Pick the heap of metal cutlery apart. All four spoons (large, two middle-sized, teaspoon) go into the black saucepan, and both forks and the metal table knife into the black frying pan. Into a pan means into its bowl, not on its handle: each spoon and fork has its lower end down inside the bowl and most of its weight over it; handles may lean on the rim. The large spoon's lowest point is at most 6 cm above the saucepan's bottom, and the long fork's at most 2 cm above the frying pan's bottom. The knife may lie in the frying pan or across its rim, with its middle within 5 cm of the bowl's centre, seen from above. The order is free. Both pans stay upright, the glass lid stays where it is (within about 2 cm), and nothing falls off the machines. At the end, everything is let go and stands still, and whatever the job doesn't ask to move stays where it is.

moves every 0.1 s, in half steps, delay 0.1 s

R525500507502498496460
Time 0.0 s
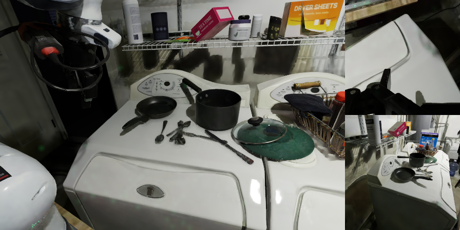C530 R429552368465593507436471571084e397491258

R548500513503494492460
R593498526504490483460
R631496536505486475460
R658494545505482471469
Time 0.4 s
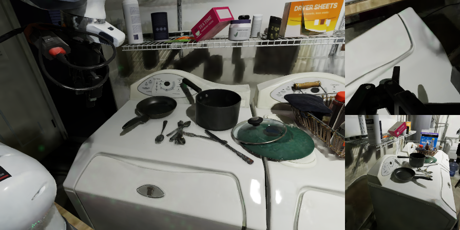C530 R437552370471595509432473568053e398489260

R673494549505480469478
R679496550505480469487
R681496552505480469500
R679494550505480469500
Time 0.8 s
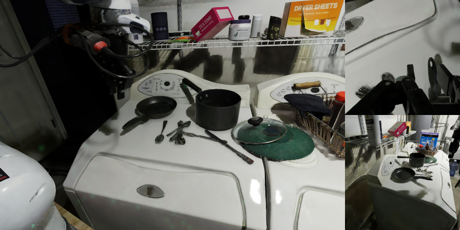C530 R460552376485598511423482561031e404482269

R679494548505478469500
R664494544503480470500
R654494541503482472500
R631494536501484476500
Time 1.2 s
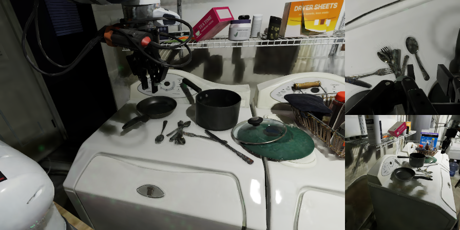C530 R483552383498599514416491553031e410477279

R614492529502486480500
R591492522502490484500
R574492516500492486500
R553492508501494488500
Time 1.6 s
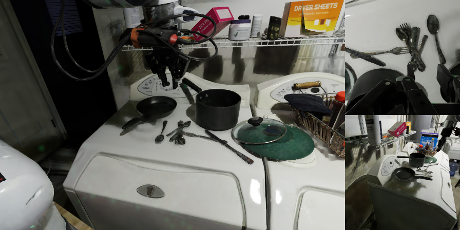C530 R495552387505599516413497549031e414475285

R537492504499494492500
R526492501499496494500
R522492500499496494500
R520494498
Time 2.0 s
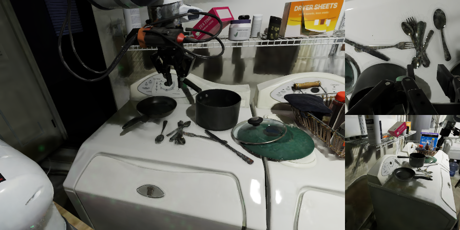C530 R497552388506599516412498548031e415475287

R520494498
R518496498
R512498499
R506500499
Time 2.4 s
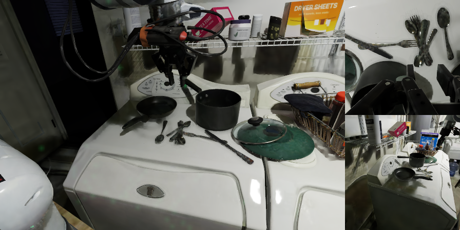C530 R499551387508598516412500547031e415475287

R502500502
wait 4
R488518515498498500500
R477538529496494502500
R458574555492486503500
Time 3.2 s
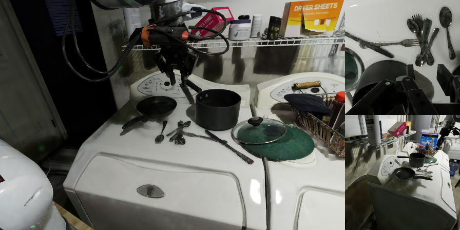C530 R500552388508599515411500547031e416474289

R444604575489480505500
R433628588487476506500
R430640592487476508500
R433646588487476508500
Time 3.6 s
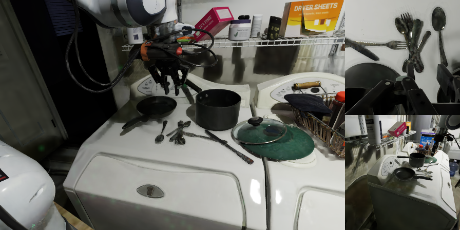C530 R492567399506599509407503536031e421473299

R437648582489476509500
R447642568489478509500
R454634559491480509500
R466616542493484509500
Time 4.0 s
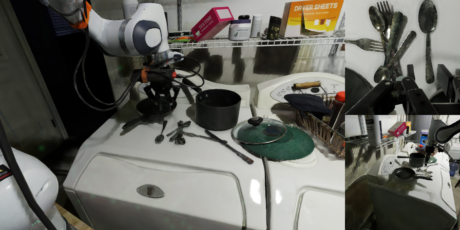C530 R484589409504600502403503524031e427474313

R476598533495488509500
R484572522499494508500
R488552515501498506500
R487528512
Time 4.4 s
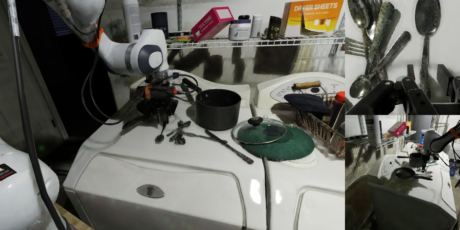C530 R483602412502600499402502518031e431476323

R487510510
R487498510
R487494508
R487494508
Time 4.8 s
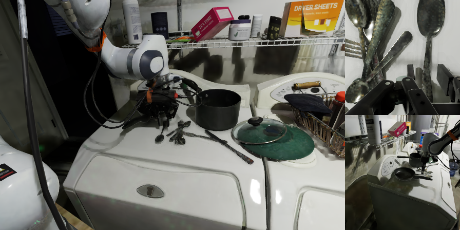C530 R483605413502600499402502517031e432477326

R485496506
R487496506
R490496503
R494496501
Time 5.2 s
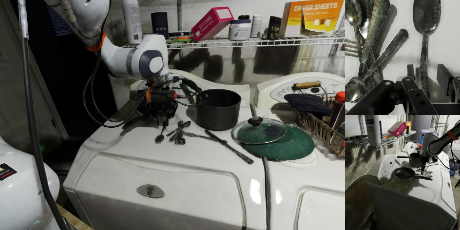C530 R482605414500600500402500518031e432477326

R498496498
R500496496
R500498496
R500498496
R500498496
R500500496
R500500496
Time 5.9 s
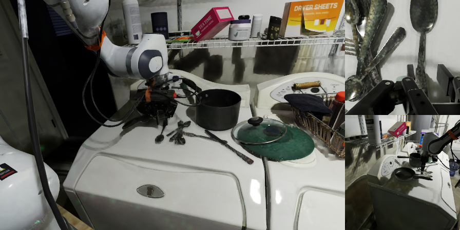C530 R481604414500600500402500518031e432477325

R500502496
R499502494
R499502494
R500500496
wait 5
R500506500
R502512500
R504516502
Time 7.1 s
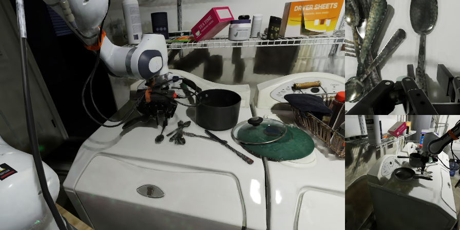C530 R481604413500600500402500518031e432477325

R504520502
R505524506
R505524508
R507526511
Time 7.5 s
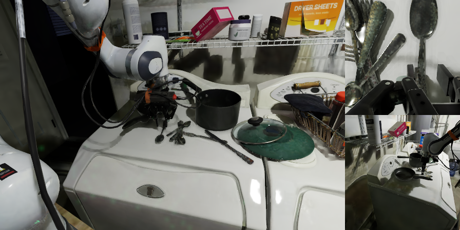C530 R481606412499600499402500518031e432477325

R507528511
R508528513
R508528513
R508526513
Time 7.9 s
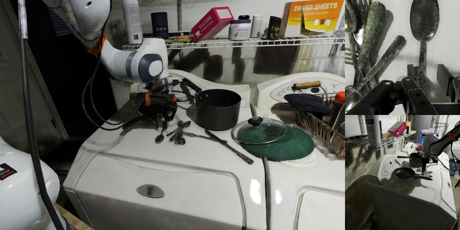C530 R481608412500600499402500518031e432477326

R508524513
R508524513
R505524511
R505524511
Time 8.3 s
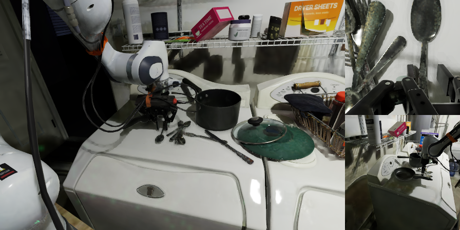C530 R481609412500600499402500518031e433477327

R505526511
R508526513
R508526513
R508528513
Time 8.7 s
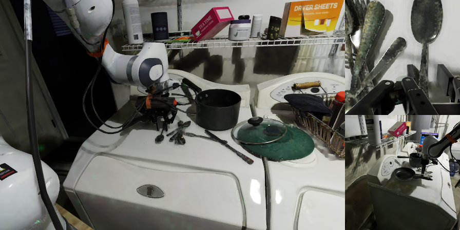C530 R481611412500600499402500518031e433478328

R505530511
R505534511
R505538509
R500500500
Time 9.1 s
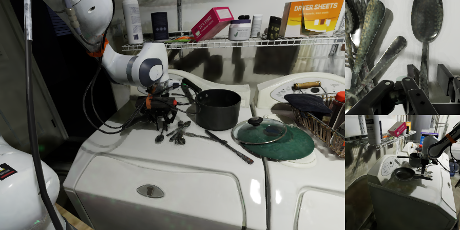C530 R481611412500600500402500518031e433478328

hold
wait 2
R500504502500500500468
R500508502500500500468
R502490502500500500471
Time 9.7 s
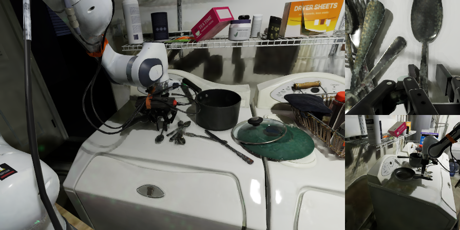C530 R481610412500600500402500518019e433478327

R502472502500500500481
R500438500500500500489
R502406500500500500489
R502374502500500500490
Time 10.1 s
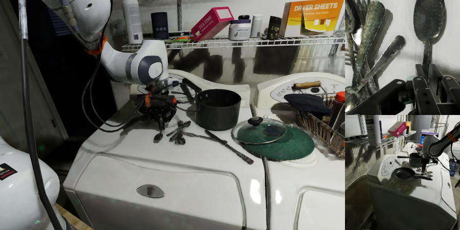C530 R481605412499600500402499518010e431476324

R504354504
R504364502
R506382501
R506420501
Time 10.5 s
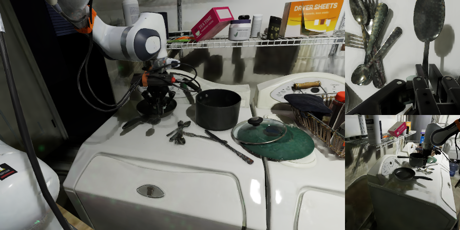C530 R480585412499600501402498518010e428474315

R508452503
R508480503
R509494505496500496490
R509498505496500496490
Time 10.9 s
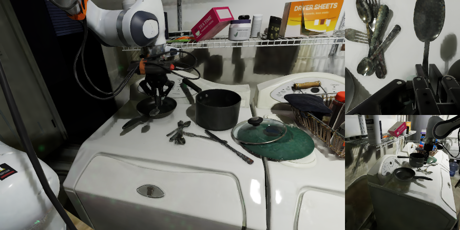C530 R480579412498600502402498518010e426473312

R511498507
R511498507
R511498507
R511500507
R509502507
R507504505
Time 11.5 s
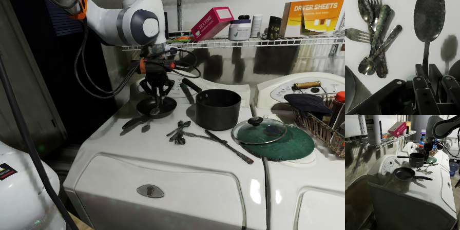C530 R481579412499600501402499517010e426474312

R504504504
hold
hold
hold
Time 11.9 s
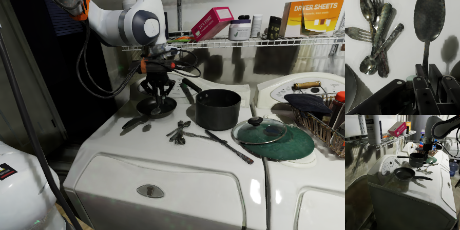C530 R481580413500600500402500518010e427474313

hold
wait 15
R510476503506500499490
R523448505512500499490
R562416517522500496490
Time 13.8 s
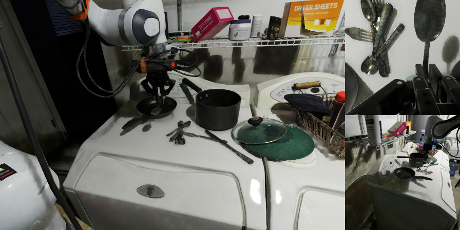C530 R482578413500600501402500519010e426474313

R598392529530498495490
R633390541536498496490
R653398551540498498490
R666418562542496497490
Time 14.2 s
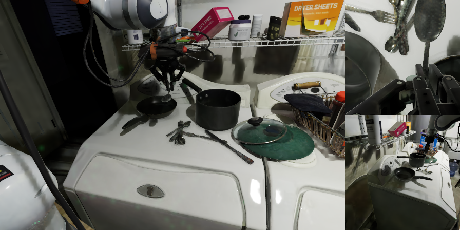C530 R495563414504599513402502519010e426473309

R675436571542496495490
R682464578540496494490
R688486581538496494490
R670528577536498494490
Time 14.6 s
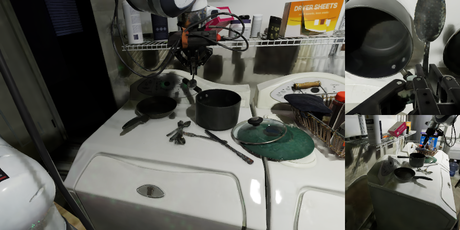C530 R521551420506593535402499519010e432475314

R651560572531498492490
R607610556525498493490
R569646545517498494490
R540672532511498495490
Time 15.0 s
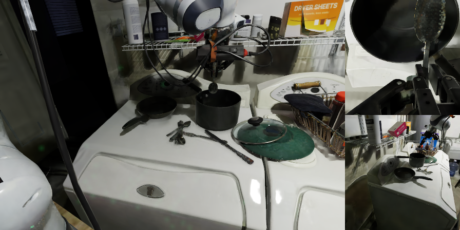C530 R538563426507588548402498519010e441479325

R523686524508498495490
R516672516492500497490
R515652512476500499490
R518612514464500502490
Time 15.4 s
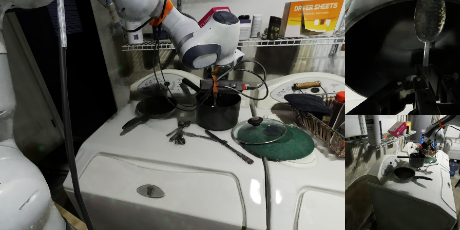C530 R538586427506588547402497518010e446483334

R520582520458500503490
R520558520460500502490
R522544518466502502490
R522530514478502500522
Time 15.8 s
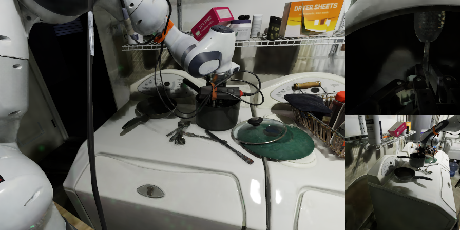C530 R538599428503596529402498517010e450489342

R521518512488502497522
R519510512494502497521
R515508510496502496513
R513506509
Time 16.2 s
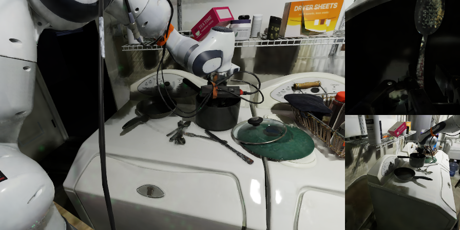C530 R539601428503597524402499518030e451492345

R511508509
R509508509
R507508507
R504506504
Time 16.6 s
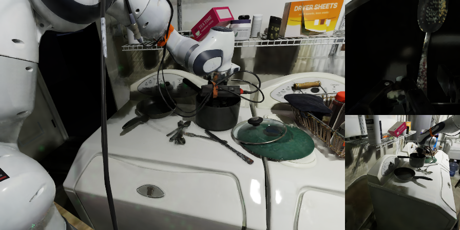C530 R540601430504597522402500518032e451493347

hold
hold
R500496498
R498496498
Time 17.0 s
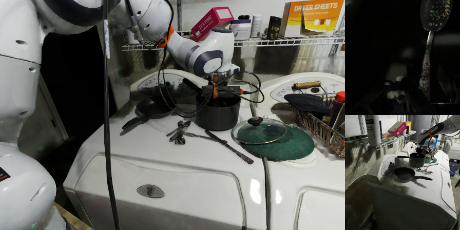C530 R541602430505597522402500519032e451493348

R496496498
R496498498
R496498498
R496498498
R496498498
R496498498
R496498498
R496498498
R496498498
R496498498
R496498498
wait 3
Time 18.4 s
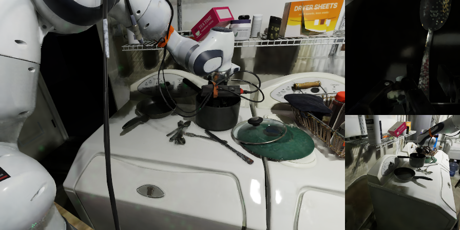C530 R540601430504597522402500519032e451493347

hold
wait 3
R504474500
R504448500
R496406496496508502500
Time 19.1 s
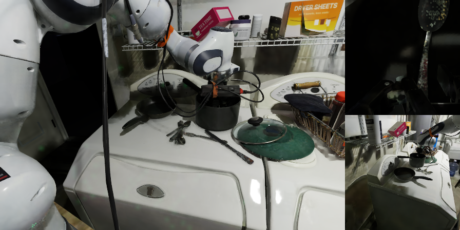C530 R540600430504597522402500518032e450492346

R487372493492514505500
R455360477489526505500
R424366464487532506500
R386400448485538508500
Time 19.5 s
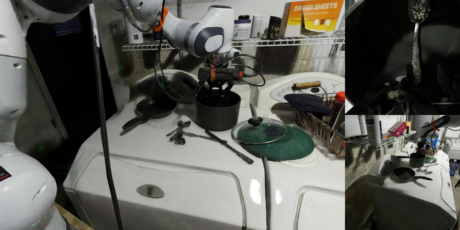C530 R537584428504598518403499526032e447487341

R356434436485540508500
R343484425485542510500
R338520418485542510500
R361568425485540510500
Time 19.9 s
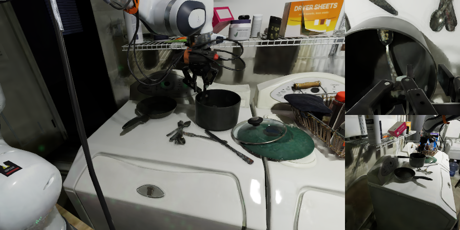C530 R519573420504600509410499545032e438479329

R382600435485540508500
R427622458491532505500
R462632480494524503500
R489622495498516500500
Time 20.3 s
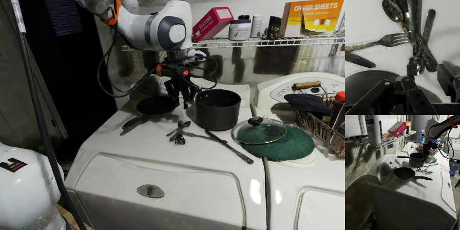C530 R501586410500600501420499560032e433476322

R505610506500510500500
R510586513502506500500
R510568517502506502500
R510550521
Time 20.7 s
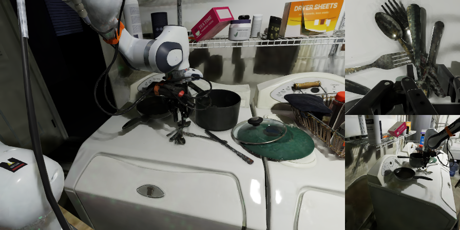C530 R500602408500600498422501563032e435478327

R513538523
R515532524
R517530526
R517524524
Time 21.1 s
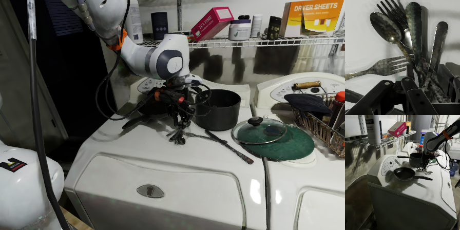C530 R500606408500600498423501564032e436479330

R517518524
R517512522
R517508522
R517508522
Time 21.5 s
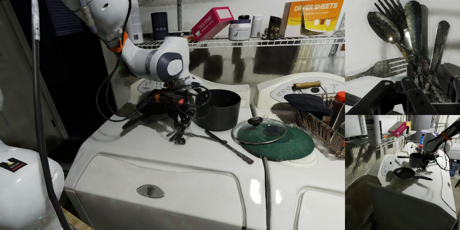C530 R500607409500600498423501564032e436480332

R517508522
R516508518
R512508513
R507506507
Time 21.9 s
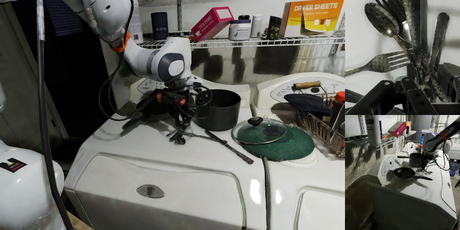C530 R501608411499600500424500564032e437480333

hold
hold
R498496498
R498496496
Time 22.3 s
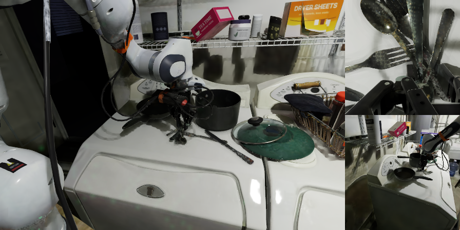C530 R502609412499600500423500564032e437481335

R496496496
R496496496
R496496496
R496496496
R496496496
R496496496
R496496496
R496498496
R495500494
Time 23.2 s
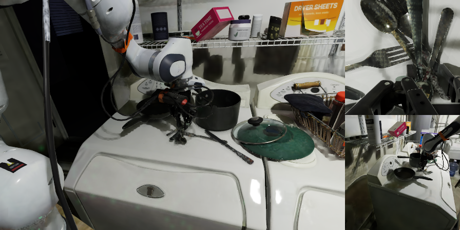C530 R502608412499600500423500564032e437481334

R498500496
R498502496
hold
hold
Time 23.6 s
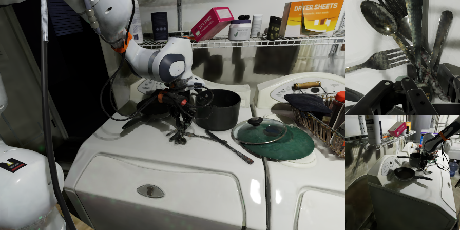C530 R502608411499600500423499564032e437481334

hold
hold
hold
R502500502500500498468
R502500502500500498468
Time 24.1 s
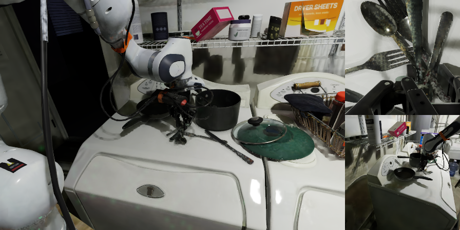C530 R501608411499600500423499564029e437481334

R502500500500500498471
R502502500500500498480
R502504498500500498487
R502504498500500498488
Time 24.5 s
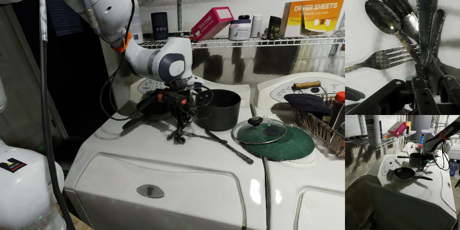C530 R502608412499600500423499564012e437481334

R502504498498500498488
R502504498
R502504498
R502504498
R502504498
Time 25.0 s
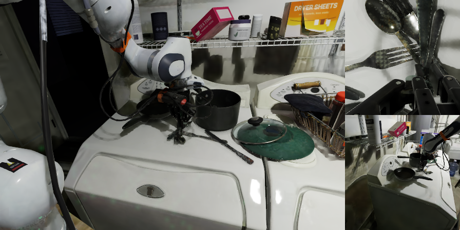C530 R501608412500600500423500564012e437480334

R502488498
R502474498
R502440498
R500404498
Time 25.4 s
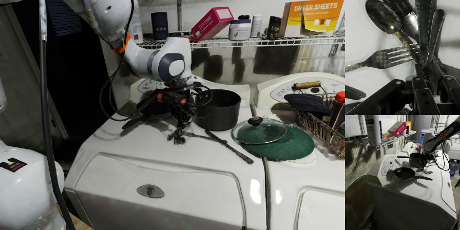C530 R502607411501600500423501564010e436480333

R496366500500500504491
R496338502502500504494
R496346502502500504494
R496362500502500502494
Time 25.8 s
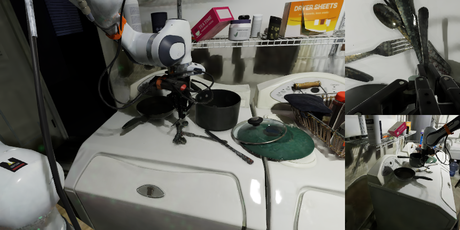C530 R502590412500600500423500564006e434477326

R496402498
R496434500
R496462502
R496476504
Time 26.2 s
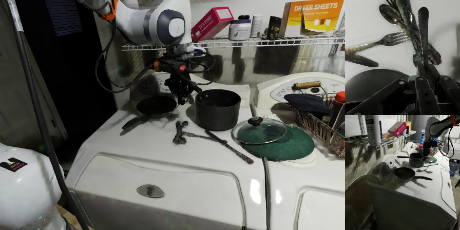C530 R502580411501600501423500564006e433476320

R498482504
R498482504
R500484504
R500488504
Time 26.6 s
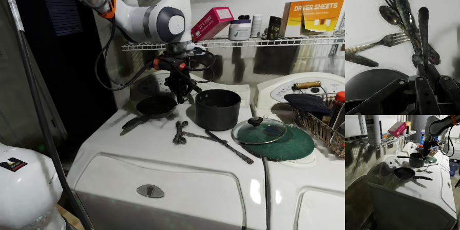C530 R502578411500600500423500564006e433475319

R500494504
hold
hold
hold
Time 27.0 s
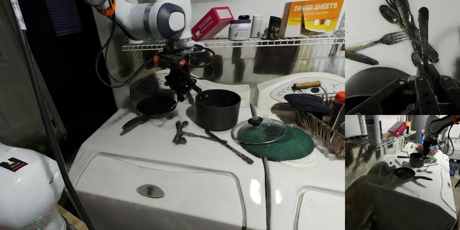C530 R502576411500600500423500564006e433475320

hold
hold
hold
hold
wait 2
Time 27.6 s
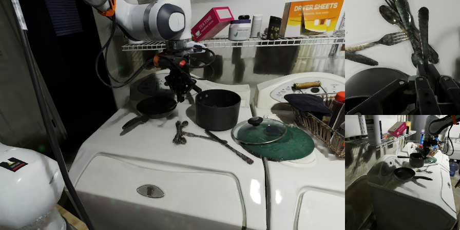C530 R502577411500600500423500564006e433476320

hold
R508476503
R517452508504500498494
R551428520508500495494
R582414529509500493494
R615424539509498491494
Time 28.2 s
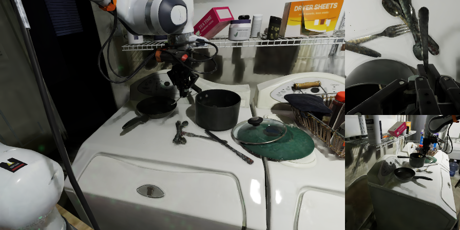C530 R506571413502600503424500565006e433476320

R640442549509496491494
R651478557509496493494
R652508565509496495494
R630548562509494495494
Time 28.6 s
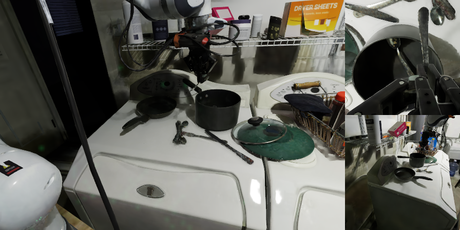C530 R527561419508599509425500566006e438479328

R607574556509494493494
R569608545507494493494
R538628530508494495494
R516632520506496497494
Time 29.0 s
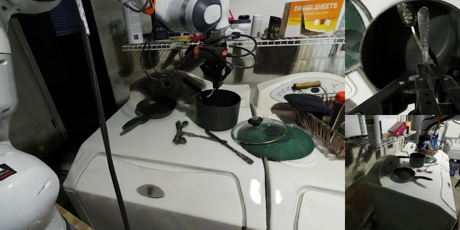C530 R539573424511599510425501566006e444485338

R506630513506496499494
R499610508506496499494
R498592504506496499494
R498566504506496499494
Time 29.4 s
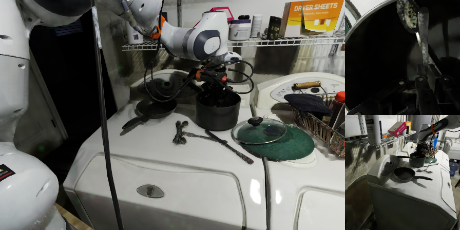C530 R541594426511599510425502566006e448490345

R498548502508496499494
R498524504508496499526
R498508502508496499526
R496498502506496499525
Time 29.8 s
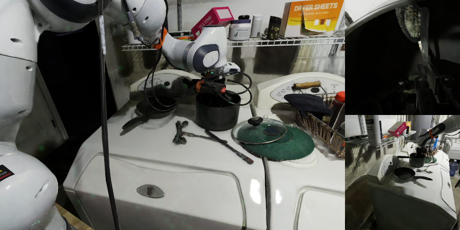C530 R541601426511599510425502566011e449492347

R496496502506496499516
R496496502506494499507
R494496503506494499500
R494496501506496499500
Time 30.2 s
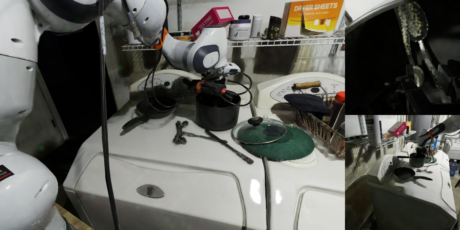C530 R541601426511599511424501565032e449492347

R494496499
R494494497
R494494497
R496494498
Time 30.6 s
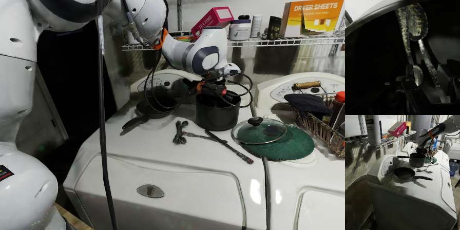C530 R541601426512598513423500564032e449492347

R496496500
hold
hold
hold
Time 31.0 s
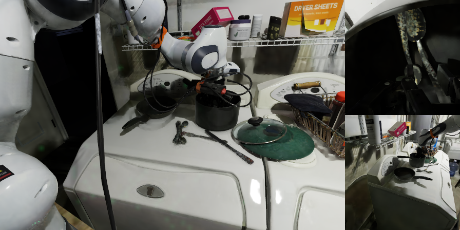C530 R540600426511598514423500564032e449491346

hold
hold
hold
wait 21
R500474498498500500489
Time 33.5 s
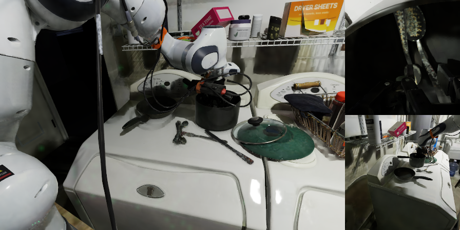C530 R540600426511598514423500564032e449491346

R500448498498500500489
R491406495496496502492
R478372486492490505500
R442358464489482507500
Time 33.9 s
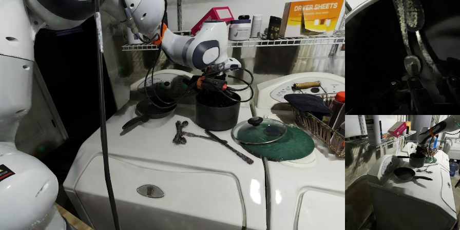C530 R541592428511598514423500563020e447489344

R409358446487478508500
R371392426487474508500
R345428411485472508500
R330480400485470510500
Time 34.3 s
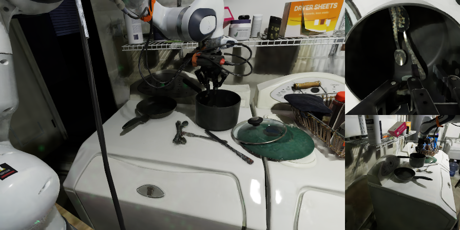C530 R529574423507599510417501555021e441483335

R323518395485470510500
R342566405485470510500
R366598415487470508500
R410620438490476503500
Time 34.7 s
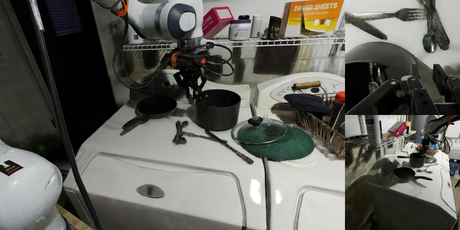C530 R510578414501600504411499546021e435477325

R449630455492480501500
R474616469496484498500
R490602479498488498500
R495578489500490498500
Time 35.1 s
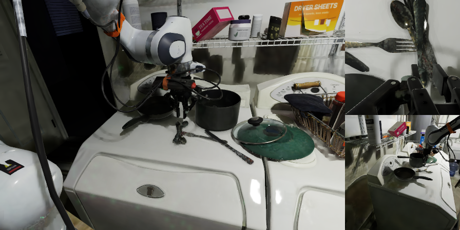C530 R502596408500600500408500540021e435477325

R493560493500492500500
R494542497500494502500
R492530501502494502500
R494524505502494502500
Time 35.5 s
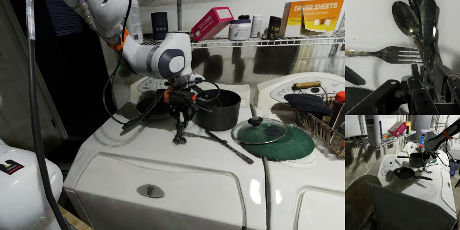C530 R502605408501600498408501538021e436479330

R495522507502494502500
R494516505502496502500
R494510503502496504500
R494506501502496504500
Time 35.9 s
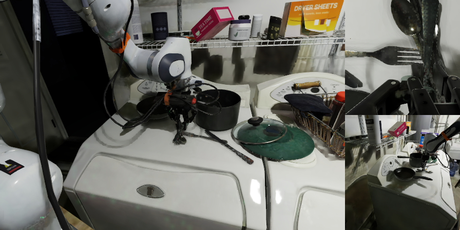C530 R502608409501600499408502538021e437480332

R494504501502494504500
R496504498502494502500
R496504498
R496504498
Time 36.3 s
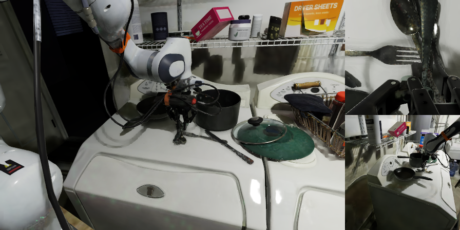C530 R502608409501600499407501537021e437480332

R496504496
R496504496
R496504496
R496502496
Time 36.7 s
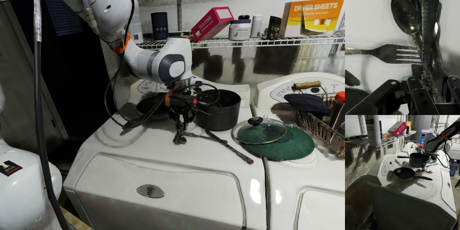C530 R502608409500600500407500536021e437480332

R496502496
R495502494
R495502494498500500479
R495502494498500500479
R495502494498500500481
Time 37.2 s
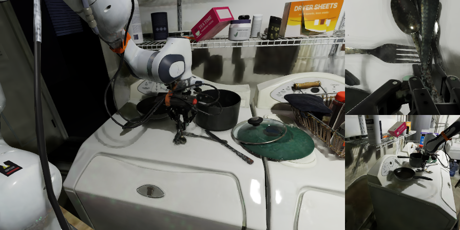C530 R502608409500600500407500536013e437480332

R497502494498500500491
R497502494498500500492
R497502494498500500492
R497502494498500500492
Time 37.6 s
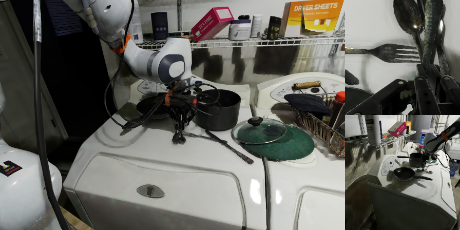C530 R502608409500600500407500536007e437479331

R497502494
R497502494
R497502494
R497502494
R497488494
R497472494
R497438494
R497404494
R500362496
R504334498
R506340497
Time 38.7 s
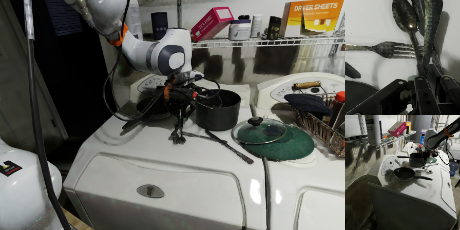C530 R501599409499600500406499535007e435478327

R506356495
R506398495498504496492
R508430495496504496492
R510458497496504496492
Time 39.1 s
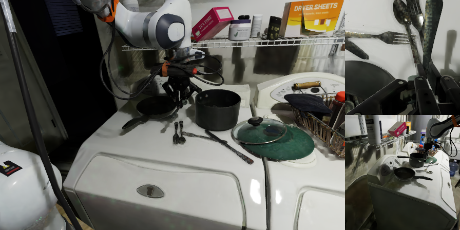C530 R500580409498600502406497534007e432475319

R510472497495504494492
R512476497495504494492
R510476497495504494492
R510476497496504496492
R510476497496504496492
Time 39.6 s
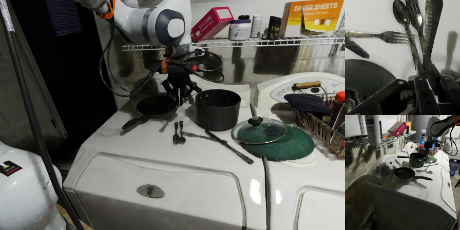C530 R500580409498600501406498535007e432475318

R510478499496504496492
R506484499
R502492500
hold
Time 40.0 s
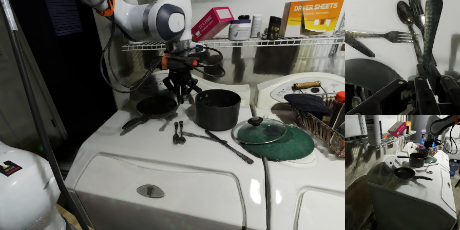C530 R502577409500600500407500536007e432475318

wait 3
R507474505504496500492
R517448508506494499492
R553412524512490497492
R585390539516486496492
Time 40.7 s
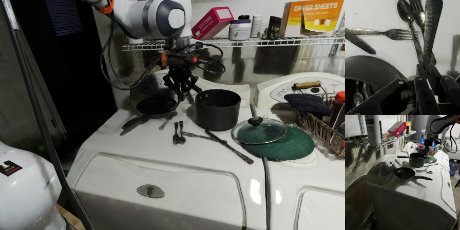C530 R503572410501600501407500536007e432475318

R621392553520482496492
R642406566522482498492
R656448579520482500492
R663486588518482500492
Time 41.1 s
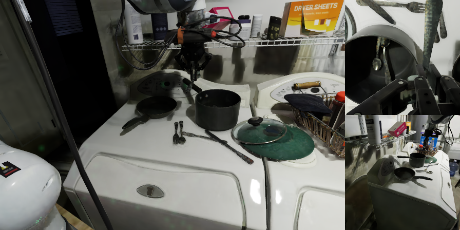C530 R517555415505599511405501530007e434476320

R642546585516482498492
R619590575514480498492
R581638557512484499492
R553666540510488499492
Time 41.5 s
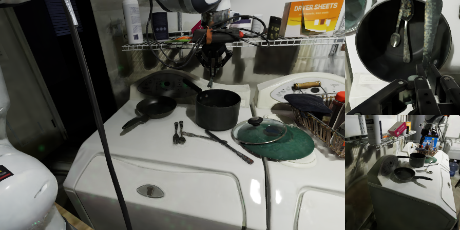C530 R535559423504598517403500524007e442482332

R531672529510492499492
R518668518508494499492
R511644511508496499492
R509620507508498499492
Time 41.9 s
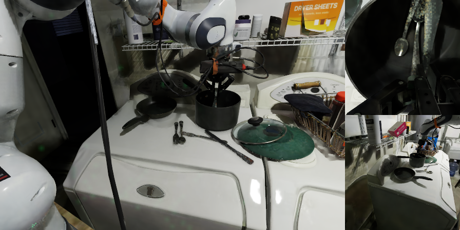C530 R539587427504598518402500520007e448488341

R509590505510498499492
R511568505510498499492
R510542503508498499524
R510524503508498499524
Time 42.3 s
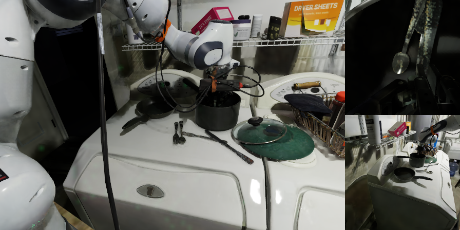C530 R539598427504598518402500520008e450491345

R510512503508498499523
R510508503508498499515
R510508503508498499506
R510508503508498499500
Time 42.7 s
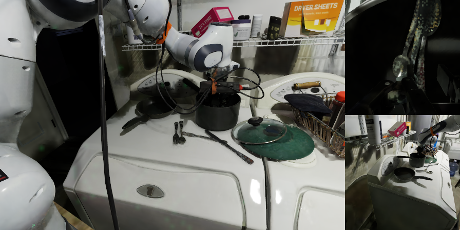C530 R539598427504598519402500520031e451491345

R508510501506498499500
R504510500
R502508502
R498504502
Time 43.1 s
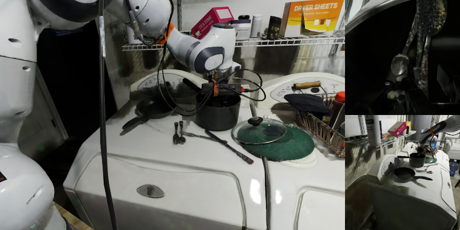C530 R540599427504598521402500519031e451491345

hold
hold
hold
hold
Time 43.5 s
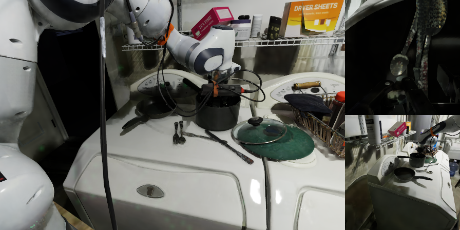C530 R540600428504598522402500519031e451491344

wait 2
R500470500
R500444500
R501402490498492500500
R499370476496482500500
R502366429492468499500
R507376386488458499500
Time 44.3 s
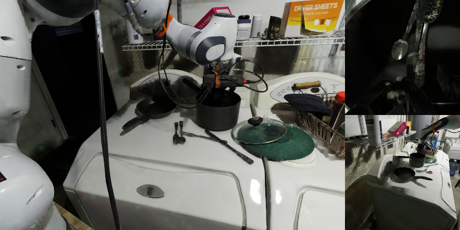C530 R541586428503597523401500512031e450488340

R510416342486452500500
R512448318486448500500
R506492306486446498500
R500520305486444498500
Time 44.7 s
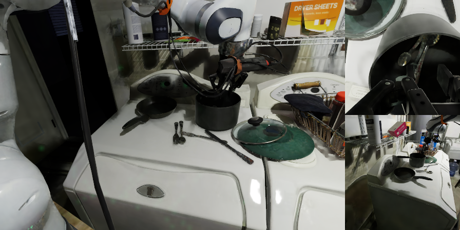C530 R545575406499598520401502488031e447483330

R494552318484444500500
R491574332484444500500
R489596370486448500500
R493610402488452497500
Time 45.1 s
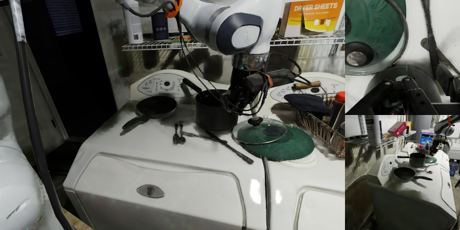C530 R546585381495599514408500461031e447480324

R494608442492466497500
R498602468492478497500
R502582486494488497500
R504562496496494498500
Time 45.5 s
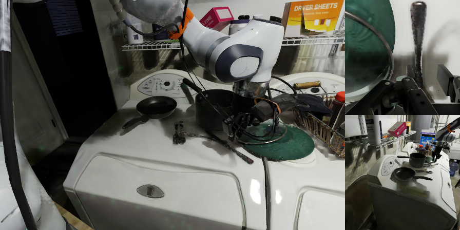C530 R545600374494599509414500449031e450482325

R504536500
R504516500
R506504499
R504498500
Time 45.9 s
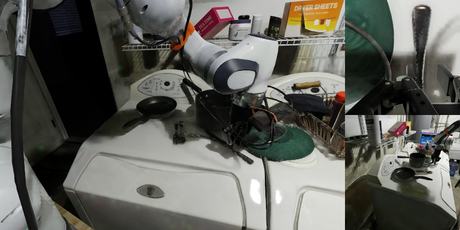C530 R545605374494600508415499448031e452483327

R504498500
hold
hold
hold
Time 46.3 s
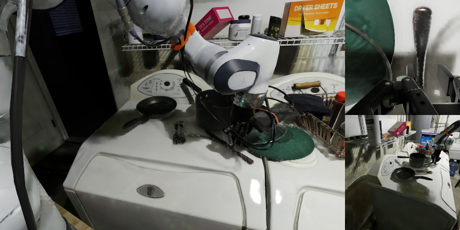C530 R545605374494599509415500448031e452483327

hold
R504502504
R507508505
R509514507
R509520505
R508526503
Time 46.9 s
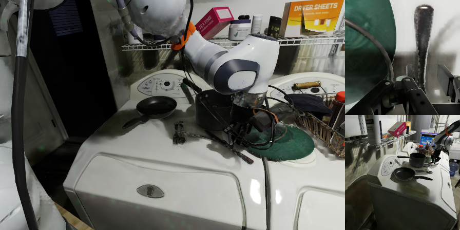C530 R545605375494599509415500448031e452484328

R506524501
R506524501
R506522501
R506520501
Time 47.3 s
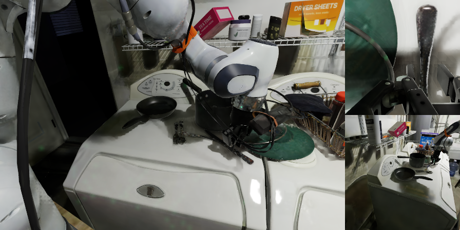C530 R546608375494599509415500448031e453484329

R504518500
R504518500
R504518500
R504518500
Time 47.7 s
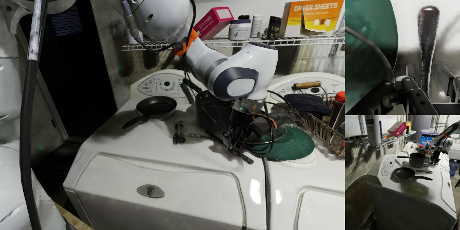C530 R546609375494599509415500448031e454485329

R504518500
R502518500
R502518500
R502522500
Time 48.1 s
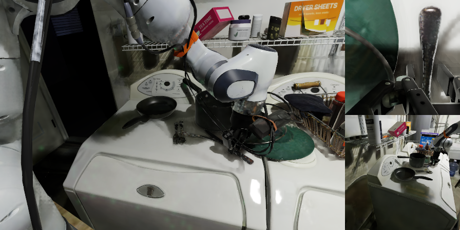C530 R546611375494599509415500448031e454485330

R502524500
R500500500
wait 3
R500504500500500500468
R500508498500500500468
R500490498500500500471
R500472498500500500480
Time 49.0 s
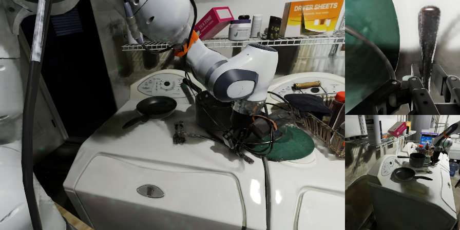C530 R546610375495599510415500448014e454485329

R498438498500500500485
R498404496500500500485
R495370494498500502485
R495346491
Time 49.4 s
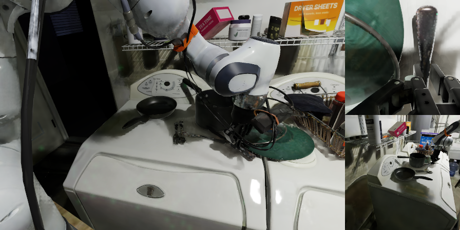C530 R547602376494599511416501446014e452483327

R493356489
R492374487496504500490
R492416487494506501490
R494448487494506501490
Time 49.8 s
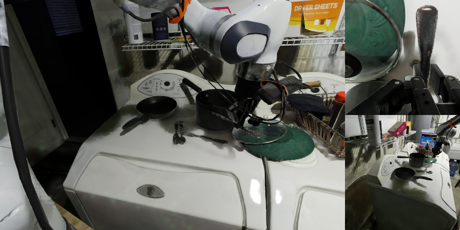C530 R547582377495599513416502446014e447480322

R494476485492504501490
R494492485492504501490
R494498485492504501490
R494498485492504501490
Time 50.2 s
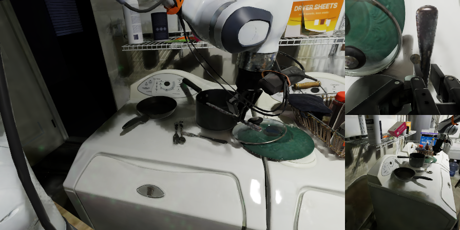C530 R547580377495599513415502447014e446479320

R494498485492504501490
R494498485492502501490
R495496489494502501490
R495496494
R496494498
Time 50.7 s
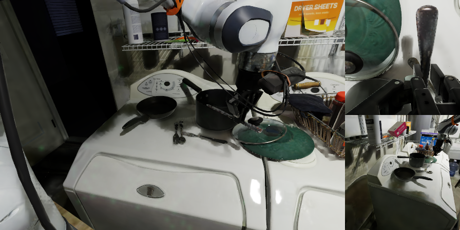C530 R547580375495599510415500448014e445479320

R498496500
hold
hold
hold
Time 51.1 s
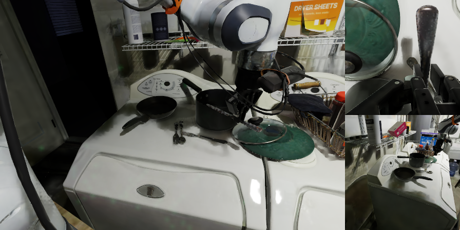C530 R546579375495599509415500448014e444478320

hold
R487482513
R475466527
R443460563498500498490
R414460592
R390476617496500498490
R377494627496500498490
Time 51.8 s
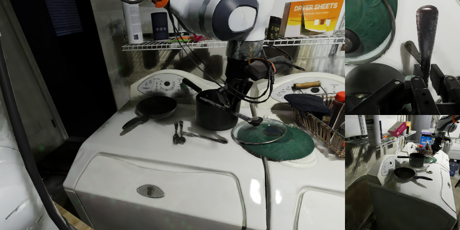C530 R539574384495600508415500448014e442478319

R373512623494500497490
R376522619496500496490
R380532618496500496490
R387536619
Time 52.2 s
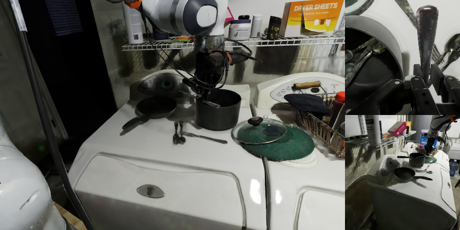C530 R519574404495600505415498447014e437477321

R391544621497502494490
R395552625497502494490
R399564626497502494490
R402572628497502494490
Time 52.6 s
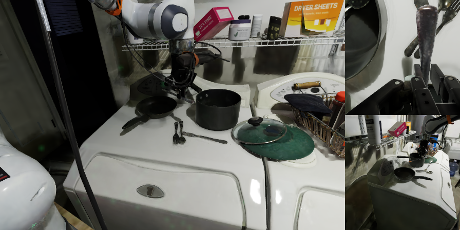C530 R497579423497600502415498447014e435478327

R417578620
R428584613498502496490
R454588588
R475590567500500496490
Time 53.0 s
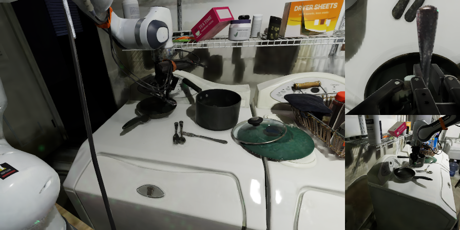C530 R483589438498600500415498448014e435481336

R495580545
R507568529
R510544521502502498517
R510526517502502500517
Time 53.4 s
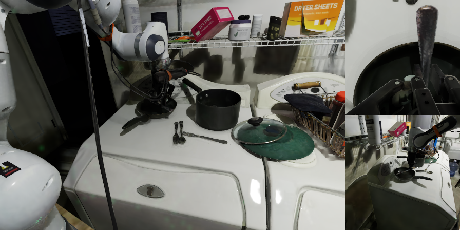C530 R481598441499600499415499447014e436484342

R508512515504502500517
R508508515504500500510
R505510511
R505512511
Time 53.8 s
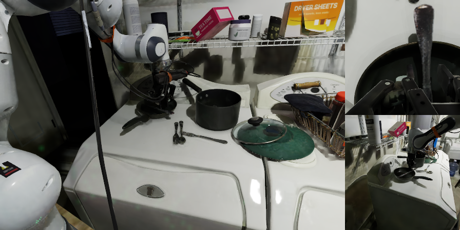C530 R482599442499600499415499448032e437485343

R505512509
R503512508
R503508506
R500504504
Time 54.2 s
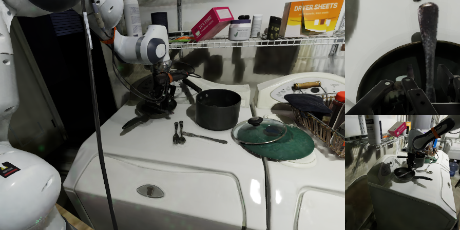C530 R482600443500600500415500448032e437485344

hold
hold
hold
hold
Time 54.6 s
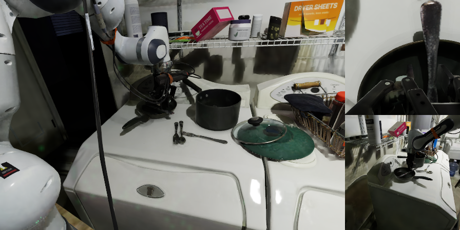C530 R482601444500600500415500448032e437486344

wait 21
R504476483498508502500
R509452471498514502500
R524434429498528504500
R536424393499538506500
R546438354499546508508
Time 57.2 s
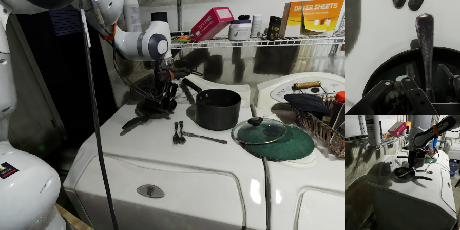C530 R486594437498600498411497455032e436483338

R549454331499550510508
R548482321501552510506
R544502322501552510500
R536528339501548508500
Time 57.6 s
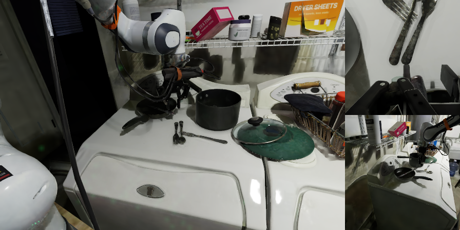C530 R496589412493600498403492476040e435477325

R532546359501546508500
R522564405502538504500
R514578442502534502500
R505572477502524500500
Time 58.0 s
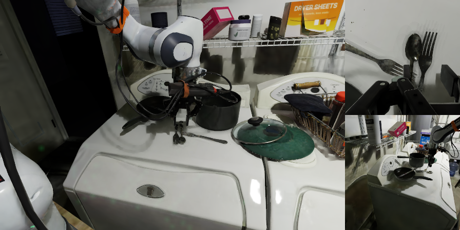C530 R500596392488599499401488494040e434475318

R502562498502516500500
R505542509502510498500
R510524513502508498500
R512514515502508496500
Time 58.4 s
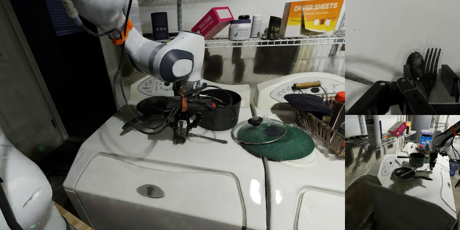C530 R499603390487599499401487498040e435476319

R512508515502506496500
R512506515502506496500
R512506515502506496500
R510506513502506498500
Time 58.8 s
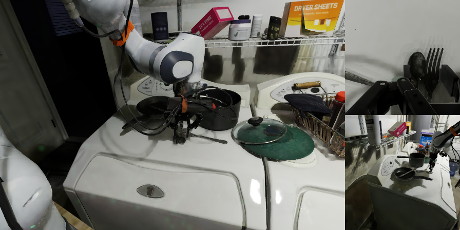C530 R500604390487599499401487499040e435476320

R505506509
R503504508
R501500506
R501498506
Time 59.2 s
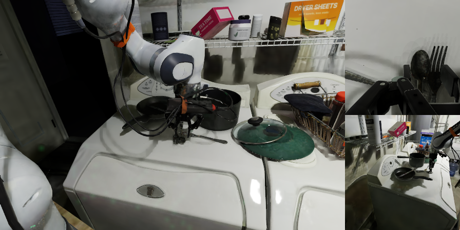C530 R501605391488599500401488502040e436476320

R500496504
hold
hold
hold
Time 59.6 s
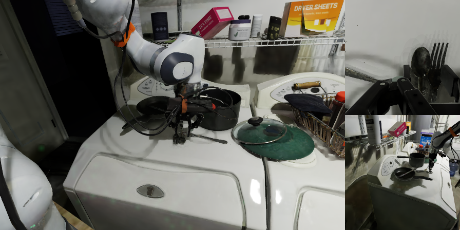C530 R501604392488599500401488502040e436476321

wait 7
R502506496
R504510496
R506514495
R506518495
R506522497
R508520499
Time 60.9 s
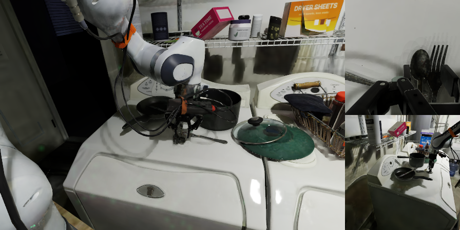C530 R500606392487599499401487502040e437477322

R510520499
R510518501
R510518501
R510516501504496496500
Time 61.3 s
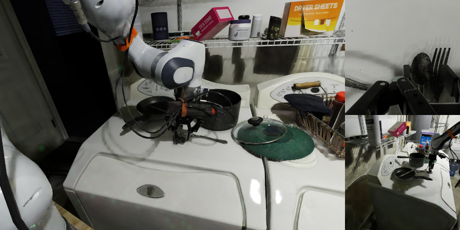C530 R500608391487599499401487503040e437477323

R510516501504496496500
R508516501504496498500
R506516499
R506516499
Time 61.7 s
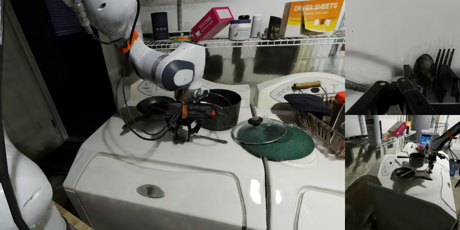C530 R500610392487599499401487503040e438478324

R508518499504496496500
R508520499
R506524497
R506528497
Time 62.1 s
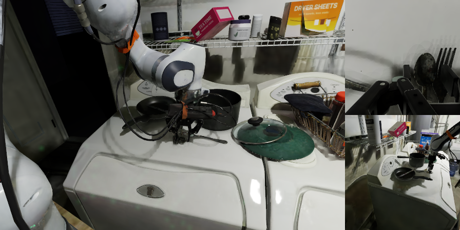C530 R501610392487599499401487503040e438478324

R500500500500500500500
hold
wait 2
R500502500500500500460
R500506500500500500460
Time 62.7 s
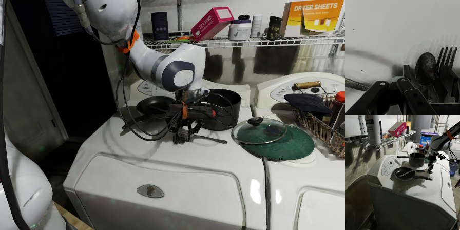C530 R501610392487599500401487503037e438478324

R500488500500500500463
R500472498500500500472
R500436498500500500472
R500404498500500500472
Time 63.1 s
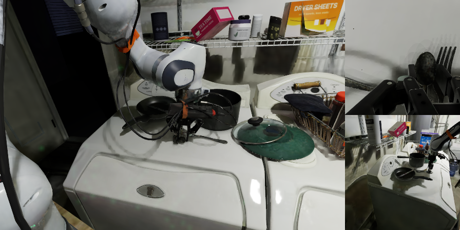C530 R501609392486599499401486503028e437477323

R502368498
R503348494
R505358487499500494490
R504376483499500492490
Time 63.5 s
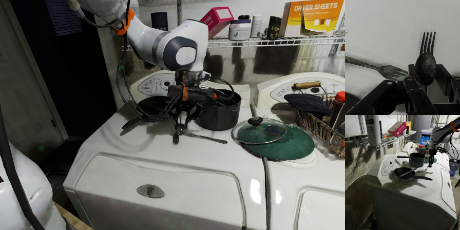C530 R500590394484599501401484503028e434475317

R506416481497500492490
R506448483497500494490
R506476485495500494490
R509490487495500494490
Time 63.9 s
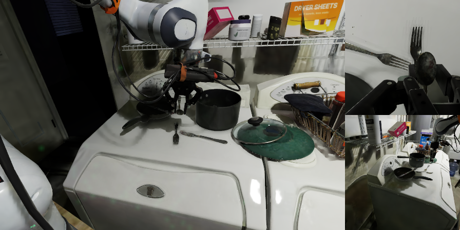C530 R500579394485599502401485503028e430474312

R511496487495498494490
R511496487495498494490
R511496487495498494490
R511496487495498494490
R509496491497500494490
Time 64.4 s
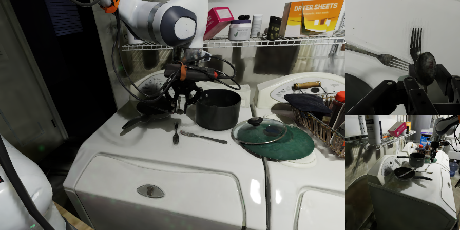C530 R500579393485599501401485502028e430474311

R505494493
R504494496
R502496498
hold
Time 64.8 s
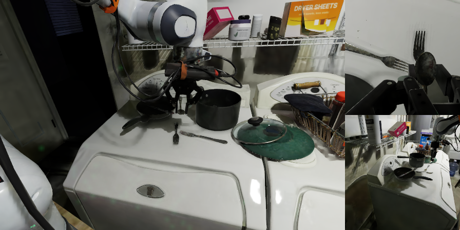C530 R501579392487599500401487503028e430474311

hold
hold
R498502500
R496502500
R498502500
R498504498
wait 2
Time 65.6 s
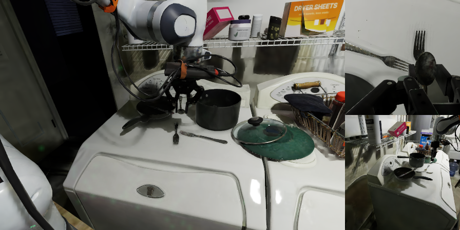C530 R501579392487599500401487503028e430474311

hold
hold
hold
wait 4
R509476505496492496490
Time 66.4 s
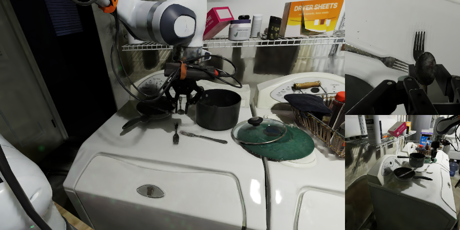C530 R501579392488599500401488503028e430474311

R517452510491484495490
R551422524483468490490
R581400539477458489490
R615400557472448487490
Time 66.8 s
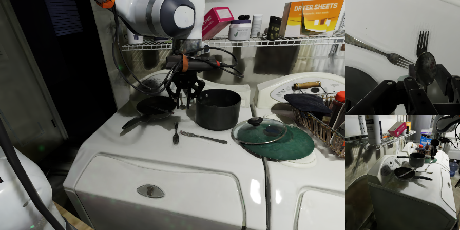C530 R504572393493600496400492495028e430474312

R637412571468444485490
R654436583464444486490
R663454590462442486490
R661478593462446486490
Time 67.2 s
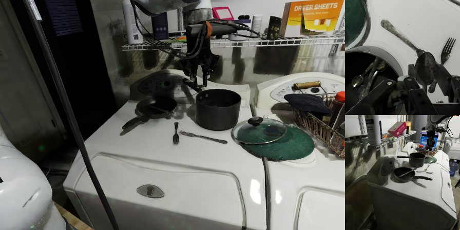C530 R521557400506599484405501470028e436477323

R657494591464448488490
R634524578469454489490
R612546564471458491490
R573584540477470495490
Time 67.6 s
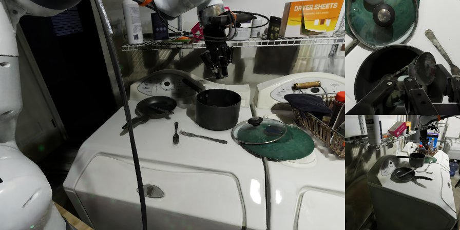C530 R543557412521594472416502445028e448487340

R545612527483480496490
R526628517490488497490
R513634509494492499490
R506622503496494500490
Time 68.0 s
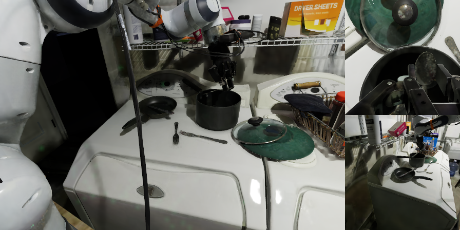C530 R548572415525592469421501439028e452493347

R502606500
R502582500
R500562502
R500538502498500498514
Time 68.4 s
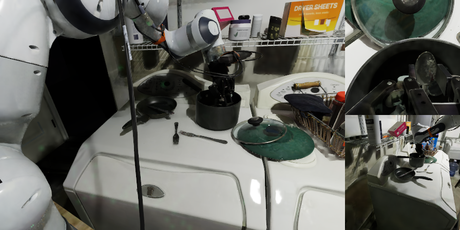C530 R549587414524592469422499437028e454496349

R500522502498500498511
R502512504498500498511
R502510504498500498505
R502510504
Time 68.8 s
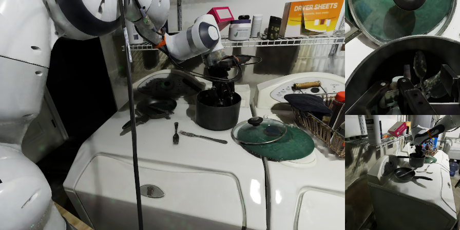C530 R549590414525592469422500437039e454496350

R502510504
R500510504
R500508504
R500504504
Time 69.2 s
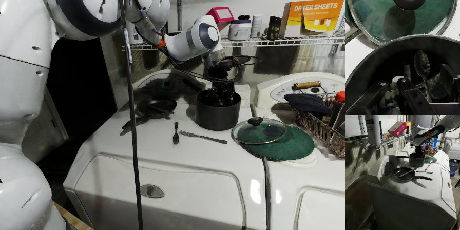C530 R549590414525591468422499437039e454497350

hold
R502498502
R502496502
R502496502
hold
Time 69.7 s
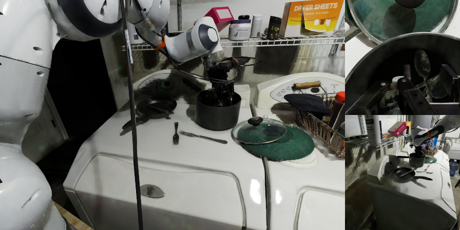C530 R549591415525591468422500437039e454497350

hold
hold
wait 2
R498474496502494500493
R493448495504488500493
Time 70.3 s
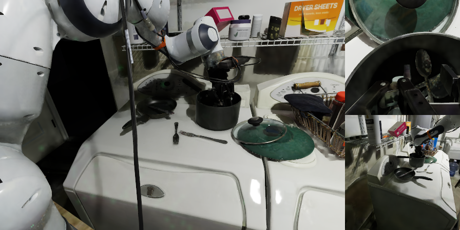C530 R549591415526591468422500437037e454496349

R465410478510474501495
R437380461512462501500
R394382433516454502500
R355398410519450504500
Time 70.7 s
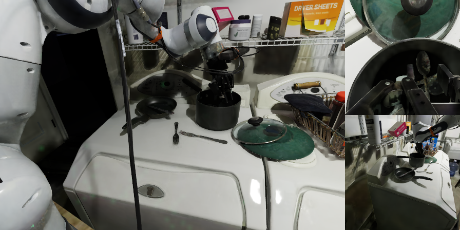C530 R548580415530592474429503430031e450491344

R333452394519450504500
R322500387516448502500
R346566399516450502500
R370612416516450502500
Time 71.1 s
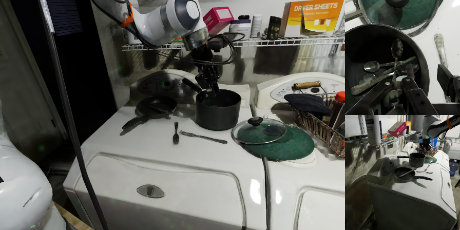C530 R529572404534593490448510415031e436477323

R411638440512462503500
R445646458508474501500
R471628473504484502500
R486610483504492502500
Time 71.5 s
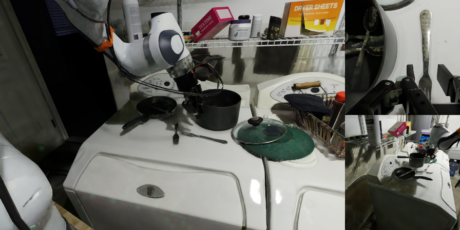C530 R518592397534594499462513409031e432475316

R493584493
R497564494
R498538496
R497518494
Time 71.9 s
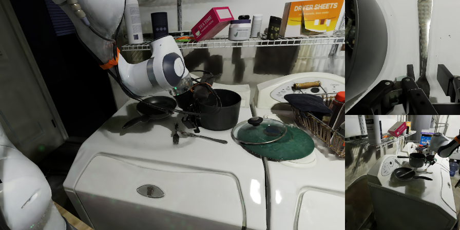C530 R518603397534594500463513408031e436476321

R497506494
R499500492
R499500492
R499500492
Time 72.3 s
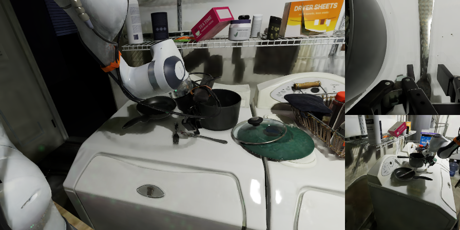C530 R518604397534594500463513408031e436477322

R497500492
R493500493
R494498497
R494496499
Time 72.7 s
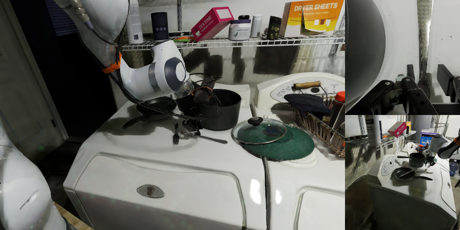C530 R518604396534594501463514408031e437477321

R494494499
R496494500
R498496498
hold
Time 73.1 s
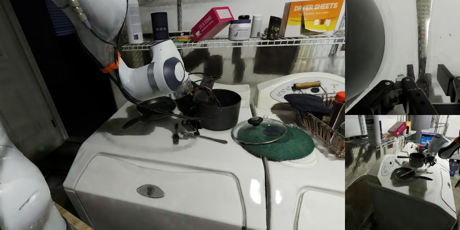C530 R518604396534594502463515408031e436476321

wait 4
R504506502
R508510503
R512516503
R513516505
R513522505
R511524509
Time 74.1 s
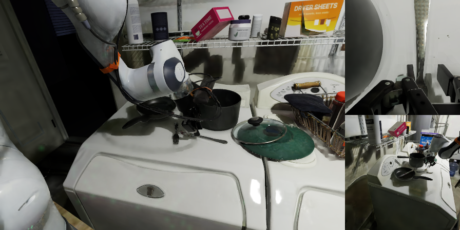C530 R518604395534594501462514408031e436476321

R511524509
R511524511
R511524511
R511524511
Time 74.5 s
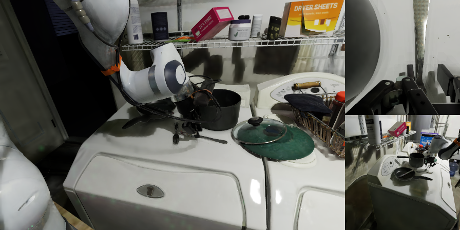C530 R518606395533594501463514408031e437477322

R511522511
R511522511
R511520509
R511520509
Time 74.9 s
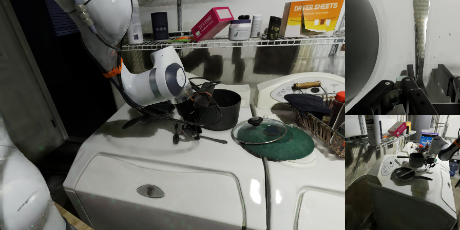C530 R518608395533594501463514408031e438477323

R513520509
R513520509
R513520509
R511524509
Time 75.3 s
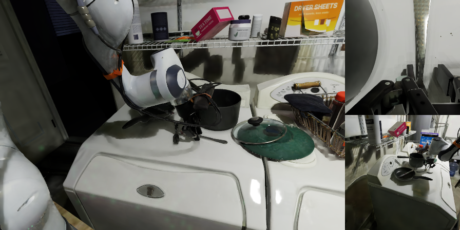C530 R518609395534594501463514408031e439478324

R511526509
R511530507
R511534507
R509536507
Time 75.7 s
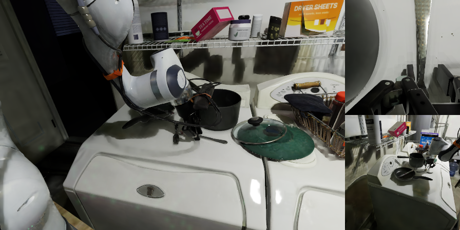C530 R518609396534594501463515408031e439478324

R509540505
R509544505
R509548505
R500500500500500500500
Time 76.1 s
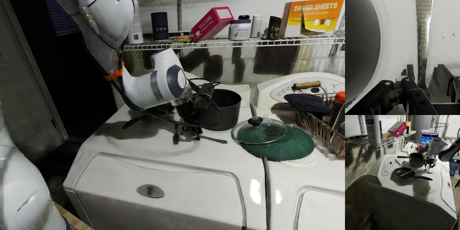C530 R518609396535594502463516408032e439478324

hold
hold
hold
R500504500500500500468
R500508500500500500468
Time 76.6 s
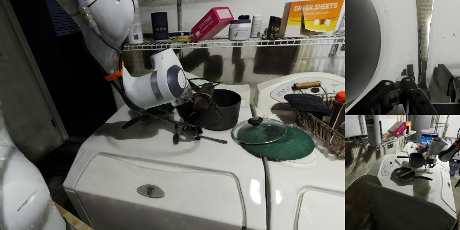C530 R518609396535594502463516408030e439478324

R500490500500500500471
R500470500500500500480
R500436500500500500489
R500404500500500500491
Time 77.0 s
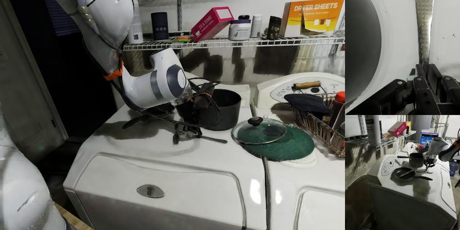C530 R519607396536593502463516409009e437477322

R496372500500500502491
R494352503500498502491
R491362505
R491380505
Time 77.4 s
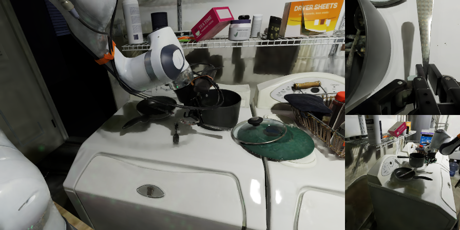C530 R520589395537593502462517409009e431474314

R489420505
R491452507499498506491
R493480509499498506491
R493494511499498506491
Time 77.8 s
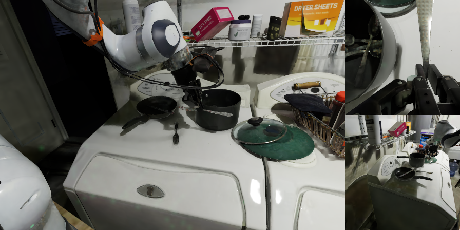C530 R519578394537593502462517409009e427473307

R495498513499498506491
R495498513499496506491
R495498513499496506491
R496498515499498506491
R497498512
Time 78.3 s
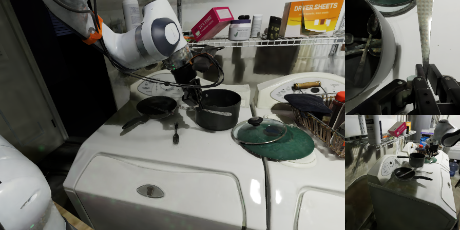C530 R518578395536593502463516409009e427473307

R501500510
R503504508
R504506504
R504504502
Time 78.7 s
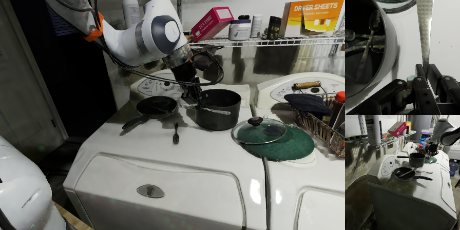C530 R518578396535594502463515408009e427473308

hold
hold
hold
hold
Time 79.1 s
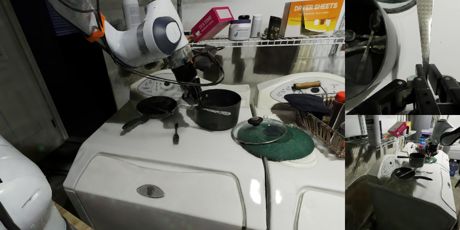C530 R519578396535594501463515408009e427473309

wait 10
R483490514500500498491
R469480532496500496491
R439482569491500493491
R415486600489502489491
R399500626486502485491
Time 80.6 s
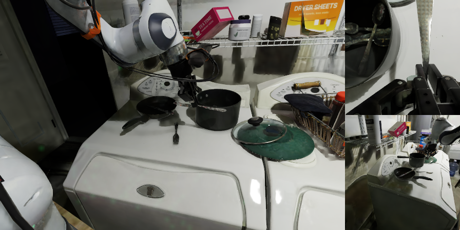C530 R511575403535594500464513408009e427474311

R399516638484504484491
R403532644482504484491
R410544649482506484491
R416556650482506484491
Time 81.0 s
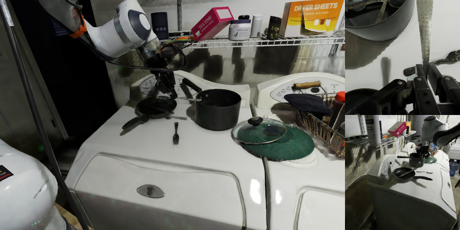C530 R494576419539592494465509407009e427475318

R420566650482506482491
R431576639484504484491
R440586630486504483491
R463590601488504485491
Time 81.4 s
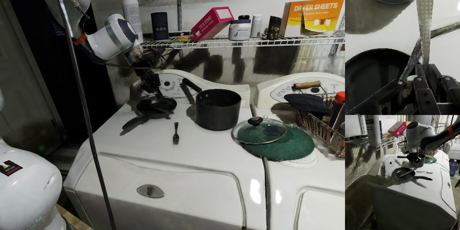C530 R478584437544589486465503406009e429480336

R480592577490506485491
R500580550495504489491
R510566533499504490491
R515540523501504492523
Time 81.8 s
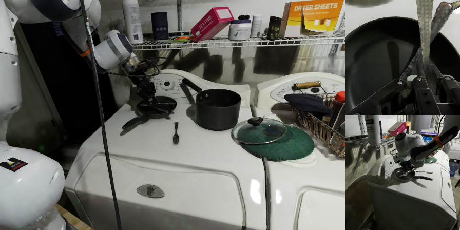C530 R473596446547586481464498407009e430488350

R514520519503502492523
R512508517503502492522
R512506515503500492513
R511508511503500494505
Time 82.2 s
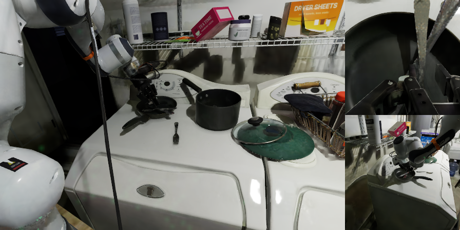C530 R473599447547586480463498407032e431490353

R511510511501500494500
R507510509
R505510509
R501506508
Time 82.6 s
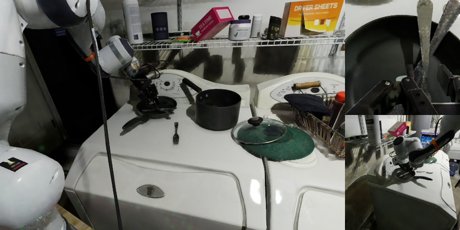C530 R474600448549585480463500407031e431491353

R498502504
hold
hold
hold
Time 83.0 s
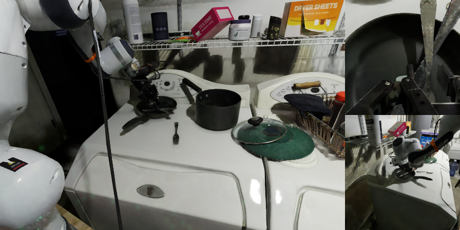C530 R474600449549585480463500407031e431491354

hold
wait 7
R503478490506512503500
R506458483511524507500
R519436454519546512500
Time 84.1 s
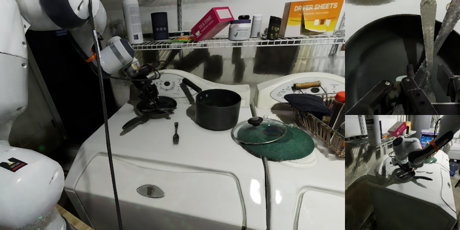C530 R475599449549585480461501408031e432491353

R528422424524564519500
R540428393529576523500
R546438372533580524500
R548462358533582524500
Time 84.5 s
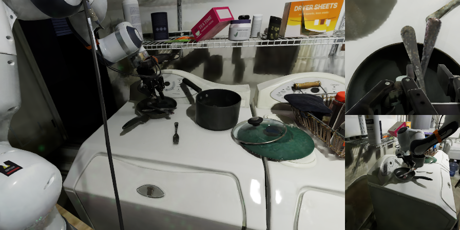C530 R482588438534592479432508427031e433485343

R546482354537584526500
R542512358537584526500
R539534365539584524500
R528560388537578522500
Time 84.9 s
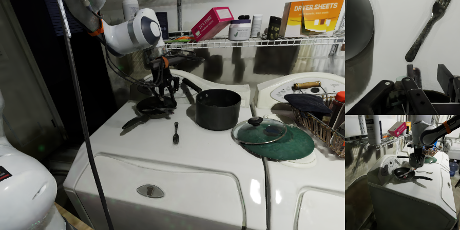C530 R493586418515598484408509463031e433478329

R516578412532572520500
R502582445528560517500
R493580471524550515500
R489566491517534510500
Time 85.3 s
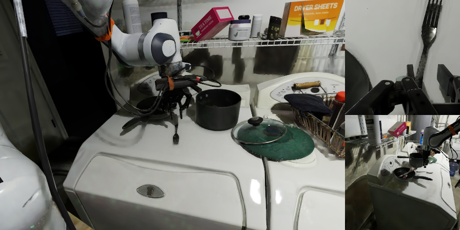C530 R496598407504600495400503495031e434476323

R490554501511520507500
R495536507507512505500
R497522508504508504500
R499512510504506504500
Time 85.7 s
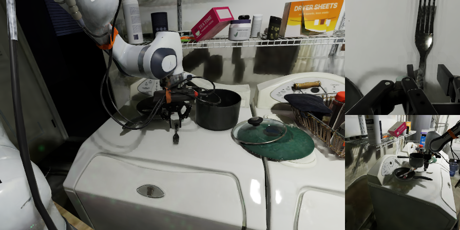C530 R495603406502600498400502501031e434477324

R501508508504504504500
R499508508502504504500
R499508508
R501506506
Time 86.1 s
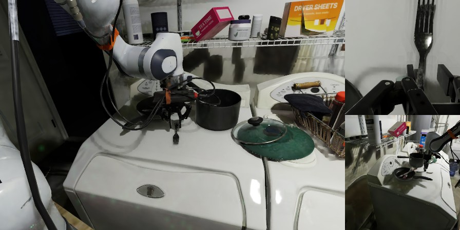C530 R495604406501600499400501503031e435477324

R503506506
R503502506
R501500506
R501498506
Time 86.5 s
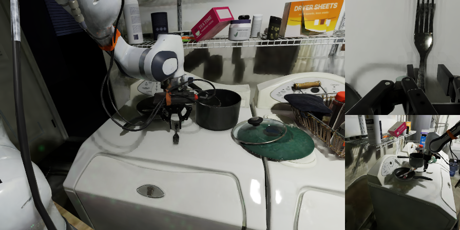C530 R495605406500600500400500504031e435477325

R500498504
hold
hold
hold
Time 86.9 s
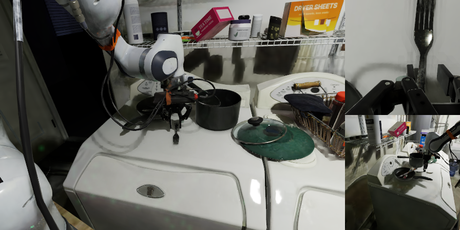C530 R495605407500600500400500504031e435477325

hold
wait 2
R500504500
R502510500
R504514500
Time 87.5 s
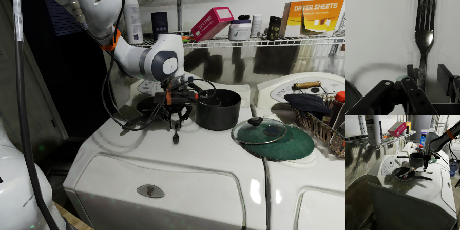C530 R495605407500600500400500503031e435477325

R504518502
R504520502
R504518504
R504516504
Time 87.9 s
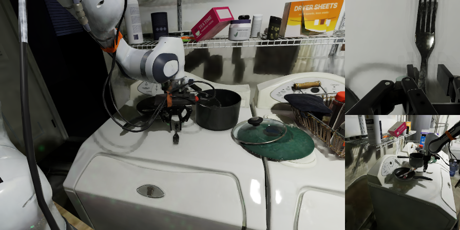C530 R495607406499600499400499503031e436478327

R504516504
R504514504
R504514504
R504514504
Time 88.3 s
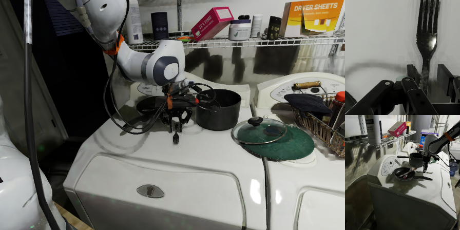C530 R495609407499600498400499503031e437479328

R504514502
R502514502
R502514502
R502514502
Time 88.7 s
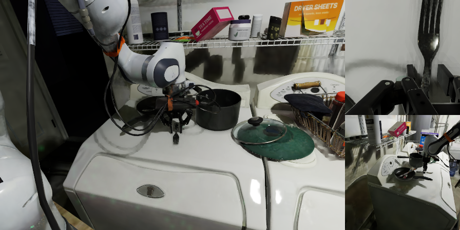C530 R496611407500600499400500503031e438479329

R502518500
R502522500
R500500500
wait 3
R500504500500500500468
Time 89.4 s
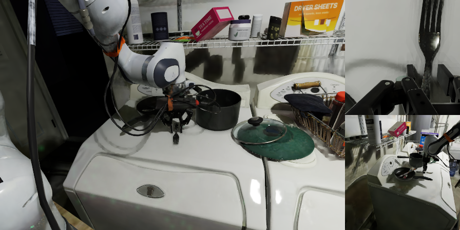C530 R496611407500600499400500503031e438479329

R500508500500500500468
R500490500500500500471
R500472498500500500480
R500448498500500500489
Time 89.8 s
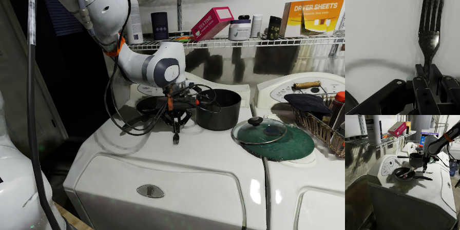C530 R496610408500600499400500503010e437479328

R498424496498500500490
R495406492498500500490
R495398491
R493408489
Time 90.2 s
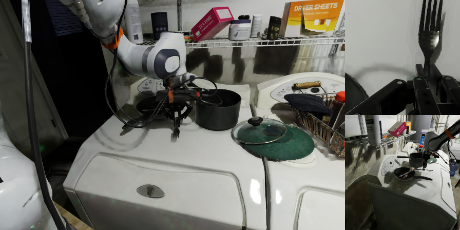C530 R497602408500600499400500504010e436478326

R493422489
R495448489
R495470489
R495486489
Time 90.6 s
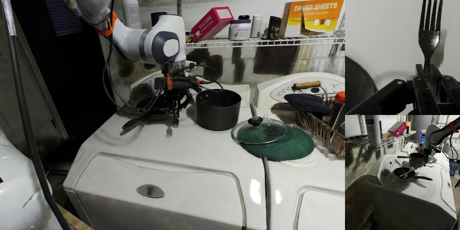C530 R496592408500600500400500504010e433476321

R495492489
R495492491
R497492490
R497492492
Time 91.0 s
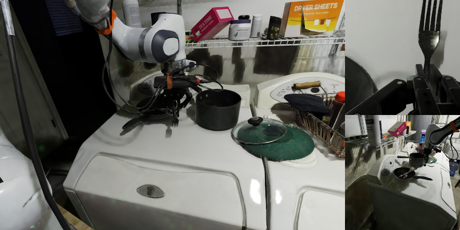C530 R496592408499600500400499504010e432476320

R499492492
R499494494
R502496496
hold
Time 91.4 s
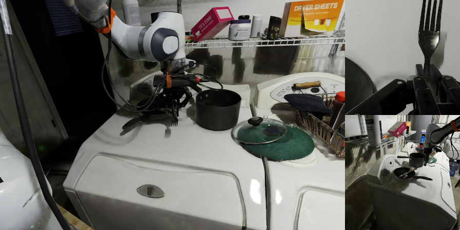C530 R496590407499600499400499503010e432475320

hold
R500504498
R500504498
R498504498
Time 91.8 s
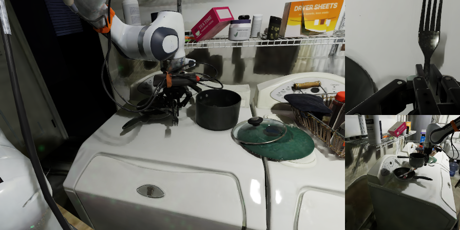C530 R496590407500600499400500503010e432475320

hold
hold
hold
hold
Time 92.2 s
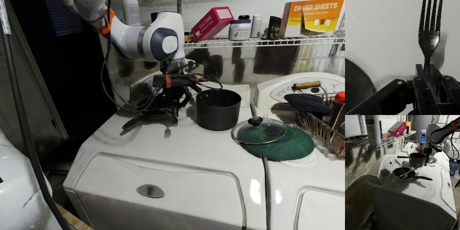C530 R496591407500600498400500503010e432475320

hold
R498478516504494502490
R495456531508488501490
R482440576512478503490
R469432616517468504490
R453446654517462508490
R447466677517460510490
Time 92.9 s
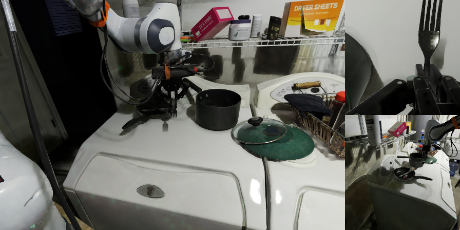C530 R493583416502600504400502494010e431475320

R449494689517458512490
R454516696517458512490
R460540696517458512490
R466554697519458512490
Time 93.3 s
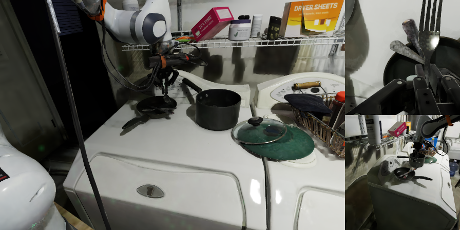C530 R484579440498599512403501475010e433478329

R473578672519462512490
R481594649519464510490
R492602604515474508490
R500602568511482507490
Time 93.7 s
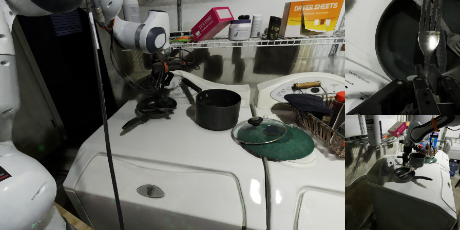C530 R479588460492598519409501458010e439486343

R503584542507490505490
R503564530507494505490
R503536526507496505522
R502520522507496505522
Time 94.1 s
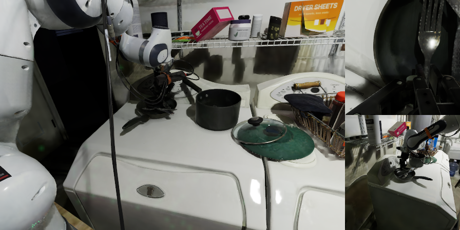C530 R478600465491598519411501455010e442491350

R502512520507496505522
R502510520507496505513
R502508520505496506505
R502510518505498506500
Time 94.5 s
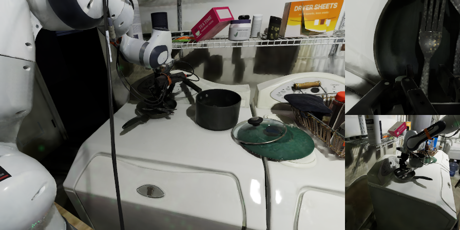C530 R478601465490597520411501454031e442492351

R502510516504498504500
R503508512
R501504508
hold
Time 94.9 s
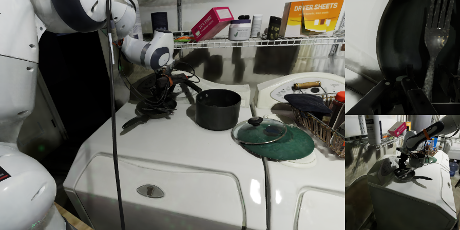C530 R479603467488597522412500453031e443493352

hold
R498496498
R500498496
R500498496
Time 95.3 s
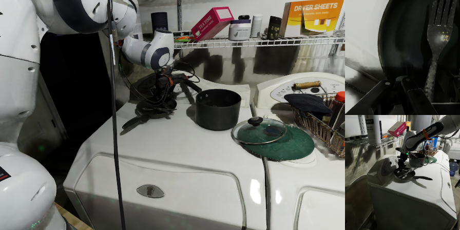C530 R479603468488597522412500453031e443493352

R500498496
R500498496
R500498496
R500498496
R500498496
R500498496
R500498496
R500498496
R500498496
R498498496
R498500496
R498500496
R498502496
R498502496
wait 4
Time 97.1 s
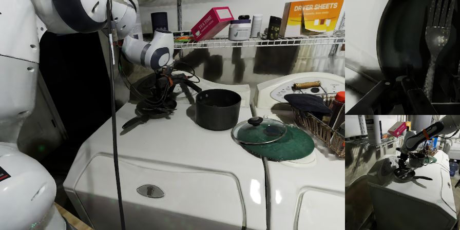C530 R479603467488597522412500453031e443493352

hold
R500472500
R500446500
R503398492498524500500
R506362481494548501500
R515342456492568501540
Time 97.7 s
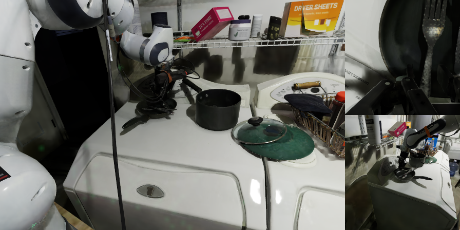C530 R479595467489597523409500458031e442490349

R523336433490578499540
R529348404490578499540
R535364381488578499540
R539384363490572499532
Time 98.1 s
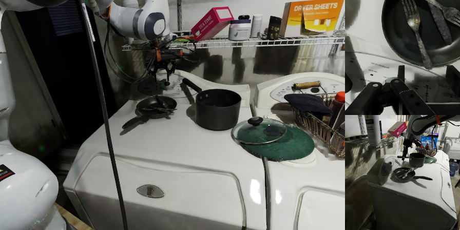C530 R482568458497597523400498499060e435481336

R540396353490568497523
R538412355490560497515
R535424361492554497506
R531440380492544499500
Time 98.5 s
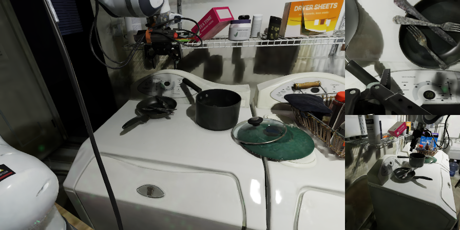C530 R488554441504598520404498527084e430476322

R528454394494536499500
R525468419494526499500
R521478437494520497500
R516488460494514497500
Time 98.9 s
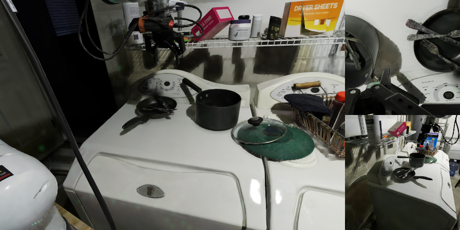C530 R491546426506598518410498544084e426473311

R513496476496508496500
R511500487496504496500
R513502492496504496500
R513500494496504496500
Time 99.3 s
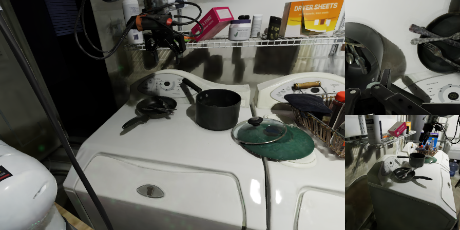C530 R491545424507598518411498546084e425473309

R515500494496502496500
R512498497
R510498499
R506498501
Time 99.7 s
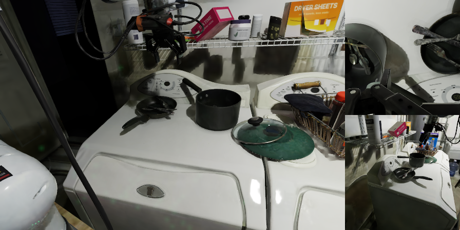C530 R492545423509598516412500547084e425473309

R504498504
R502498504
R503498506
R503500506
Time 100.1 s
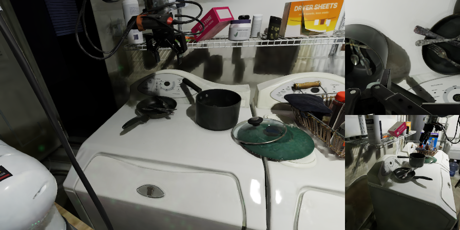C530 R492545422509598516412500547084e425473309

R502502504
R500502504
hold
hold
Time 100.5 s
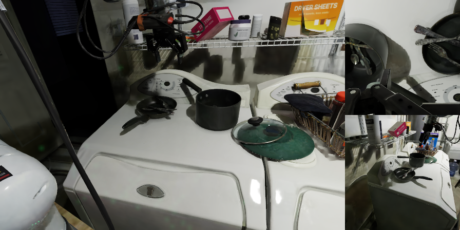C530 R493545423509598516412500547084e425473310

hold
hold
hold
hold
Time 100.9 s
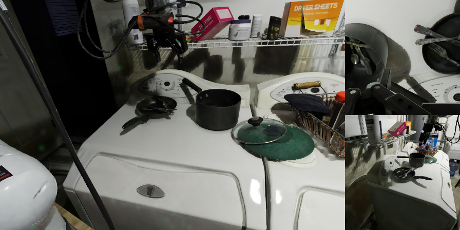C530 R493545423509598516412500547084e425473310

hold
hold
hold
hold
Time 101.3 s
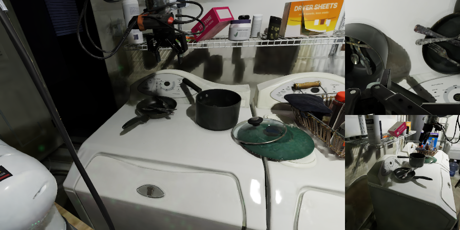C530 R493545423509598516412500547084e425473310

hold
hold
hold
hold
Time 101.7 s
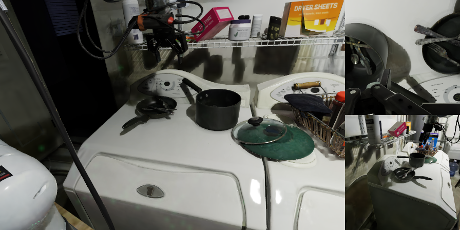C530 R493545423509598516412500547084e425473310

done
